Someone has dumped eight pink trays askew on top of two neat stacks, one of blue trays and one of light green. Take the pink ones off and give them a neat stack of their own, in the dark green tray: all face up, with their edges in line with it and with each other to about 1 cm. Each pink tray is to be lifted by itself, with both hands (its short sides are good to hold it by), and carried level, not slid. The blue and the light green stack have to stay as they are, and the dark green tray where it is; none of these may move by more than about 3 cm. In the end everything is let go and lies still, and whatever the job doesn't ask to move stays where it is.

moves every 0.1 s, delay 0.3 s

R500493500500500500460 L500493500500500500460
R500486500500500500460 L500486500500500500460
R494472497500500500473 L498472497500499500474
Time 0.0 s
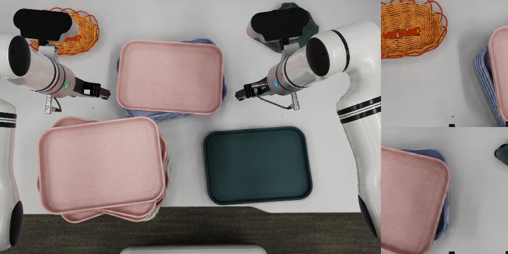C576 R535699318484598516597512521062e565625256 L447698318510598518599492489062e435627252

R489462493499500501492 L496462492500498499492
R475460485499500502500e498492508 L491461481499497498500e483498498
R465463477498501501500e493493507 L487465470498496498500e479500494
R452474467497500502500 L479477459497494498500
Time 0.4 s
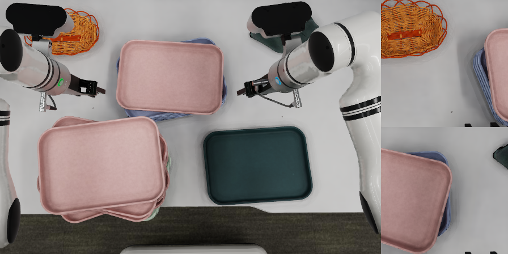C576 R534691317484598515597512521023e565624257 L447690316510598517599492490024e434626252

R444484462497500503500 L477486453497493497500
R440495457497500503500 L477497449496492497500
R439500457497500503500e475502495 L478503449496492497500e476512465
R444506459496500503500e480500496 L480509452496492497500e475510461
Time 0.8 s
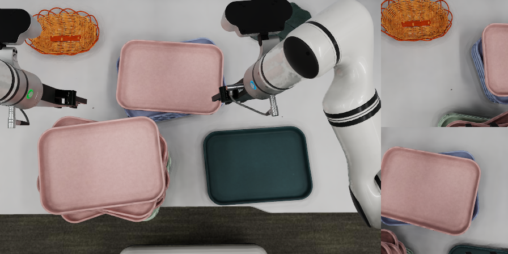C576 R518678306482598512597516516022e560622259 L441677304513598516599488497023e427627248

R450507466497500502500 L478512455496493498500
R463511474498500501500 L484513466497495498500
R472512480499499502500 L490514476498497498500
R487510491 L496511488e486499478
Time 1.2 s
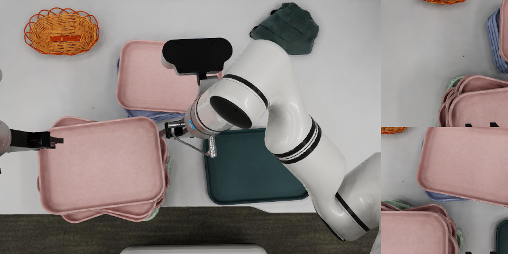C576 R495679290479597508597520513022e550623257 L433679284515598513598484508023e420631235

R495508497 L499509495e483496484
R500505499e506495507 L497504499
R501502499e506495507 L498501500
R501499502
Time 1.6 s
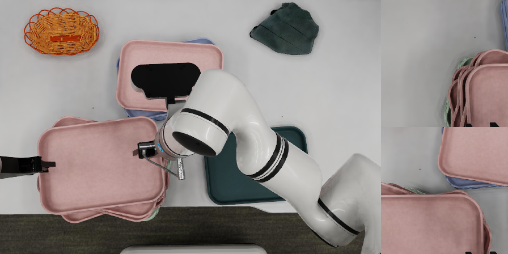C576 R485683284477597507597522513022e547623256 L430684276517598511598482512023e416633225

hold
hold
hold
R500504500 L500505500
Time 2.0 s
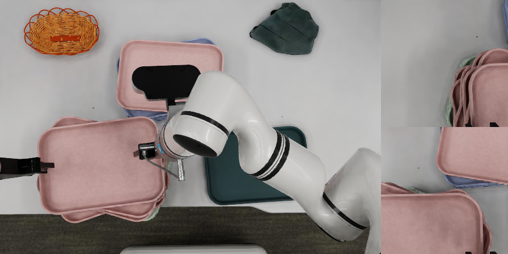C576 R485684283477597506597522513022e549623257 L429684276517598511598482513023e414633224

R500509500 L500509500
R501513499 L499513499
R501514499e508495507 L500514499e494499489
R500512499499500499495e510492511 L500511499500499500495e492497490
R502507503500500499495 L497507499500499500495
R501504502500500500479 L498505499500500500479
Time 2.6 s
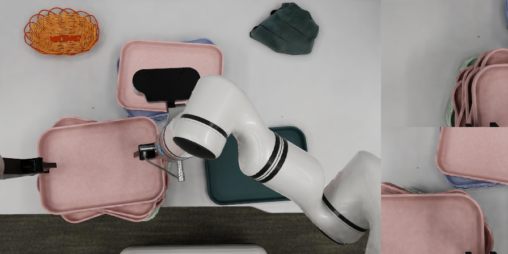C576 R485688283477597506597522513022e549623257 L429688276517598511598482512023e414633222

R501503500500500500481 L500503499500500500482
R501502500500501500493e508490510 L500501499500500500493
Re508487513 Le494497498
R500495501 L501496499e491495499
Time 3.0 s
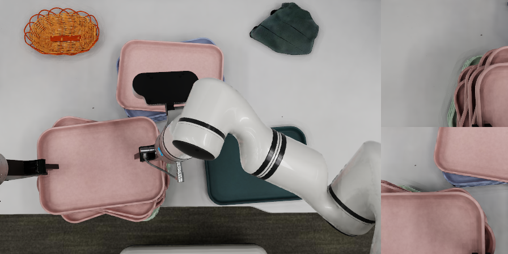C576 R485690283477597506597522513006e551621259 L429691276516598511598482513006e413632220

R500491500 L501492499
R500485500 L501485500
R500481501e503483513 L501480500
R499487501e503485511 L501487501
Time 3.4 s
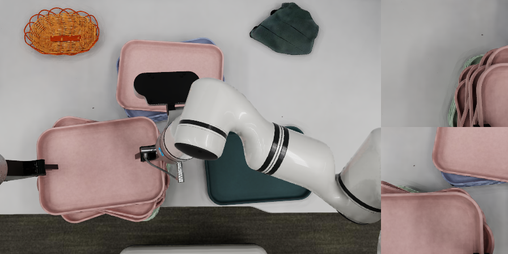C576 R485690283477597506597522512005e553617262 L429690276516598511597482513005e411631220

R500495503 L501496501e493495501
Le494496499
hold
hold
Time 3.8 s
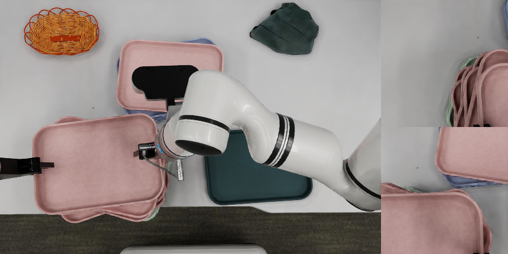C576 R485685283477597506597522512005e554613265 L429685276516598512597482513005e409630222

hold
R505498500 L506499500
R511497500 L510497500
R525496501 L524496502
R537496502 L535495503e505500516
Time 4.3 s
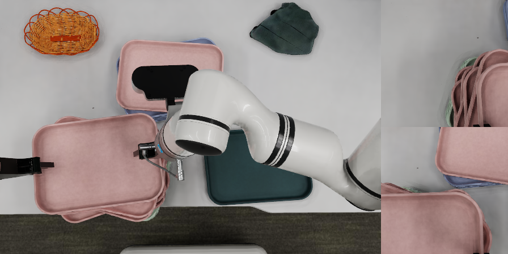C576 R486684283477597506597522512005e555613266 L429684276517598512597482513005e408629222

R550496502500502500496e546500498 L548494505500502500496e510500523
R556495502e551499493 L554493507501503500496
R560496503499502499496 L558493507501503500496
R561497503499503499496 L559494507501503500496
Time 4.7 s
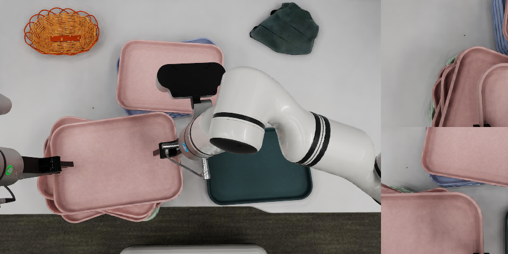C576 R497682283477597506597522513005e565614265 L440683276516598511597482514005e411630226

R561498502500503499496 L560495507501503500496e526496533
R562499501 L560496506501503499496e525492533
R561500502499503500496 L559497508501503499496
R562502502499503500496 L560499507
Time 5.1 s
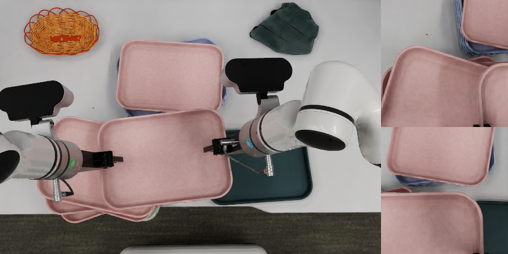C576 R520680284477597507597522511005e585613260 L463681278516598510598483512005e422631238

R562507501499503499496e535497464 L560503506501503500496
R561510500499504499496e529498463 L559506505501503500496e534487522
R553517498499504499496 L552513504e526487518
R546521499499503499496 L544517505
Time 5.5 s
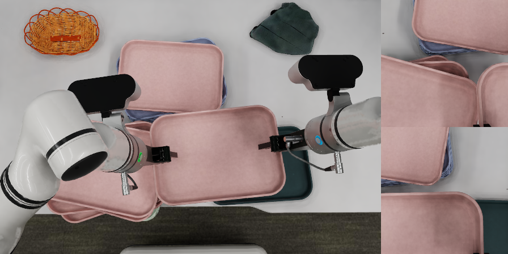C576 R543680286477597507597522510005e603610248 L487681280517598510598482510005e435629248

R532529499 L530525503
R521535498 L520532502
R509545497 L509542500e497501499
R504551497 L503549500e493501499
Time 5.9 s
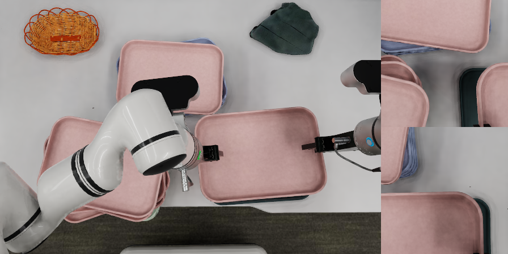C576 R563687286478597508597522508005e611611237 L506688282517598510598482508005e446626254

R499551498 L498548502
R499548499 L498546502
R500533497 L499532500
R500518497 L500517499e500495506
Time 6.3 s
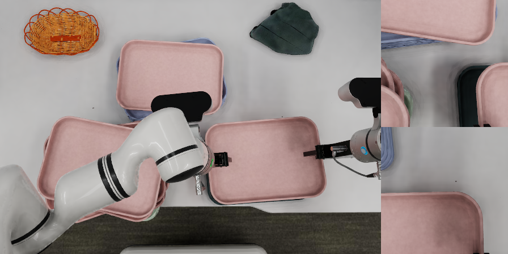C576 R567705286478597507597521507005e608617233 L510706282517598510598482507005e447627252

R501507499 L500506501e498493509
R499502500 L499500503
L499499502
hold
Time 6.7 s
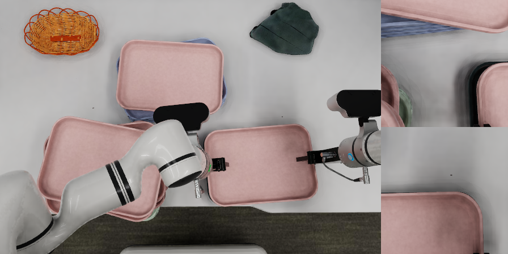C576 R567717286478597507597521507005e604622232 L510718281517598510598482508005e448628251

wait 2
R501506500 L500505503500501500496
R501511501500501501496 L500510504
R500510500 L500509502
R500507499 L500506501e501492509
R501504499500500500514 L499503500500501501515e499490512
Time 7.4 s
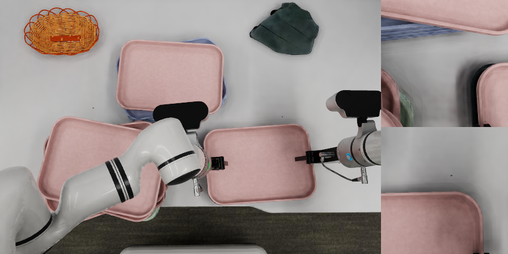C576 R566719286478597507597522506005e603622232 L509719282517598510598482507005e448627252

R500500501500500500514 L499499503501501501515
R501498500500500500529 L499497502501500500528
R502496500500500500520 L498495501500500500519
R502485500500501500511 L497485501500500500511e493488513
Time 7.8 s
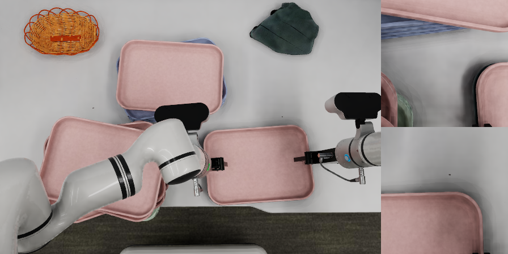C576 R567721286477597507597522506011e602623232 L509721282517598510598482506012e448625254

R501475499 L498475501e491484517
R501462499 L499462504
R502454499 L498454503
R502451500 L499450503
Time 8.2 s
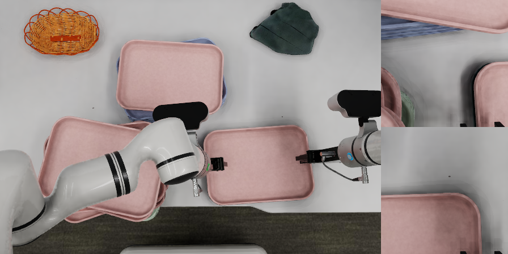C576 R567717286477597508597522505035e604621232 L509717282517598509598482506035e446622257

R502450500 L498450503
R496455499500499500487 L493455503501500501487
R490461498500500499487 L487461503501501501487
R474471495500501499492e495499513 L472471503500503500492
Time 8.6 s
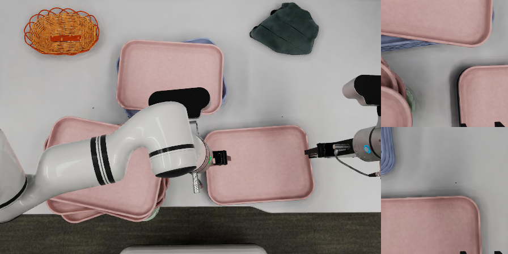C576 R567698286477597508597523505035e609615233 L509698282518598509598482506035e442615263

R461478494501502500500e487507517 L460479503500503500500
R445486490500502501500 L444487504500503500500
R437490489500503500500 L438491504500504500500
R432493490501503501500 L433496504500503500500
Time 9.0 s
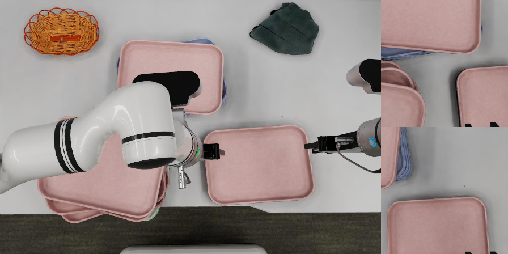C576 R560684285478597508598522501023e609611238 L502683282518598509598481502023e435609266

R432496490501502501500 L434498503500504499500
R432499489501502500500 L433501503500503499500
R431500489501503500500 L433503503500503500500e455493460
R431502488500503501500 L433505501499503500500e463494458
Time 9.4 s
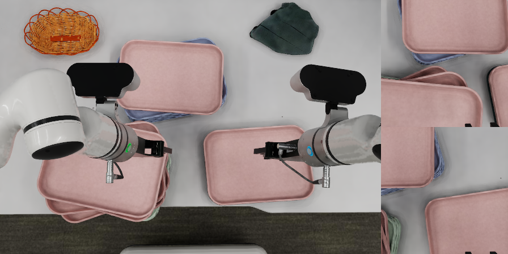C576 R539680282479597510597522494023e599615248 L482680283520598508598481495023e415606261

R432505487500503501500 L433508500499502500500
R437508487500503500500e442504506 L438510500499501500500
R442509488500502500500 L444511500499502499500
R456510490500501500500 L459512500
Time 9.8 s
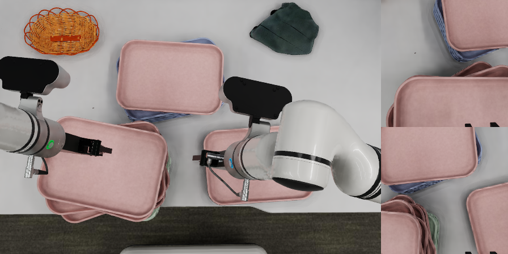C576 R512681278480597512597522486023e576620259 L455680284522597506597479485023e396602246

R469512492500501500500 L470513501500499500500
R485511496e492491507 L486511501
R494508497e502488511 L494508501
R500503502 L500504500
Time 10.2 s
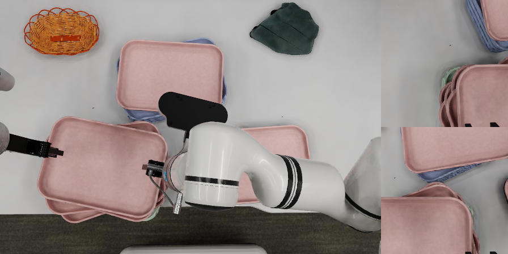C576 R488685274481597513596522481023e555621260 L432685284523597505596479481023e388599235

hold
hold
hold
hold
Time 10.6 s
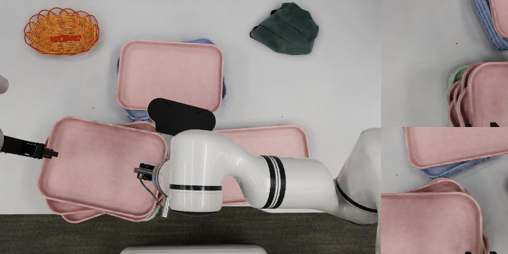C576 R485688274481597513596522481023e553618262 L430688285523597505596479481023e388600233

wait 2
R500505500 L500505500
R500510500 L500510501
R501512499 L500513500
R500513498e504494505 L500513500
R500511499500500501494e504491508 L500510500500500500494
R500506503500500500494 L500508500500500500494
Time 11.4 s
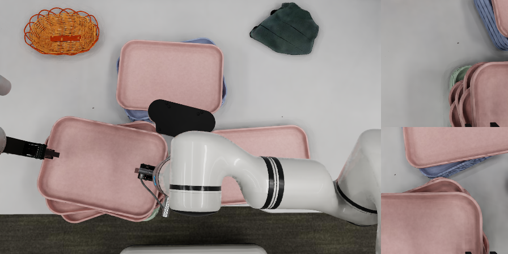C576 R486690274481597513596522481023e553618262 L430691285523597505596479481023e389601233

R500504502500500500479 L500505500500500500479
R499502499500500500482 L500503499499500500482
R499501499500500500493e500491506 L500501500500500500493
Re501489508 L499500500
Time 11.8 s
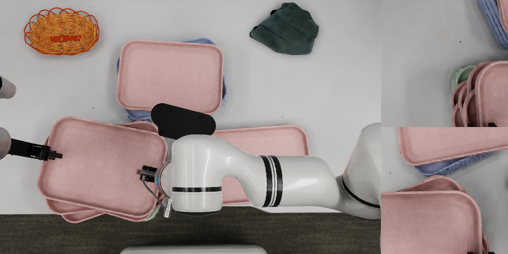C576 R486694274481597513596522480012e554616263 L430694285523597505596479481013e390603233

R500495499 L499496500
R500491499 L499492500
R499485500 L499485501
R499481500 L499480501
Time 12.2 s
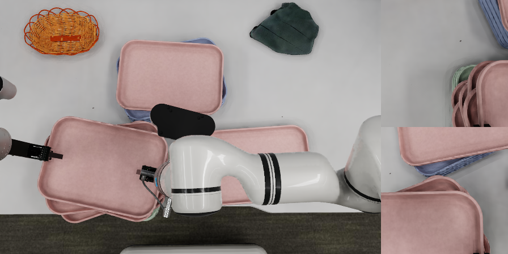C576 R486695274481597513596522480005e554614265 L430695285523597505596478481005e390603233

R499487500e500487508 L499487501
R499496500e501491505 L499495501
hold
hold
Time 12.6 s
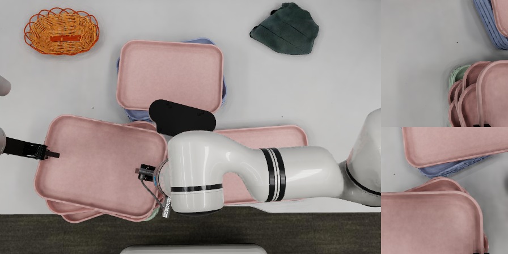C576 R486689273481597513596521480005e554611267 L430689284523597505596478481005e388601233

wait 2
R506498501 L506498501
R513497502500498500496 L512497501500499500496
R530497504500497500496 L528497500500498500496
R543497505499496500496 L541497499500497500496
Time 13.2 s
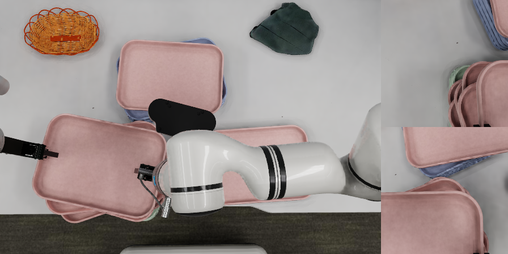C576 R486688273481597513596522480005e555609268 L430688284523597505596479481005e388600233

R558497508499496500496 L555496500500497499496
R566497510499495500496 L563496500501496499496
R571499511499495499496 L569496500501496499496
R572499510499496499496 L570496501501496500496
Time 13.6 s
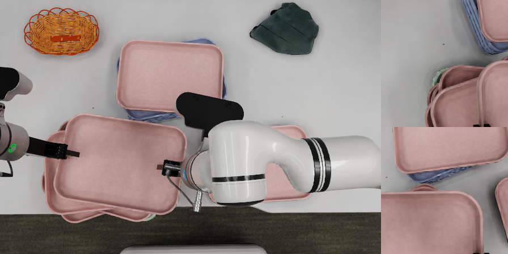C576 R496687275480597513596522485005e565608269 L439687284522597505597479486005e390602237

R572500510499497500496e563486466 L571497501502496500496e550524532
R572501509499497500496e556485461 L571498500502497499496e556524527
R572505507499497499496 L571502498501497499496
R571507508499497499496 L571504498500496500496
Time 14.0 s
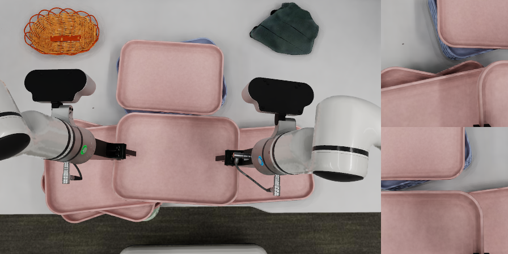C576 R522686280478597510597522496005e592603263 L465686283522597506598479496005e403608249

R562511506498497499496 L562508498500496500496
R554515504498498499496 L553511498501497499496
R536521502 L536518498
R523526500 L523524499501499500496
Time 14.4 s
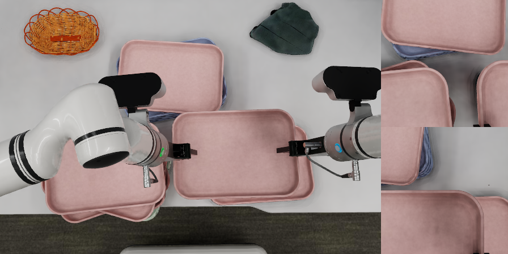C576 R553687285477597509597522506005e612596247 L496688282521597509598479505005e428616259

R510533498e495524492 L510532499
R503539498e491529494 L503538499
R499541496 L499540499
R499540496 L499540498e503505495
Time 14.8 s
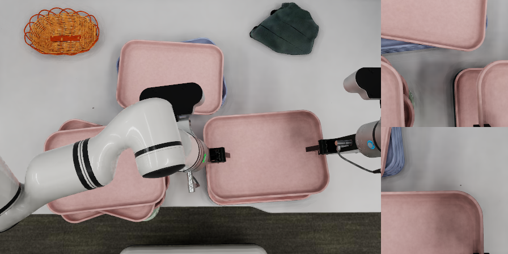C576 R566696287478597508597522507005e615598241 L509696282521597511597478508005e440620259

R499528497 L500528499e502500500
R498517498 L499515500
R500507499 L500506501
R500503498 L500502499
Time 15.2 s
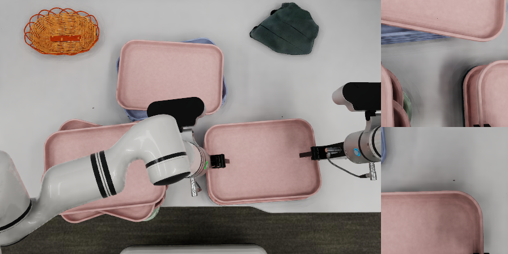C576 R567711286478597507597521507005e611607240 L510711282521597511597478508005e442623256

R500501498
R500501498
R501501498
R501501498
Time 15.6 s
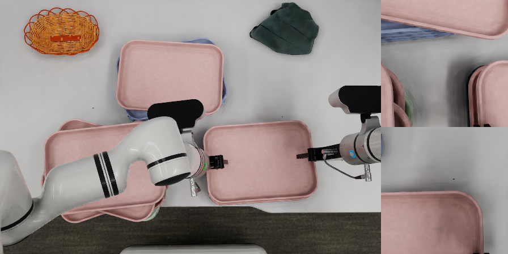C576 R566714286478597507597522507005e610610240 L509714282521597511597478508005e443623256

R500501498
R500501498
R501501498
R501501498
R500501498
R500501498
R501501498
R501507497500499501496 L500506499
R501512496 L500511498
R500512496 L500510498
R500508497 L499507500e502495505
R500504498499501500514 L499503501500500500515e501492508
R500501499500501500514 L499499502500501501515
R501498500500500500529 L498497502500500500529
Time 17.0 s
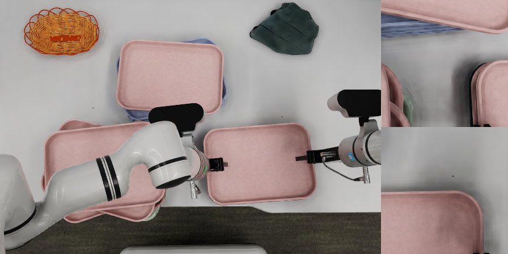C576 R566717286477597507597523508005e609611239 L510717281521597511597478508005e443624255

R501496499500500500520 L499495501500500500520
R502485499500501500511 L498485501500499500511
R501475500 L499474501e494485514
R503459500 L499458502e492477519
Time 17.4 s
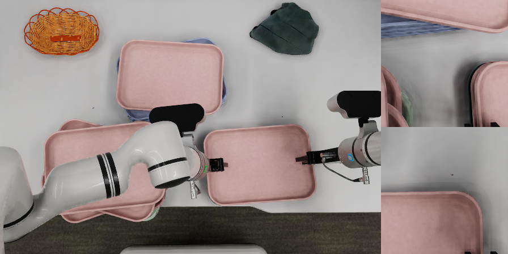C576 R567717286477597507597522507029e609611239 L509717281521597510597478507029e443622258

R502446499 L498445503
R496444501 L493444503
R492450500 L486450502
R476463499500498499487e497489512 L470464501500500501487
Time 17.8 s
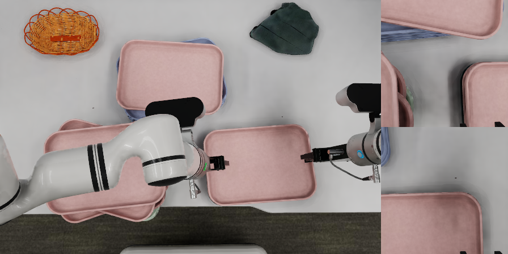C576 R566704285476597507597523506035e613605239 L509704280521597510597478508035e440616262

R463474498500498499487e489501520 L459474500500499501487
R445486496500497500492 L443486498500498501492e450498486
R438491497 L437492498e443500476
R432496496501497501500 L431500496500497501500
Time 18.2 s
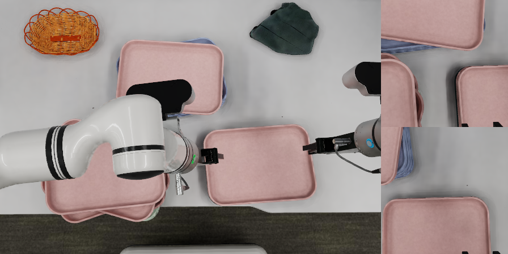C576 R560686285478597507597522506027e614596243 L502686280522597510597478507028e431608266

R432500497501496501500 L431502496500497501500
R432503495500496500500 L432505495499497501500
R432505495 L432507496499496501500
R431507495e439519520 L432509495499496500500e459488448
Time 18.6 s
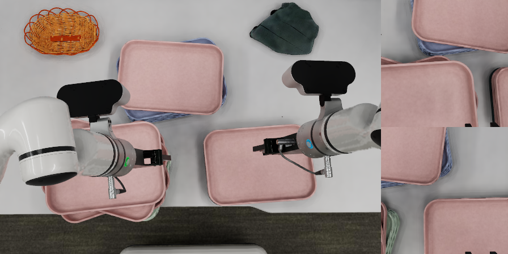C576 R535683284477597507597522507023e601601256 L478683279522597511597478507023e410606256

R432508494e437517513 L432509494500497500500e466487447
R437509493500498501500 L437511492499496501500
R442510493 L442511493499496501500
R457510495499498500500 L457510496499497500500
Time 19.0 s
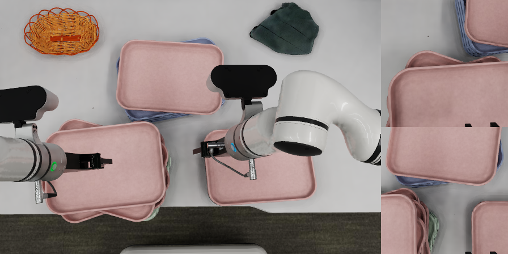C576 R508686284478597507597522508023e579607266 L452685278522597512597478507023e391601239

R468509495 L469510497499497500500
R484509497 L486508499
R493507497 L494507500
R500505499 L500504501
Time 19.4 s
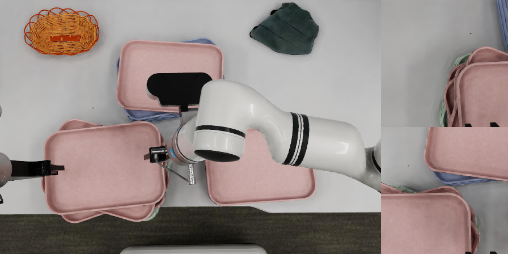C576 R488690283477597506597522511023e560609268 L431690276520597511597479509023e384596225

R500502500
hold
hold
hold
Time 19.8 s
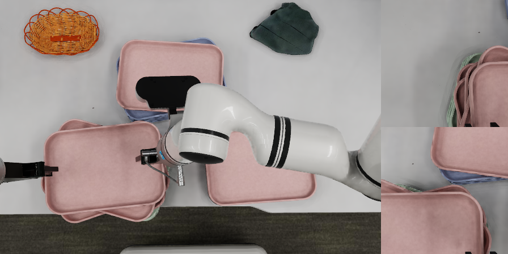C576 R485692282477597506597522511023e556610268 L429692275520597511597478511023e384596223

hold
R500505499 L500504500
R500510499 L500509500
R501513499 L500512500
R501513499 L500513500
R501511499501500500494 L501510499500499500494
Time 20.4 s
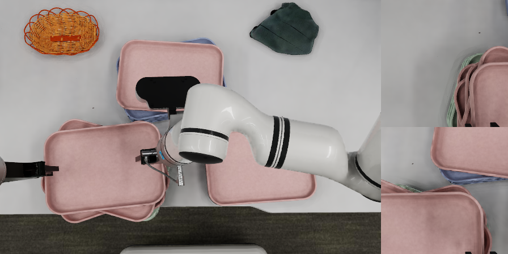C576 R485693282477597506597522511023e556611267 L429693276520597511597478511023e384597223

R500509499501500500494 L501508499500499500494
R500505499500500500479e499494503 L500505500500500500479
R500503500499500500482e499492505 L500503500500500500482
R500499503500500500493 L500501500500500500493
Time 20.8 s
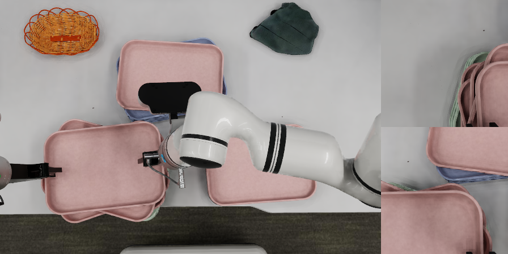C576 R485698282477597507597522511019e556612266 L429698276520597512597478511020e385600223

R500499502
R500495502 L500496499
R500491502 L500492499
R500484502 L499485499
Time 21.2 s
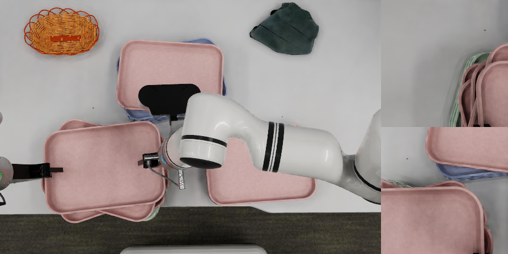C576 R485699281477597506597522511005e556611267 L429699276520597512597478511005e385600223

R500480501e502485508 L499481499
R500486502e501488506 L499487499
R500495503 L499496499
hold
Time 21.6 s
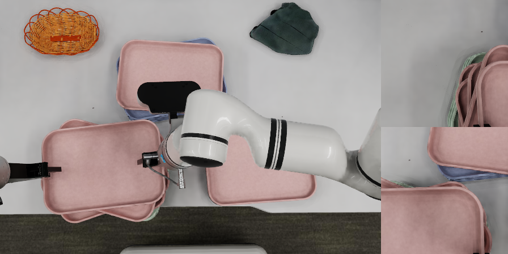C576 R486696281477597506597522511005e556610268 L429696276521597512597478512005e385599223

hold
R506497501 L506498499
R513496501 L512496500
R529495502 L529495502
R542495503500502500496 L542494503
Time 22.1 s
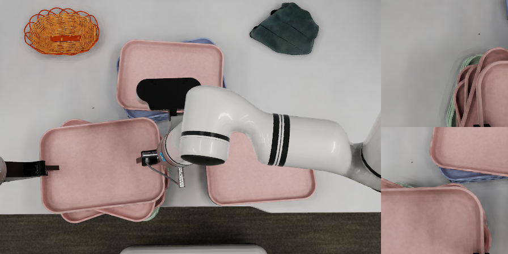C576 R486692282477597506597522511005e558607270 L429692276520597512597478512005e384597224

R558495504 L557493506500503499496
R567495504 L566493506500504499496
R572496504500503499496 L571493507501504499496
R573497504500503499496 L572493508501504500496e547528543
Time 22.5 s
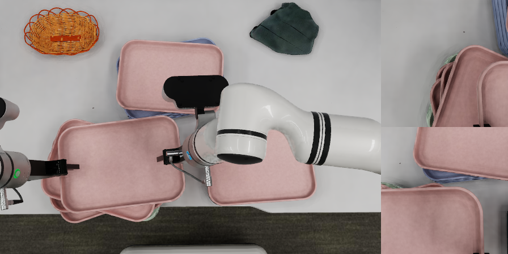C576 R495690282477597506597523511005e567606270 L438691276520597511597479513005e386599229

R573499504499503499496e557494466 L572495507501504500496e555527540
R573501503499503499496e552493461 L573498506501503499496
R573506500499504499496 L572502504500503499496
R572508500499504499496 L571504504500503499496
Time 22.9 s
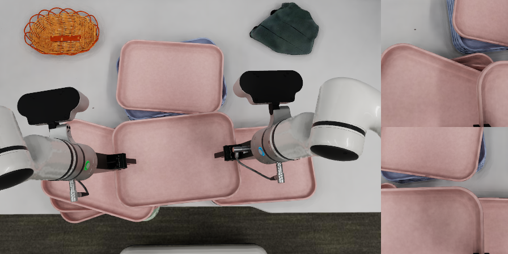C576 R525688284476597507597523511005e594602261 L468689279520597510597479511005e404610248

R563513500499504499496 L563510504501503499496
R555518500499503499496 L554514503
R538526499 L537522501
R525531498 L524528500
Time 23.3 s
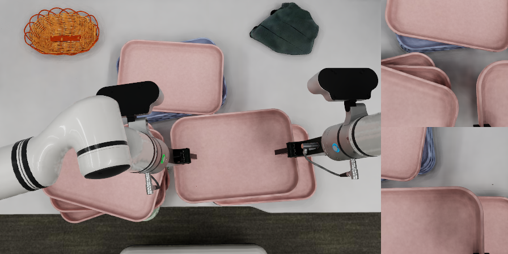C576 R552690285477597507597523509005e611599246 L496691281520597510597479509005e427616259

R510537497 L510536499
R504541498e489530495 L504539499
R500530498e490524496 L500528499
R499518497 L500516498
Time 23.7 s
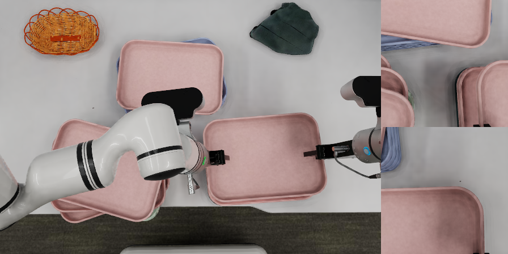C576 R566701285477597507597522507005e614601239 L509701282521597510597478507005e440619260

R500507500 L500507500e501496504
R501503499 L501502499e501495505
hold
hold
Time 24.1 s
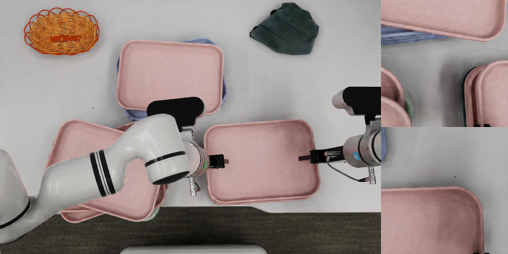C576 R566711285477597507597522507005e611608238 L509711282521597510597478507005e442622257

hold
R501506500 L500504500499501501496
R501511499499501501496 L500509500
R501510499 L501509498
R500507499 L501507498
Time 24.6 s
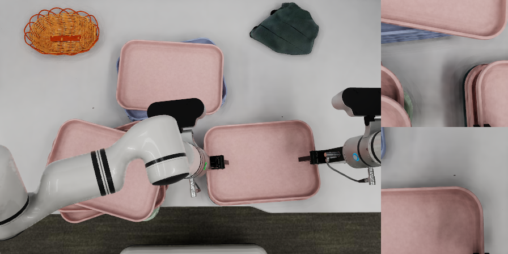C576 R566712285477597507597522506005e611609238 L509711282521597510597478507005e442622258

R500504499500500500514 L500503499500500500515e500494506
R501501500500500500514 L499501499500500500515e499492508
R501497500500500500528 L499496502500500500529
R501495499500500500520 L499495502500500500520
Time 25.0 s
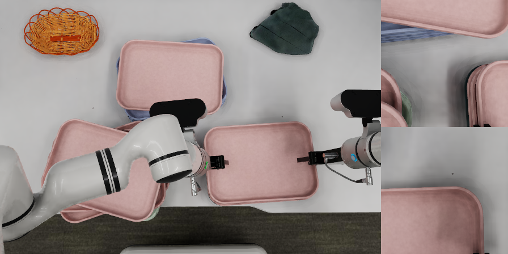C576 R567715285477597506597523506006e610611238 L510714281520597509598479507006e443622258

R501487499500500500511 L499487500500499500511
R501480499 L499479500
R501473500 L499473502
R501470500 L498471502e494482513
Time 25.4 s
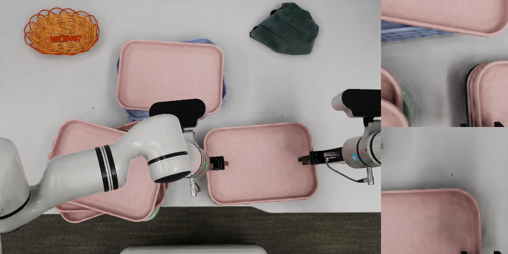C576 R567713285477597507597523506034e611610238 L509713281520598509598479506035e443619260

R495470499 L492472502501501500500e489482512
R489472498500501500500 L487473503
R472477495500503500487 L471478504500502501487
R461481493500504499487 L460482504500504500487
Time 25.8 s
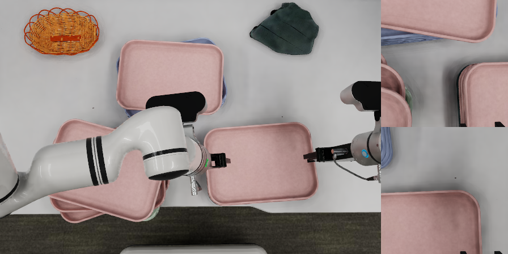C576 R567703284477597507597523505035e614604238 L509702281521597509597479507035e440614264

R445485490501503500492 L443488506500505501491
R437488489501504500500e471524524 L435490506500505501500
R431491487501503500500e460530528 L432493506500504500500e442490475
R429493488501504501500 L433495505500505500500e446490469
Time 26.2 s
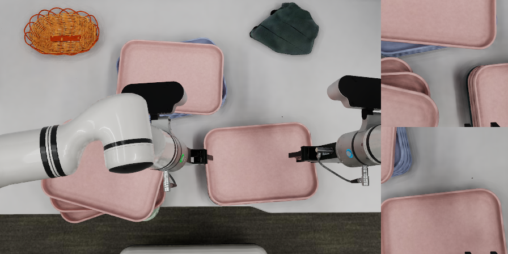C576 R555694283478597508597522497023e611603243 L497693281522597508598478499024e428609264

R429495487500504501500 L432499503500504500500
R430496487500504500500 L433500503500504500500
R430499486501504500500 L431502503500504501500
R430501486501504500500e430517510 L432504504499504501500
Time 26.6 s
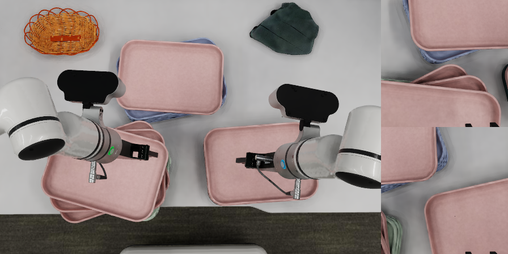C576 R528691279479597511597522487023e595612253 L472690284523597506597478488023e406603256

R435504486500504500500e434512504 L437506503499503500500
R440505486500504501500 L443507503500502500500e485497476
R456508489500502500500 L458510500500501500500e492504483
R469510490500501500500 L470513498499501500500
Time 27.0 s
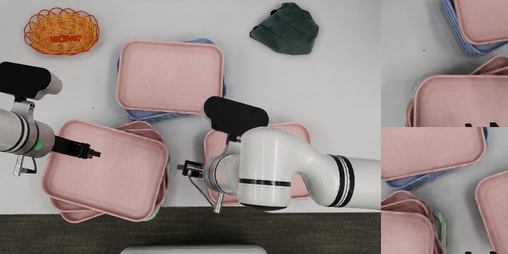C576 R501691275481597514595522478023e570619261 L445691285523597504595478477023e393597244

R484510495e485492505 L486511498
R493508497e495489509 L496508500
R500503502 L501505499
L499503499
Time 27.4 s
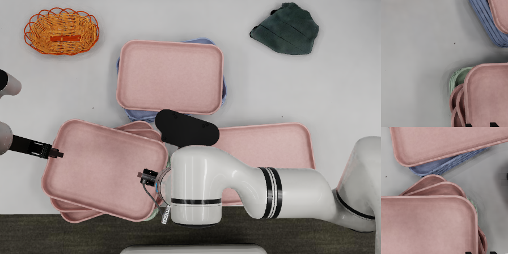C576 R485695271481597514594522474023e553620260 L430694286523597503594479473023e389597238

hold
hold
hold
hold
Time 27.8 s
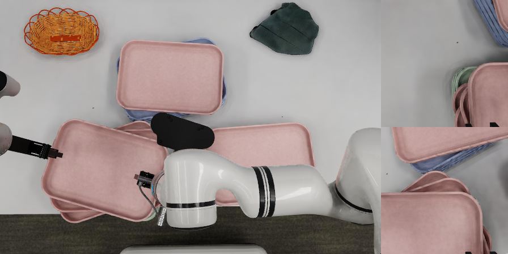C576 R484696271481597515594522474023e552618262 L429696286523597503594478474023e389598238

hold
R500504500 L500505499
R500509500 L500509499
R500512500 L500512499
R500513499e499495504 L500513500
R500511499499501500494e499492506 L501511500499500500495
R500507502500500500494 L501508500499500500495
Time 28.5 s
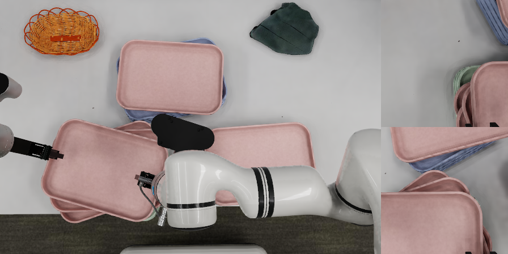C576 R484698271481597515594522475023e553618262 L429698286523597503594478474023e390599238

R500504502501500500479 L501504501500500500479
R500503501500500500482 L501502501500500500482
R500502500500500500493e498491506 L501500501500500500493
R501501499e497488508
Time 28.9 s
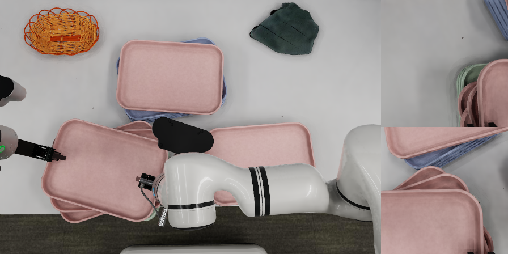C576 R484702271481597514594522474012e552617263 L429702286523597502594478474013e391602238

R501496499 L500496500
R501492499 L500491500
R500486500 L500484501
R500481500 L499480502
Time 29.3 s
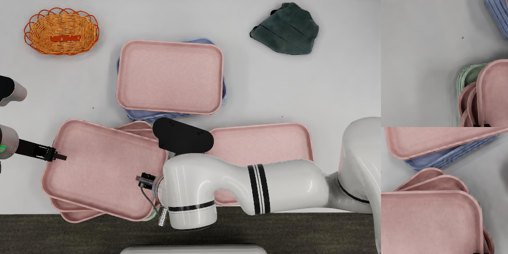C576 R484702271481597515594522474004e552614265 L429703286523597502594478474005e391602238

R500488501e498488507 L499487502
R500496500e498492505 L499495502
L500498501
L500498501
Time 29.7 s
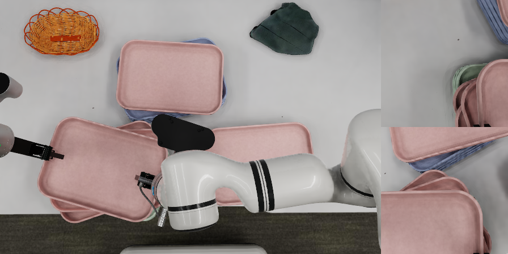C576 R484697271481597515594522474005e552611266 L429697286523597502594478474005e390599238

hold
hold
hold
hold
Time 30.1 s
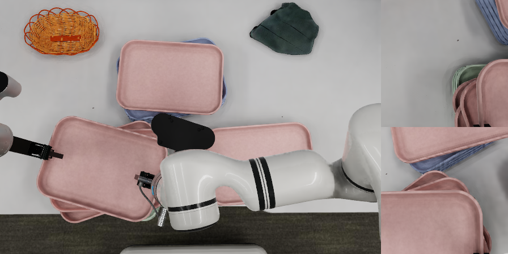C576 R484696271481597515594522474005e552610267 L429697286523597502594478474005e390598238

R507500501 L506499501501499500496
R513500503500499500496 L512500501
R530501506499497500496 L527500500500497500496
R543501508499495500496 L540500499500495500496
R559501510499495499496 L555500500501495499496
R568502512500494499496 L564500499501494499496
R572502512500494500496 L569500499502495499496
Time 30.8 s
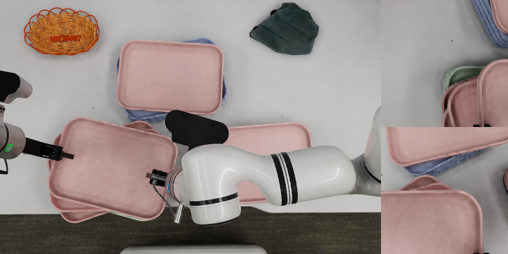C576 R492696272480597514595522479005e561608268 L437697285522597503596479480005e391600240

R573502512499494500496 L570500499502495499496e538529523
R573503512499495499496 L570501499501495500496e546531523
R573504511499495499496e554480468 L571502499501494500496
R572505511499495499496e547482465 L571503497501494499496
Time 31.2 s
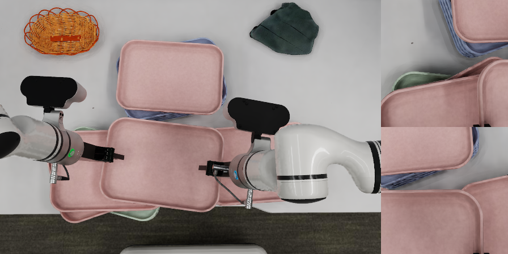C576 R518696277479597512597522491005e586603265 L462697283522597506597478491005e401606248

R572506510499496500496 L571503497501495499496
R563507509499497500496 L562505497501495500496
R555508508499499499496 L554506498501496500496
R536510504499499499496 L536509498501497500496
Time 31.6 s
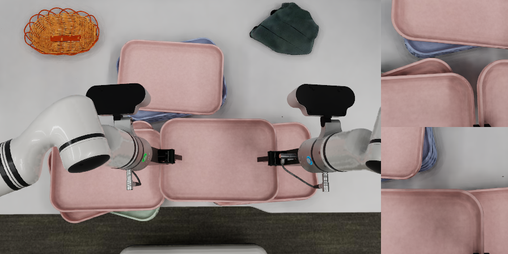C576 R546697283478597510597522504005e607594254 L489698282522597508598478502005e421616256

R523512502 L523511499
R510514500 L510514500
R503516499 L503515500
R500515499 L500514499
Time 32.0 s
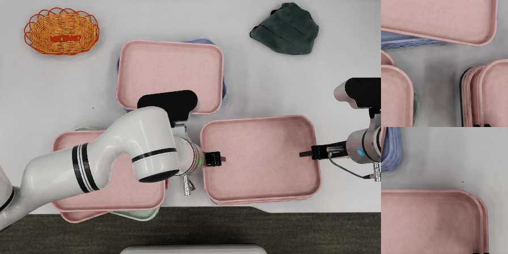C576 R565701286478597508597521508005e613590247 L508701281522597510597478508005e438620259

R500513498 L499512499
R500508498 L500507500e499496504
R501503499 L500503500e499495505
hold
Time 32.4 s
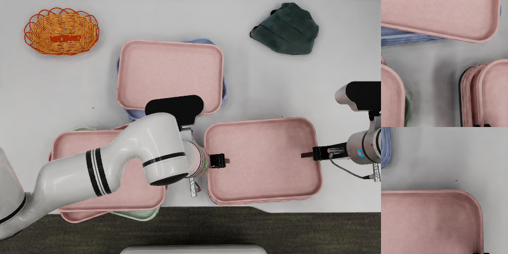C576 R566706286478597508597521508005e613594247 L509707281521597511597478508005e441621258

Re500505497
Re500505497
R500502499
hold
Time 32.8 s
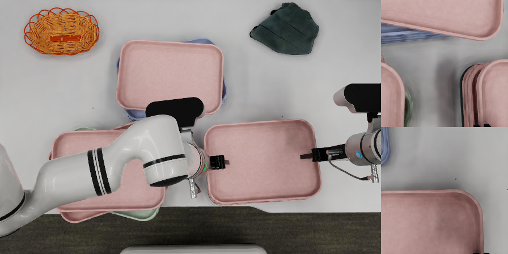C576 R566707285478597508597521507005e612595246 L509708281521597511597478508005e441621259

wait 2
R501506500499500501496 L500505500
R502512500 L501510500500499500496
R501511498 L501510500
R500508498 L500507499e502496504
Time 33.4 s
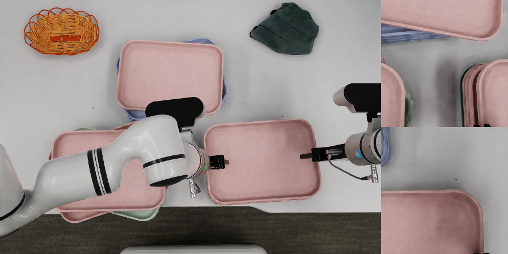C576 R566708286478597508597522508005e612596246 L509708281521597511597478508005e441621259

R501504499500500500514 L499503500500500500515e501493506
R500500499500500500514 L499500502500500501515
R502497500500500500529 L499497501500500500529
R503496501500500500520 L499496498499500500520
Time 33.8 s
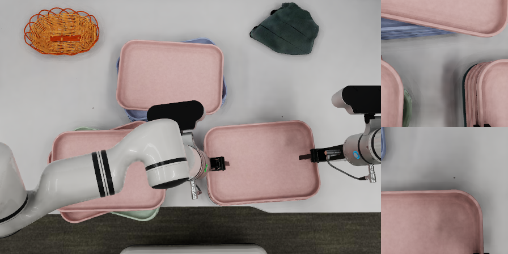C576 R567711286477597507597522508005e612599246 L510712281521597511597478509006e442621259

R502486501500500500511 L498487498499500500511
R501478501 L499479499
R495474503 L495475500e490485511
R490474502 L488476499e485485510
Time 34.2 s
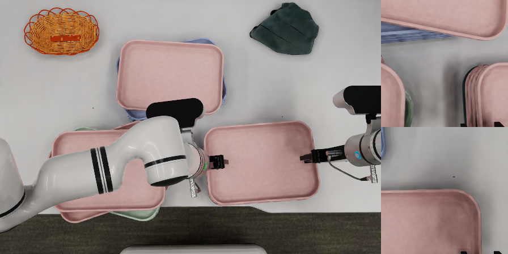C576 R567710285477597506597522508034e612598246 L509710281521597511597478508035e441619260

R474478501 L471480499
R463483500501500499500 L460485499
R446488497501499500487 L443491498500500501487
R438491496501499500487e473519525 L436493497500501501487
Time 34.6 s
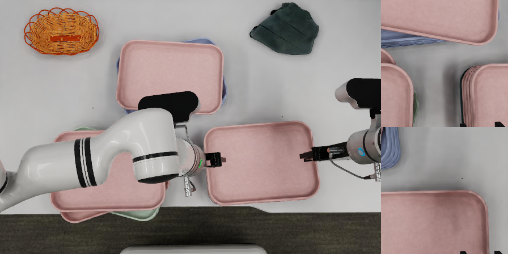C576 R563701285477597506597522506035e613592247 L506700281522597511597478508036e435614263

R433494495501498501492e465524526 L432497497499500501491
R432496494501499501500 L433498497e444490466
R432497494 L433499497e448489461
R431498494 L432501494499499500500
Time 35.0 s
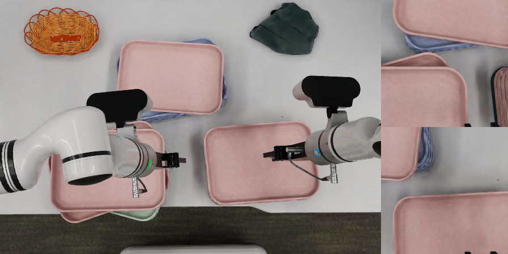C576 R542696284478597507598522504023e604595256 L484696280521597510597478505024e416609259

R433501494500499500500 L432503494
R433502493e439520512 L432503495499499501500
R437503493500500500500e442518505 L438505495
R441505491 L443506496e482487467
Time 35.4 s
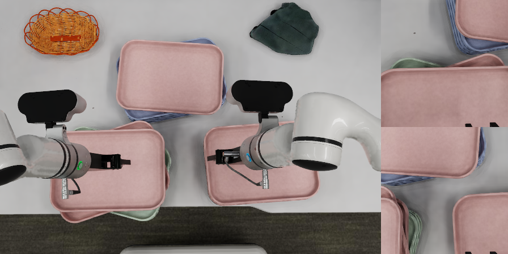C576 R516695282478597508598522503023e585603266 L458695280522597510597478503023e396603245

R457506493 L458507495499498500500e489496475
R469506496 L470509494
R484507499 L487508496
R492506499 L495508499
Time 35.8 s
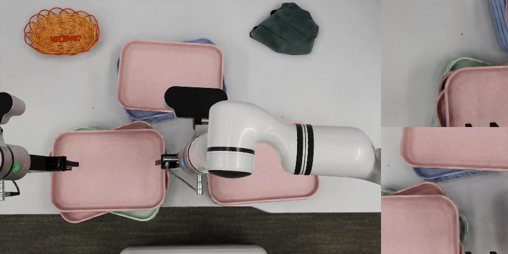C576 R492697280478597508598521502023e563608269 L434697279521597510598479502023e387596233

R498504500 L501505499
L502503498
L501501498
L501501498
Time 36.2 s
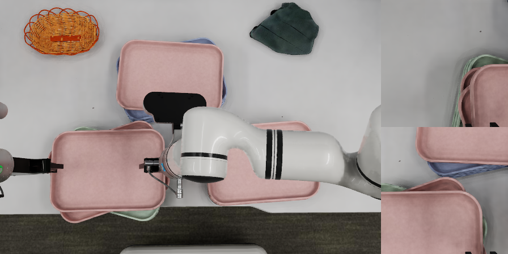C576 R486700279478597508598522503023e556610268 L428700278521597510598479504023e385596229

L501501498
L501501498
L501501498
hold
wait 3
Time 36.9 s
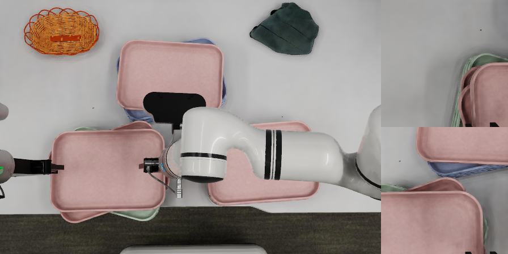C576 R486700279478597508598522503023e556610268 L429700278521597509598479504023e386597229

R501505500 L500504500501501499500
R501509501 L500508500
R500512500 L500512499
R499512500 L501513500
R500510499500501501494 L500511500500500500495
R500508499500501501494 L500508500500500500495
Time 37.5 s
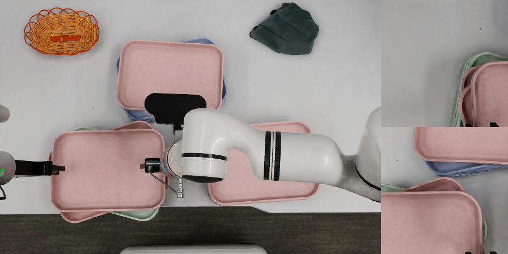C576 R486702280478597508598522503023e556611267 L429702278522597510598478503023e386598229

R500505499500500500479e498496502 L500505500500500500479
R499502500500500500482e497493504 L500503500500500500482
R499499502500500500493 L499501501500500500493
R500498502
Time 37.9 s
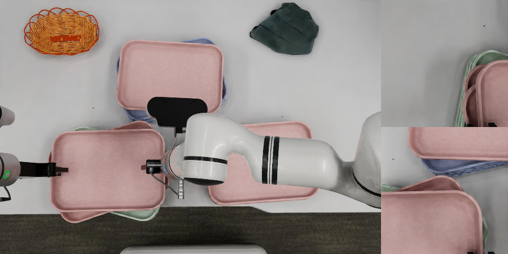C576 R486706279478597509597522502018e556613266 L429706278522597510597478503019e387601229

R500494502 L499496500
R500490502 L499492500
R499484502 L498485500
R499480501 L498481500
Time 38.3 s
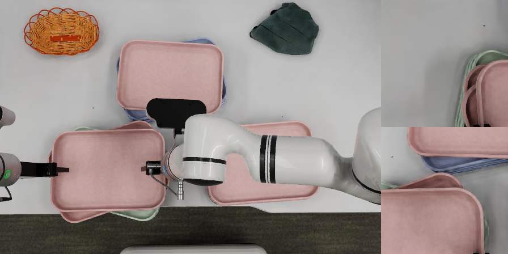C576 R486707279478597508598522502005e555611267 L429706278522597510597477503005e387601229

R499486502 L498487500
R500494502 L498496500
R500498501
R500499501
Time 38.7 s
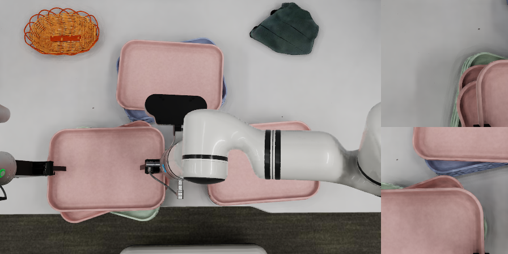C576 R486701279478597508598522502005e556609269 L429701278522597510597477503005e386598228

hold
R499499501
R500499501
R500499501
R500499502
R500499502
R500499502
R500499502
R500499501
R506499502 L505499500
R511499502 L510499501
R526499503 L524500501
R537500504 L536500501
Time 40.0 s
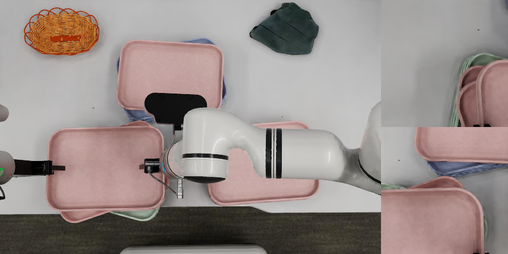C576 R486700279478597508597522502005e557608269 L429700278522597510597478503005e386597229

R550501506500500499496 L549499503500500500496
R558501506 L557499504
R563502506 L562499504
R563502505500500499496 L562500503e534530526
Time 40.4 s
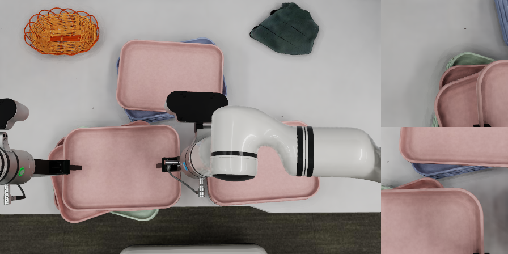C576 R496700280477597508597523504005e567607269 L440700278521597510598478505005e389601234

R563502505e552494477 L562500503501501499496e539530524
R563502504e549493474 L562500502
R563504503499501499496 L562501502
R563504503 L563501502500500499496
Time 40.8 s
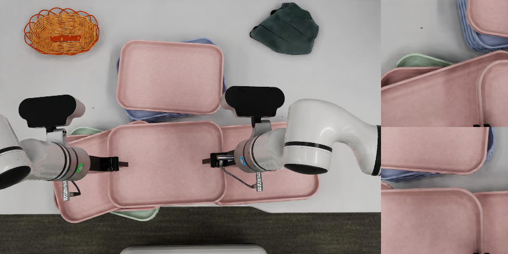C576 R519700282477597508597523506005e588604264 L463700279521597510598479505005e401610245

R563505504 L563502502
R563506503 L562503501
R555507502499501499496 L555504501
R548508502 L547505500500500499496e544506505
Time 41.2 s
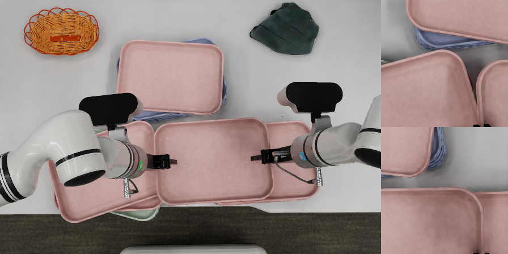C576 R543701284476597508597523507005e605599254 L486701280521597510597479507005e419618254

R533508501e509503484 L533506500
R522509499e505507488 L522507498
R511507498 L510504498
R505503499 L505501498
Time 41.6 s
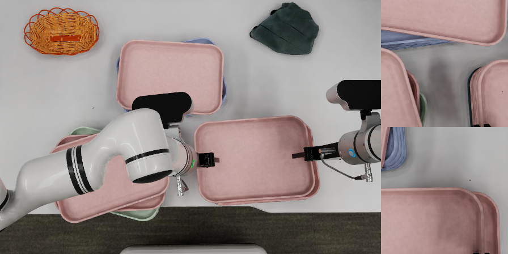C576 R562703285476597507597523508005e613595246 L505703281521597511597478507005e437621258

R503501500 L502500499
R503501500 L502500499
R503501500 L502500499
R503500500 L502500499
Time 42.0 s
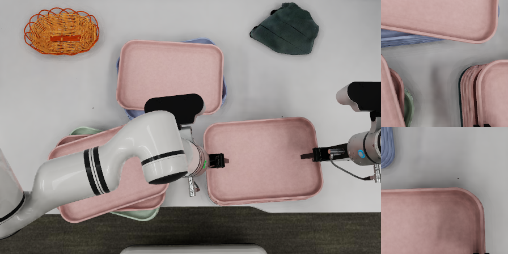C576 R566705285477597507597523507005e614597243 L509705281521597510597478507005e441621258

R503500500 L502500499
R502500500
R502500500
R502500500
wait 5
R501506500 L500504500
R501511501 L500509500500500501496
R500511500 L500509499
R500508499 L499507499
R500504500500500501514 L499504500500500500515e499493507
R500501500500500501514 L498501500499500500515e498490509
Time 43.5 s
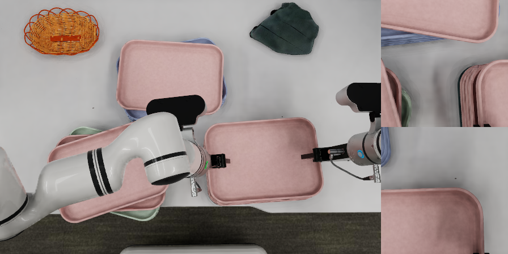C576 R567707285477597507597522507005e613598243 L510707281521597511597478507005e441621258

R499498500500500501528 L497496503500500500529
R497495500500500501520 L499495503501500500520
R496486499500500501511 L500486501500500500511
R496477499 L499478502
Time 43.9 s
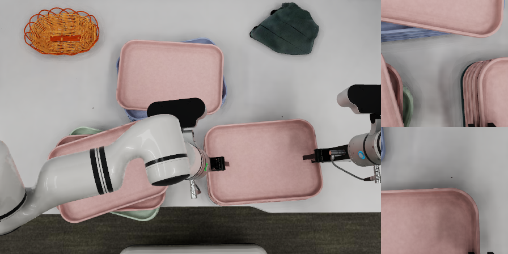C576 R568709285478597507597522507020e613599243 L509708280520597510597479507020e441620259

R490475501 L494475502501499500500
R484476501500499501500 L487477500e485487509
R467482500500496501500 L472484498500497500500e471490503
R456488501500495501500 L460489498501496500500
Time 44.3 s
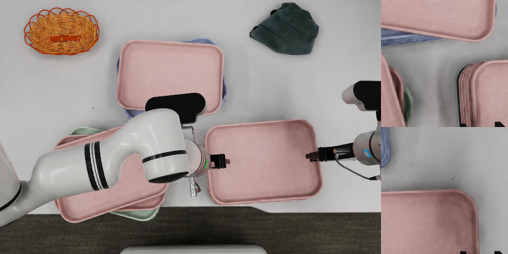C576 R568703285478597507597522506035e614596243 L509702280520597510597479507036e439617261

R439494500500493501487 L444497495500494501487
R431497500500493501487 L437500494500494500487
R424499499500491502492e458525531 L432503493500493500491
R426501499500491501500e452526528 L433504493500493500500e444497459
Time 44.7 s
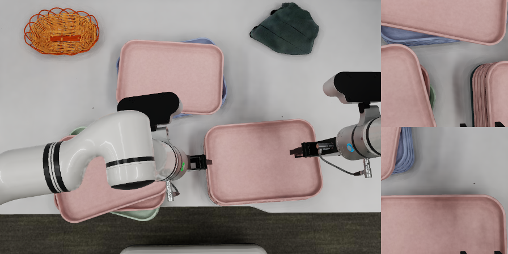C576 R556697286478597507597521508033e610594249 L497695279521597511597478510033e428614261

R426504497499492501500 L433506492500493501500e449494454
R425504497499492502500 L433508491500492501500
R426506496500493501500 L433508490500492500500
R427506496500493501500 L432508491500492500500
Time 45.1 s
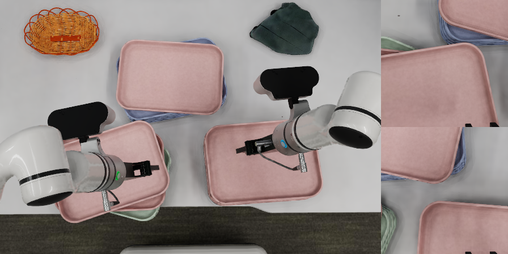C576 R529697288478597505596521517023e594602261 L472696276520597513596478517023e405612248

R431506494499492501500 L437508491500493500500
R436507494499493501500 L441509491500493501500
R451507493499495501500e453507496 L456508493500494501500e489489471
R464507493499496501500 L469508495500496500500e495496479
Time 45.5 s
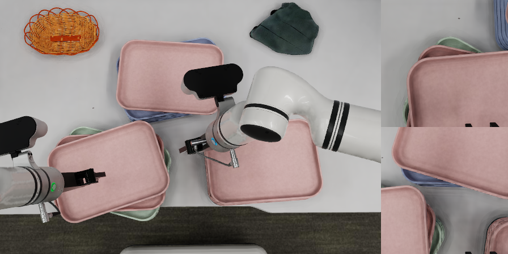C576 R505699289477597505595521524023e573606269 L449699272519597514594478524023e390606232

R481507494 L486507497
R489505494 L493507499
R494503495 L499503501
R496501496
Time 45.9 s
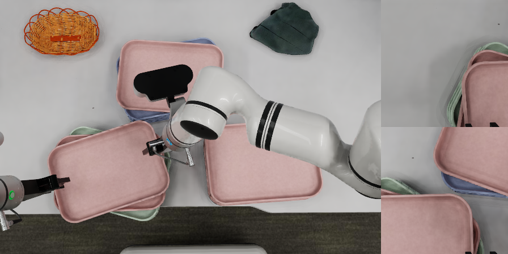C576 R486703289477597503593521531023e553609268 L431703270518597516593478530023e385600220

R496500496
R496500496
R496500495
R496499495
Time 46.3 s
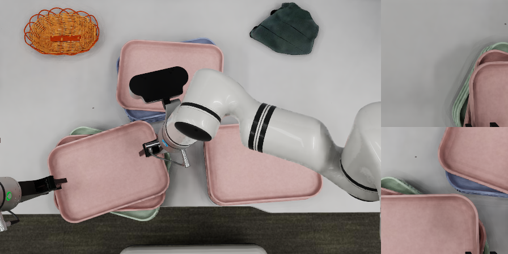C576 R485704289477597503593521531023e551609268 L430704269518597516593478531023e385600219

R496499495
R496500496
R497500496
R497500496
R496499496
R497500496
R497500496
R495504494498499501500 L500504501
R493508492 L500509501
R492510492 L502512500
R494512494 L502513499
R497511495499500501494 L502511500499500500495
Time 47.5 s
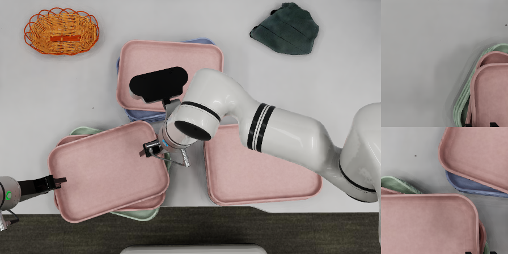C576 R485705289477597502593521531023e551610267 L429705270518597516593478531023e385601219

R497509495499500501494 L502508500499500500495
R496505495499499501479 L502505500500500500479
R496503495499499501482e498495502 L501503499500500500482
R496501495499499501493e499493504 L501501499500500500493
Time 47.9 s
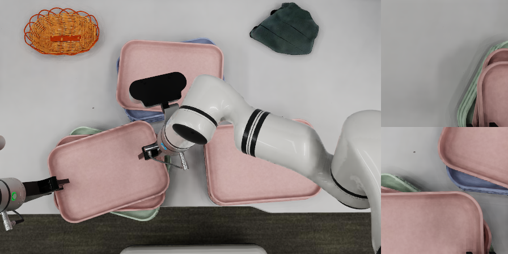C576 R484709288477597502593522531019e549611266 L429710270518597515592478531020e386604219

R496500496
R496496496 L501497499
R497492496 L501492499
R496484496 L501485499
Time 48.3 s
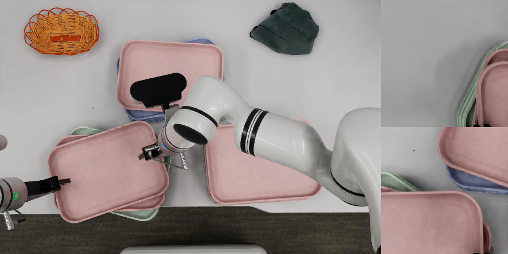C576 R484710288476597501592522531004e549610267 L429710270518597516593478531005e386604219

R496480497 L501481500
R496486497 L500488500
R496495497 L500496500
R496499496
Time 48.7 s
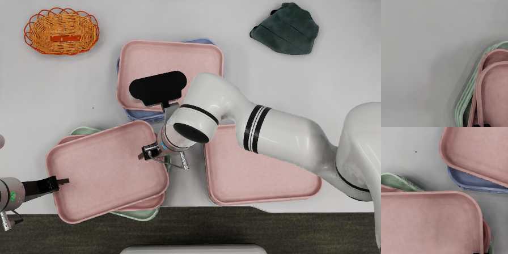C576 R484706288477597501593522531005e550608268 L429706270517597516593478531005e386602219

R496499496
R496499496
R496499496
R496499496
R496499496
R497499497
R497499497
R497499497
R497499498
R498499498
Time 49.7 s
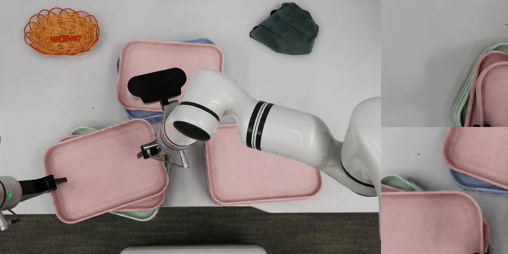C576 R484704288476597501592522531005e551607269 L429704270517597515593479531005e385601220

R498499498
R498499498
R498500498
R498500498
R498500498
R498500498
R498500498
R504498498499501500496 L507498501
R510496498 L514497502
R528495499500503500496 L531495506500503499496
R542495499500504501496 L544494508500505499496
R559496500500505500496 L560493511501506498496
R568496500500506500496 L568494513501507498496
R572497501500507500496 L573494514501507498496
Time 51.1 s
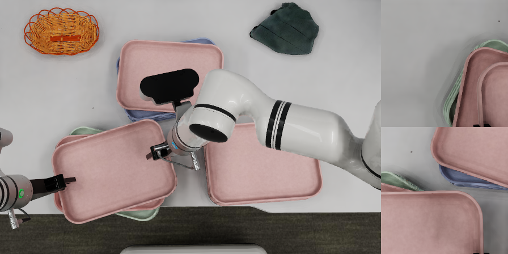C576 R491702287476597501593523529005e559606269 L436703270516598514593480530005e388604224

R572498501500507499496 L573495514502507499496e548532538
R572499500500507499496 L574496513501507499496e554529535
R573500498500507499496e555494465 L575496511501507498496
R573500498500507499496e550494461 L574497512501507498496
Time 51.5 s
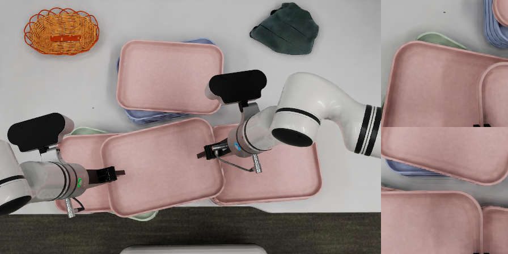C576 R517701286476597503595523522005e584604266 L461702274518598513595480523005e400614239

R572502496499508499496 L574498510500507498496
R563503496499507500496 L565498509500506498496
R554503497499506500496 L556499507501506498496
R537504497499505499496 L540500505501504499496
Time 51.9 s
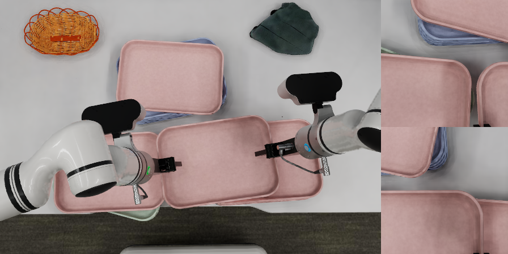C576 R546700286477597506596522514005e604601253 L489701279519597512597479514005e422621252

R524504497499504499496 L527500503
R510502498 L514500502
R504500499 L507499501
R500500499 L504499501
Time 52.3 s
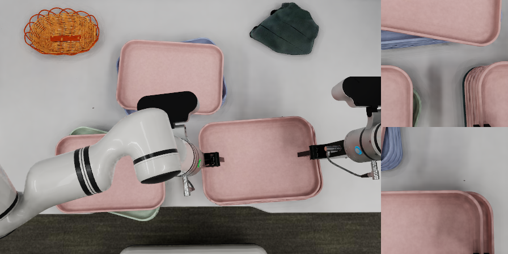C576 R564701285478597506597522508005e613597244 L507702281520597511597479508005e439621258

L503499501
L503499501
L503499501
L503499501
L503499501
L503499501
L503499501
L503499501
L502499501
L502499500
L502499500
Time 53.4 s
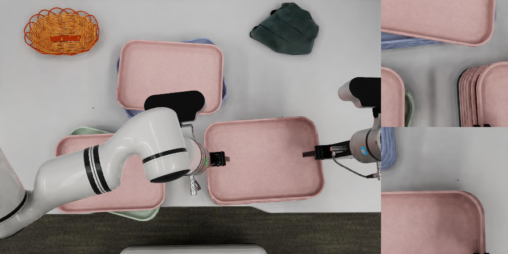C576 R566702285478597507597522507004e614596243 L509702282520597511597479507005e441621258

L502499501
L502499501
L502499500
L502499500
L502499500
R501504501 L504504501
R502509502501499500496 L505509501
R500509501 L503509500
R499507499 L502506499
R499503500500499500514 L501502499500499499515e497493507
R499501500500499500514 L501500499500499499515e496490509
R500498501500500500528 L499496501500501500528
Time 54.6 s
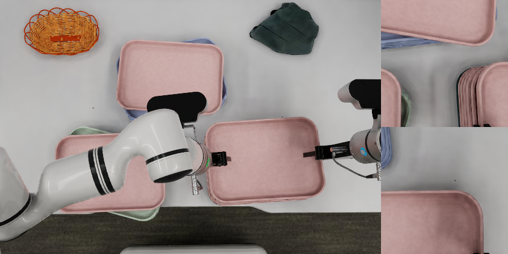C576 R567704286478597507597521507005e614598243 L510705282521597511597479507005e442622258

R505496502500500499520 L494496501500500501519
R507489503500500499511 L493490500500500502511
R507482504 L492485499
R501479503 L487482499
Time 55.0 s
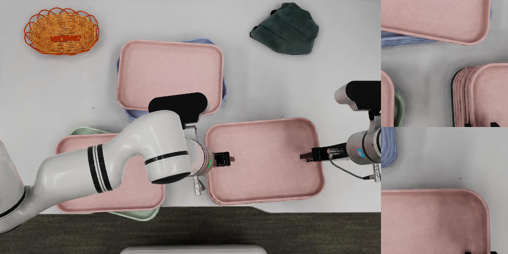C576 R565704285477597506597523508028e614598243 L512704282523597511597476507029e441619260

R495480502 L480482500e485486509
R479483502 L464486500e471488505
R468486502 L451490499
R451491499501499499487 L435496498499499503487
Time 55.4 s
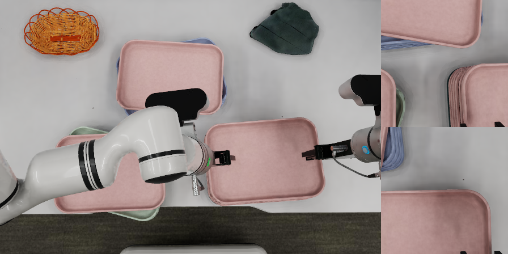C576 R564697285476597506597524507035e614594244 L511697281524596511597475507035e438617261

R443494498501500499487e471519528 L428497497499500503487
R436496498502498500492e463524529 L423501497499499503492
R436499498 L424503496499498503500e444491465
R436503497501499499500 L423506495499498503500e449490459
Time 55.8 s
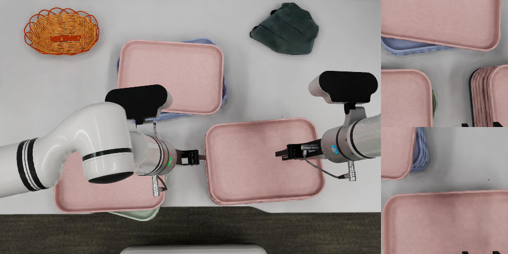C576 R547692283477597506597523505027e608595251 L494691281524596511597475505028e422613259

R435505498 L425509492498498503500
R435509497 L424514491497498503500
R435512497501499500500 L425516491498498503500
R440518497e440522502 L429521491498497503500
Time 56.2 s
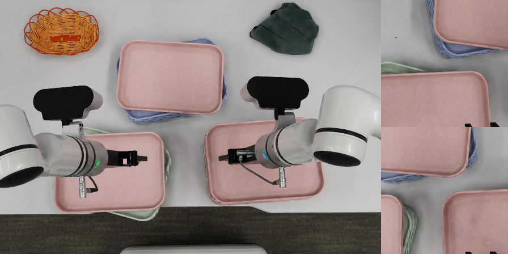C576 R520692281477597506597523504022e590604262 L467691281524596512597476503023e401608246

R445522497501500499500e443520495 L436524490497498502500
R460526496 L452528491497498501500e495505477
R471527498 L465529492498497501500e501512484
R488521502 L485522490497498500500
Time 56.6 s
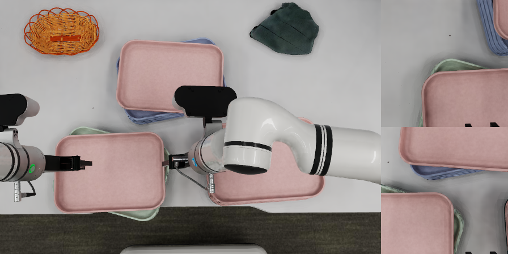C576 R495698280476597506597523505022e567611267 L440698279523597512597477502023e389602232

R496512503 L493514491497499501500
R502506506 L498507494
R504503506e501495503 L497503495
R504501505e501495504 L497502495
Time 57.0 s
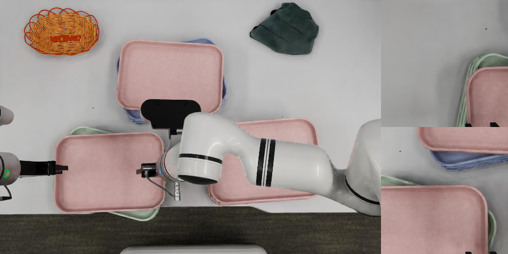C576 R484707277476597506597523505022e555616264 L429707279522597511597478504023e388605226

R504500507 L496502495
R504500507 L496502494
R504501507 L497502494
R504501506 L497502494
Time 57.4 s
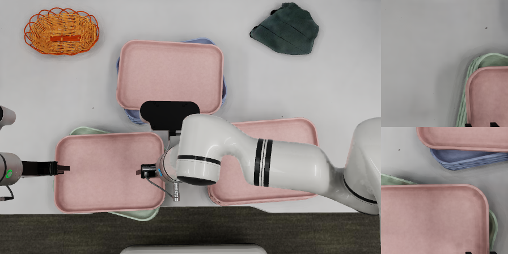C576 R483708277477597506597523505022e554615264 L429707279522597511597478504023e388605226

R503501506 L497502494
R504501506 L497502494
R504501506 L497502494
R504501506 L497501495
R504501506 L498501497
R504501506 L498500499
R504501506 L499500499
R503501505 L499500498
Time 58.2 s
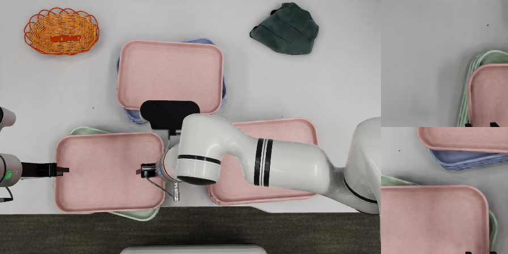C576 R483707278476597506597523505022e554615265 L429708278521597510597478504023e388605226

R502500503
hold
L498501499
L498501499
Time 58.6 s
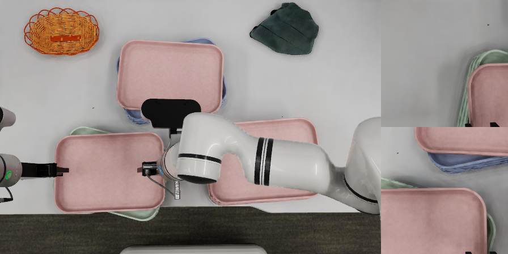C576 R484708279477597507597523505022e554615265 L429708278521597510597478504023e388605226

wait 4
R502505502500501500500 L500504499
R504510504501502500500 L500509499
R503514502 L501512500
R500514499 L501513501
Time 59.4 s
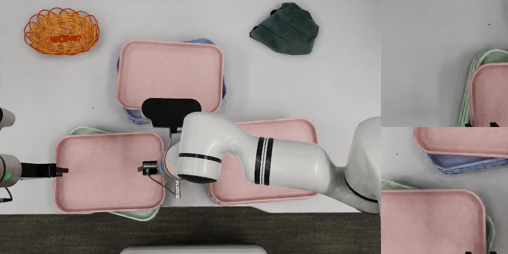C576 R484708279477597507597522505022e554615264 L428708277521597510598479504023e388605226

R499512498499500500495 L501511501500500499494
R499509498499500500495e496497502 L501508501500500499494
R499505498500500500479e498494504 L502504501501499500479
R499502501500500501481 L502502501501500500482
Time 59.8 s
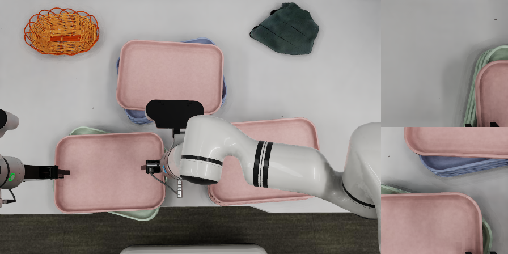C576 R485712280478597509597522504022e554616263 L428712277521597509598479504023e390608226

R500501501500500501493 L502501500500500500493
R500500500 L501500500
R501496500 L501496500
R501492500e500489507 L500492499
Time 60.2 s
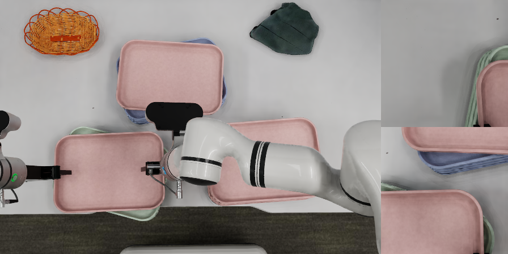C576 R485714280477597508597523504005e553615264 L428714277521597510598478505005e390609226

R500485501e500485510 L499485500
R500480503 L499480501
R500487502 L499487501
R500496502 L499496500
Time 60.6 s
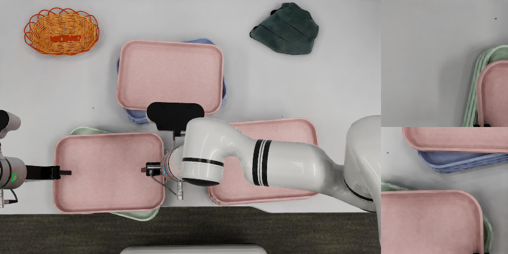C576 R485712279477597508597523503005e554614265 L428712277521597510598479505005e390608226

hold
hold
R505493501 L505493500
R511486501 L510486500
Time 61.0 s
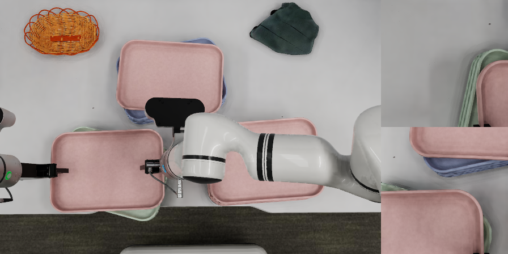C576 R485708280477597508597523504005e555610268 L428708277521597510598478505005e388605226

R525480503 L524480502
R536477504 L535477503
R549480506500500499496 L548478505
R557483506 L555481505501501499496
R561487506 L560485506
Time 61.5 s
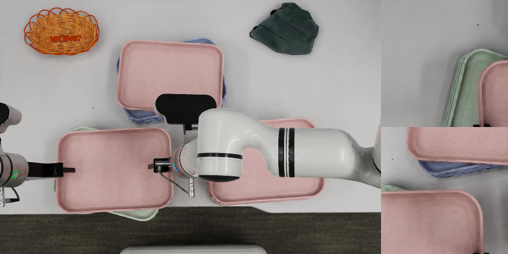C576 R492702280477597508597523505005e562607269 L435702277521597509598479506005e389604229

R562491506 L561489506
R562495505e555491477 L561493506e540525532
R563497505499501499496e552492472 L562495505501501500496e546525529
R563501502 L562498503
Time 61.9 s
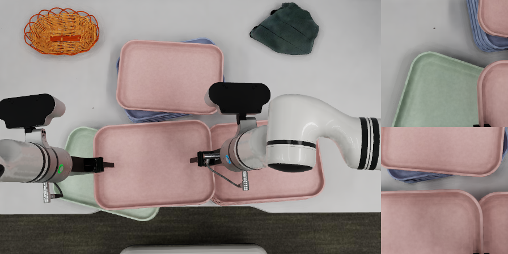C576 R510695282477597508597523506005e580601269 L454696278521597509597478507005e394607238

R563502502 L562499504
R562504503499501500496 L561501504
R562506503 L561503504501501499496
R555508501 L554505503
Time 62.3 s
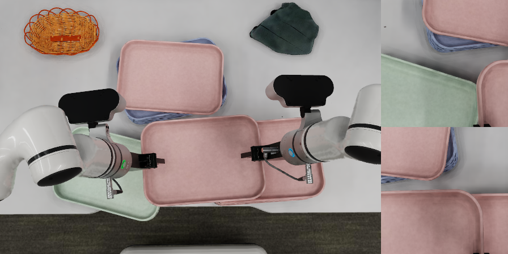C576 R537694284477597507597522507005e602596258 L481694280521597510597478508005e414617252

R547509501 L547506502
R532510500 L532507501
R521510500 L520507501
R510506500 L509505500
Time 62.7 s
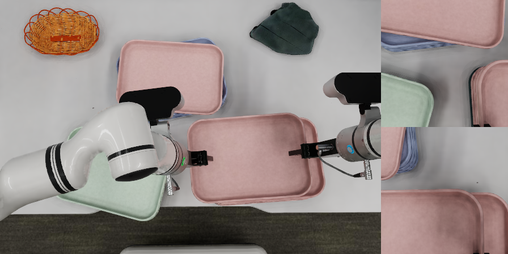C576 R559696285477597507597523508005e613591247 L503696281521597510597478508005e433619258

R504503499 L504501500
hold
hold
hold
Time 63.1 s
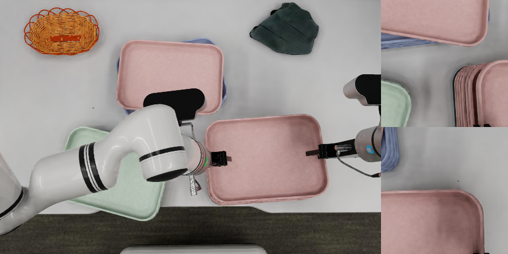C576 R567698285477597507597523507005e615591244 L510699281522597510597478507005e441620259

R501506500 L500505501
R501511501 L500510501500499500496
R501510500 L500509500
R501507499 L500507499e500495504
R501504499500500500514 L500503500500500500515e499492507
R500501500500500500514 L499499501500500500515
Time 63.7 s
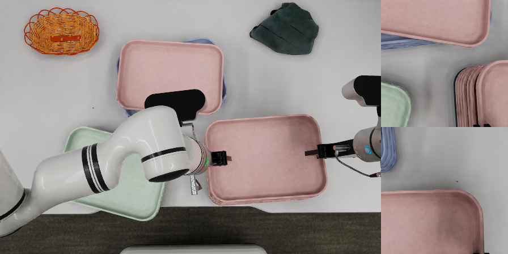C576 R567701286477597507597523507005e615593244 L510701282521597511597478507005e441620259

R501498501500500500528 L499497501500500500529
R501495500500500500520 L499496500500500500520
R501486501500500500511 L499486500500500500511
R499478501 L500478501e497486511
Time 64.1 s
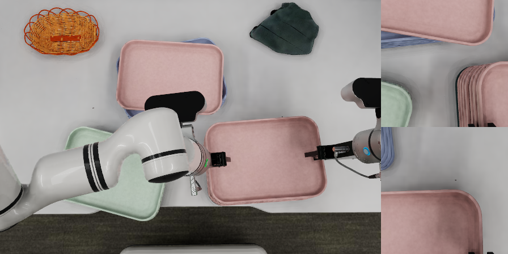C576 R567702285477597507597522506020e614593244 L510702281521597510597478507020e441619260

R495476506 L496477506e494484512
R491478509502500500500 L491479511
R479486518503502500500 L479487523503501500500
R471493526503502500500 L471494531505502500500
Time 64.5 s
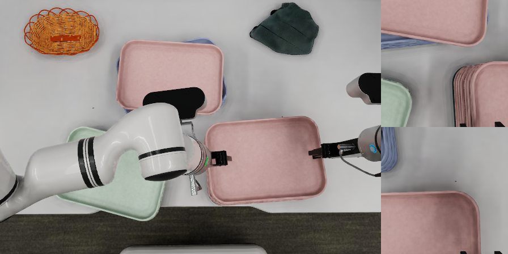C576 R567696286478597506597522506035e615590244 L509696281521597510597478508036e439616262

R458500534504502501487 L460501542505500500487
R452505539505503501487 L456505548506500500487
R448508541505503501492 L451509552506500500491
R447510540505503500500 L451510550506500499500
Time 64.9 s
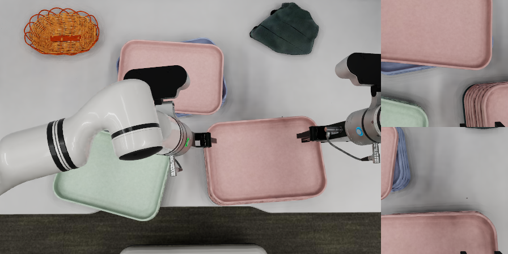C576 R559692294478597511598521502032e611589251 L500691291521597514597478503033e432611264

R447512539505503500500e451525525 L451512550506499499500
R446512539504503501500e447525521 L451514550506500500500
R451514535503503501500 L456513546505500500500e497504496
R453514532504503501500 L460513542505500499500e503505498
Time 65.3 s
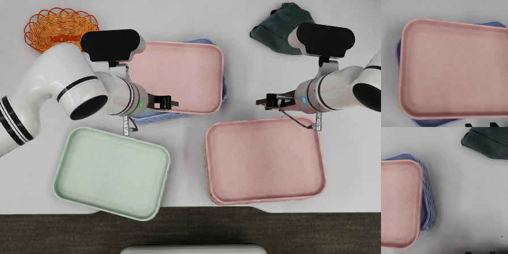C576 R541695312480596520598521497023e595597263 L482695312522595522597478497023e422609262

R463512523503502501500 L473515528503499499500
R472511515502501501500 L482513520502498499500
R485510507 L495508511
R491508501 L500507504
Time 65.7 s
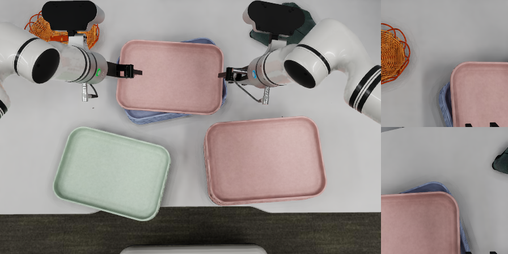C576 R524701327481594527597522493023e575604269 L463701330522593529598479493023e420610261

R496504500 L503504501
R497500500 L502501501
R497499500 L502499502
R497499500 L501499502
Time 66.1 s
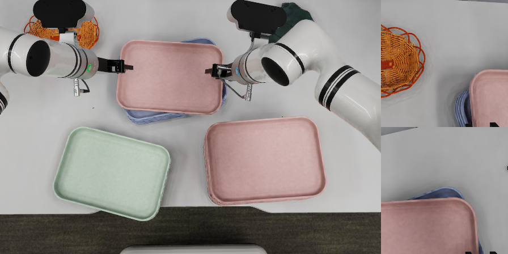C576 R519705330481594528597522492023e567607269 L460704334522593530598479493023e423611262

R497499500 L502499501
R497499500 L502499501
R497499499
R497499499
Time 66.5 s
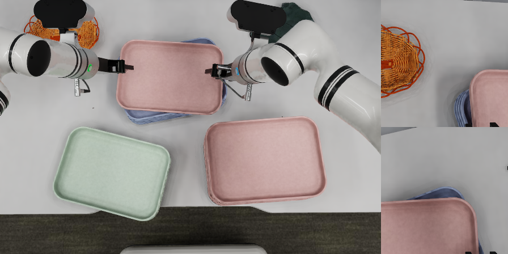C576 R519705330481594528597522492023e567607269 L460705334522593530597479493023e423611262

hold
hold
hold
hold
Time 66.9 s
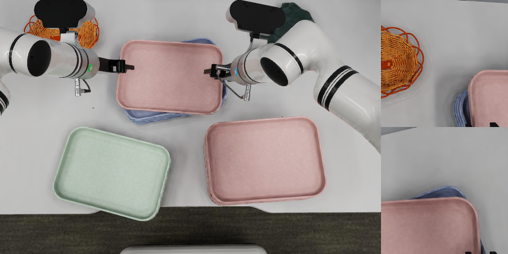C576 R518705330481594528597522492023e567607269 L460704334523593530597479493023e423611262

hold
R500505501 L500504500
R500509501 L500509500
R499512499 L501512500
R498513498 L502513500
R498512498499500500495 L502510500500501499495
R499509498499500500495 L502507499500500499495
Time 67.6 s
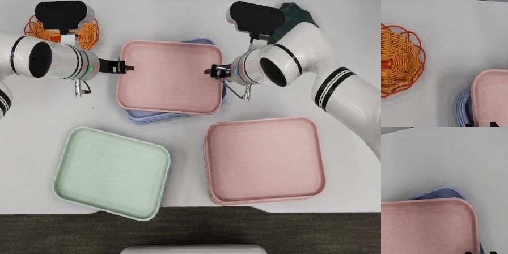C576 R519707331481594529597522493023e565608269 L460707335522592531597478494023e424612262

R498505499500500500479 L501504500500500500479
R498503499500500500481 L500503500500500500482
R499502499500500500493 L500501500500500500493
R501501499
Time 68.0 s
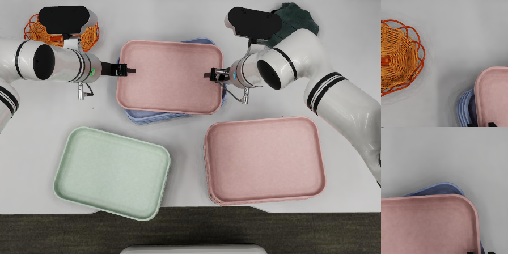C576 R518711330481594528597522493013e563610268 L460710335523592531597478493013e427613262

R501496499 L500496500
R501492499 L500492500
R500486500 L499485500
R500482500 L499481500
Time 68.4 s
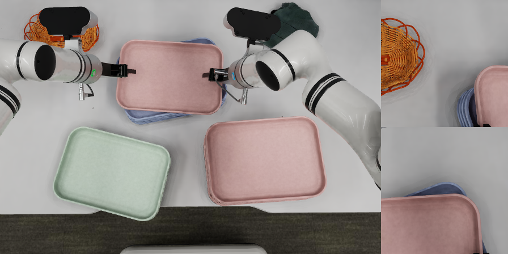C576 R518711330481594528597522492004e563610268 L461711334523592531597478494004e427613262

R500488500 L499487501
R500496500 L499496501
hold
hold
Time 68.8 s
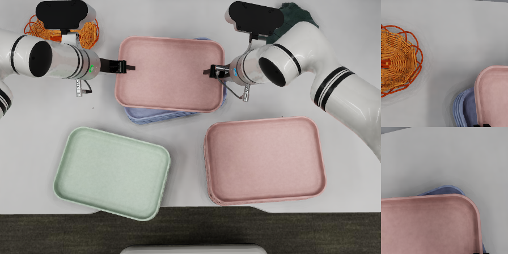C576 R518705330481594528597522492004e566607269 L461705335523592531597478493004e424611262

hold
R500493499 L499493499
R500486500 L499486499
R504476498 L503476497
R508470494 L507470493
R518472487501498500496 L516472484501499500496
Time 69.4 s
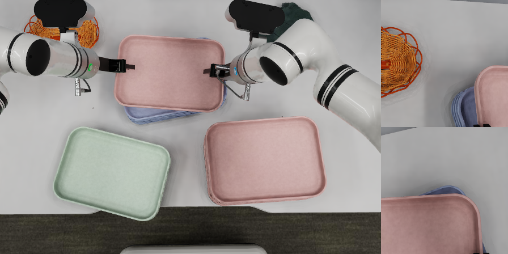C576 R518703330481594528597522492004e568605270 L461703334523592530597478493004e422610262

R526476480500497500496 L524476475
R535485471500497500496 L533484465500499500496
R540491467500497500496 L538490460501498501496
R544498464499497500496 L542497456501499500496
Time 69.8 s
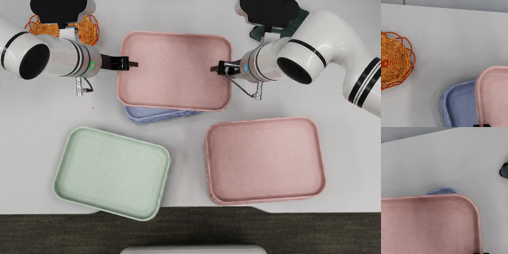C576 R523692326481594528597522494005e579600270 L465692329522592531597478496005e416607261

R544501464500497500496e546499467 L542500458501499500496e518522495
R544504464500497500496e543500463 L543503457500499500496e526525494
R544506463499497500496 L543505456500498500496
R544507463500498500496 L543506456500498500496
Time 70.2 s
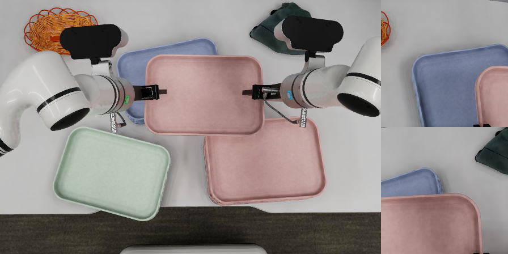C576 R538689312479594527598522499005e598596261 L481689313521592532597478501005e418610259

R544508463500498500496 L543507457500499500496
R539509467 L538508462500499500496
R533509473499499499496 L534507467500499500496
R523508482 L523506478
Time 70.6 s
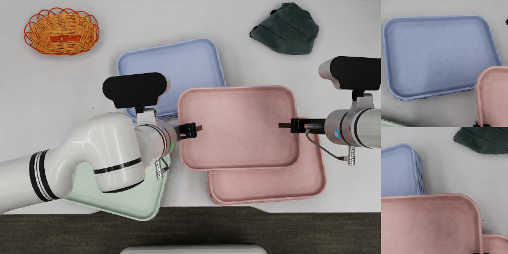C576 R555691297477594526597522505005e613594246 L497691295519592533597478506005e429620257

R515508488e506501484 L515506486
R506504496 L506503495e505496504
R502502499 L502501499e501494506
L500499502
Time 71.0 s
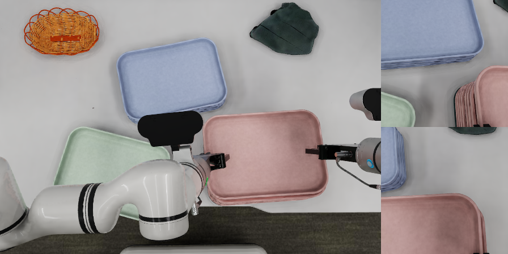C576 R566694287478594524597521507005e619591236 L509695283519593533597478507005e440624255

hold
hold
R501505502501499500496 L500504501501499500496
R501510503 L501508501
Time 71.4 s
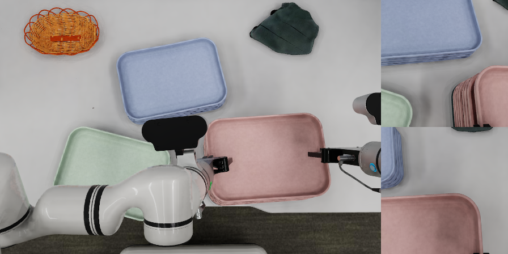C576 R567695286478594524597521506005e620591234 L510695282519593533597478507005e442624256

R501509501 L501509500
R501507500 L501506500e501494507
R501503500500500501514 L500503500500500500515e500491510
R500500500500500501514 L499499501501500500515
R502498500500501500529 L499497501501500500529
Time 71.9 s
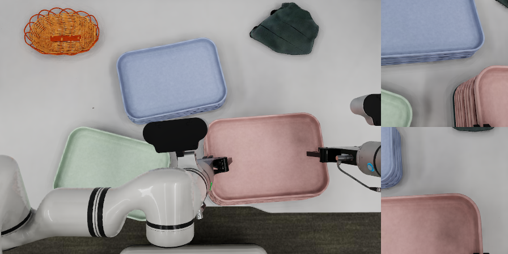C576 R567698287477594525597521508005e619593234 L510698282518592534597478508005e442624255

R503496500500500500520 L498495500500500500520
R503488500500500500511 L496488501500500501511e499488511
R502481501 L496481501e499484514
R507479503499501500509 L487480504499502500509
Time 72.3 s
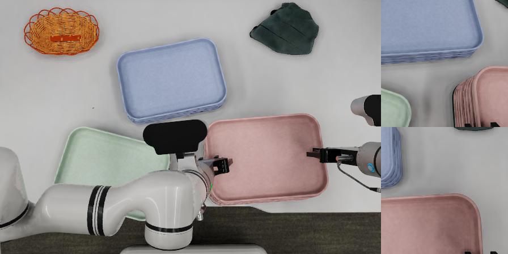C576 R567698286477594525597522508029e620593234 L510698282519592534597477508029e441622258

R512481505498501501509 L478481505498502499509
R519483508497502501514 L461485508496502498514
R523485510496503502510 L451487508494503497510
R526487511496503503515 L442490511493502498515
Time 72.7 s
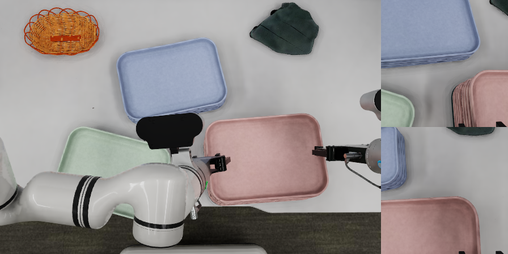C576 R568691286476594523597523508040e621587233 L507691282520593532597477506041e437616261

R527489510495504503510 L441492510493503498510
R524492507495504503506 L447493509494502498506e449479477
R519493506496503502500 L453494508495500498500e461483477
R512494505497502502500 L469496503496500498500
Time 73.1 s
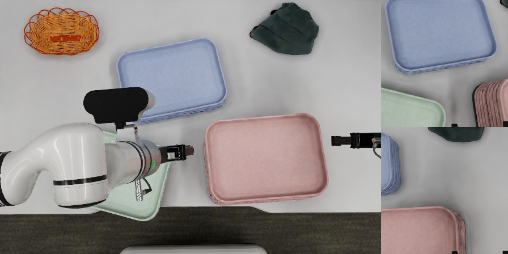C576 R577686290473594519596527505058e621582233 L489685285526594522596473501058e416609259

R506495504 L479497502497499499500
R502497502 L491498501
L496500501
hold
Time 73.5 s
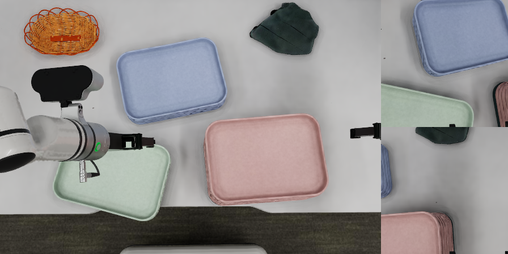C576 R585683292471595515596529501061e621582233 L473682288529594516596471500061e401602253

hold
hold
hold
hold
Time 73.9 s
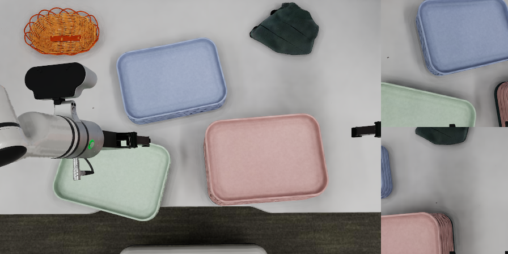C576 R585683292470594515595530501061e621582234 L472682288529594515595470501061e400601252

hold
hold
hold
hold
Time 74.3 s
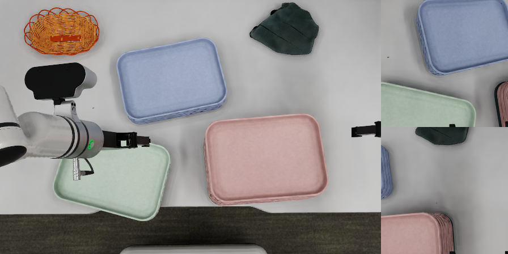C576 R585682293470594515595530501061e621582234 L472682288529594515595470501061e400601252

hold
hold
hold
hold
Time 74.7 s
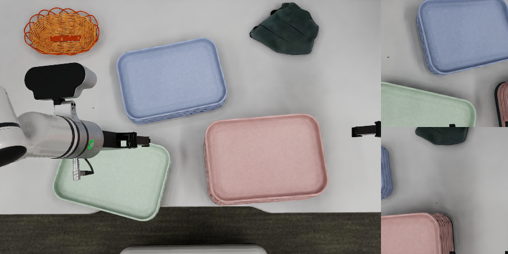C576 R585682293470594515595530501061e621582234 L472682288529594515595470501061e400601252

done
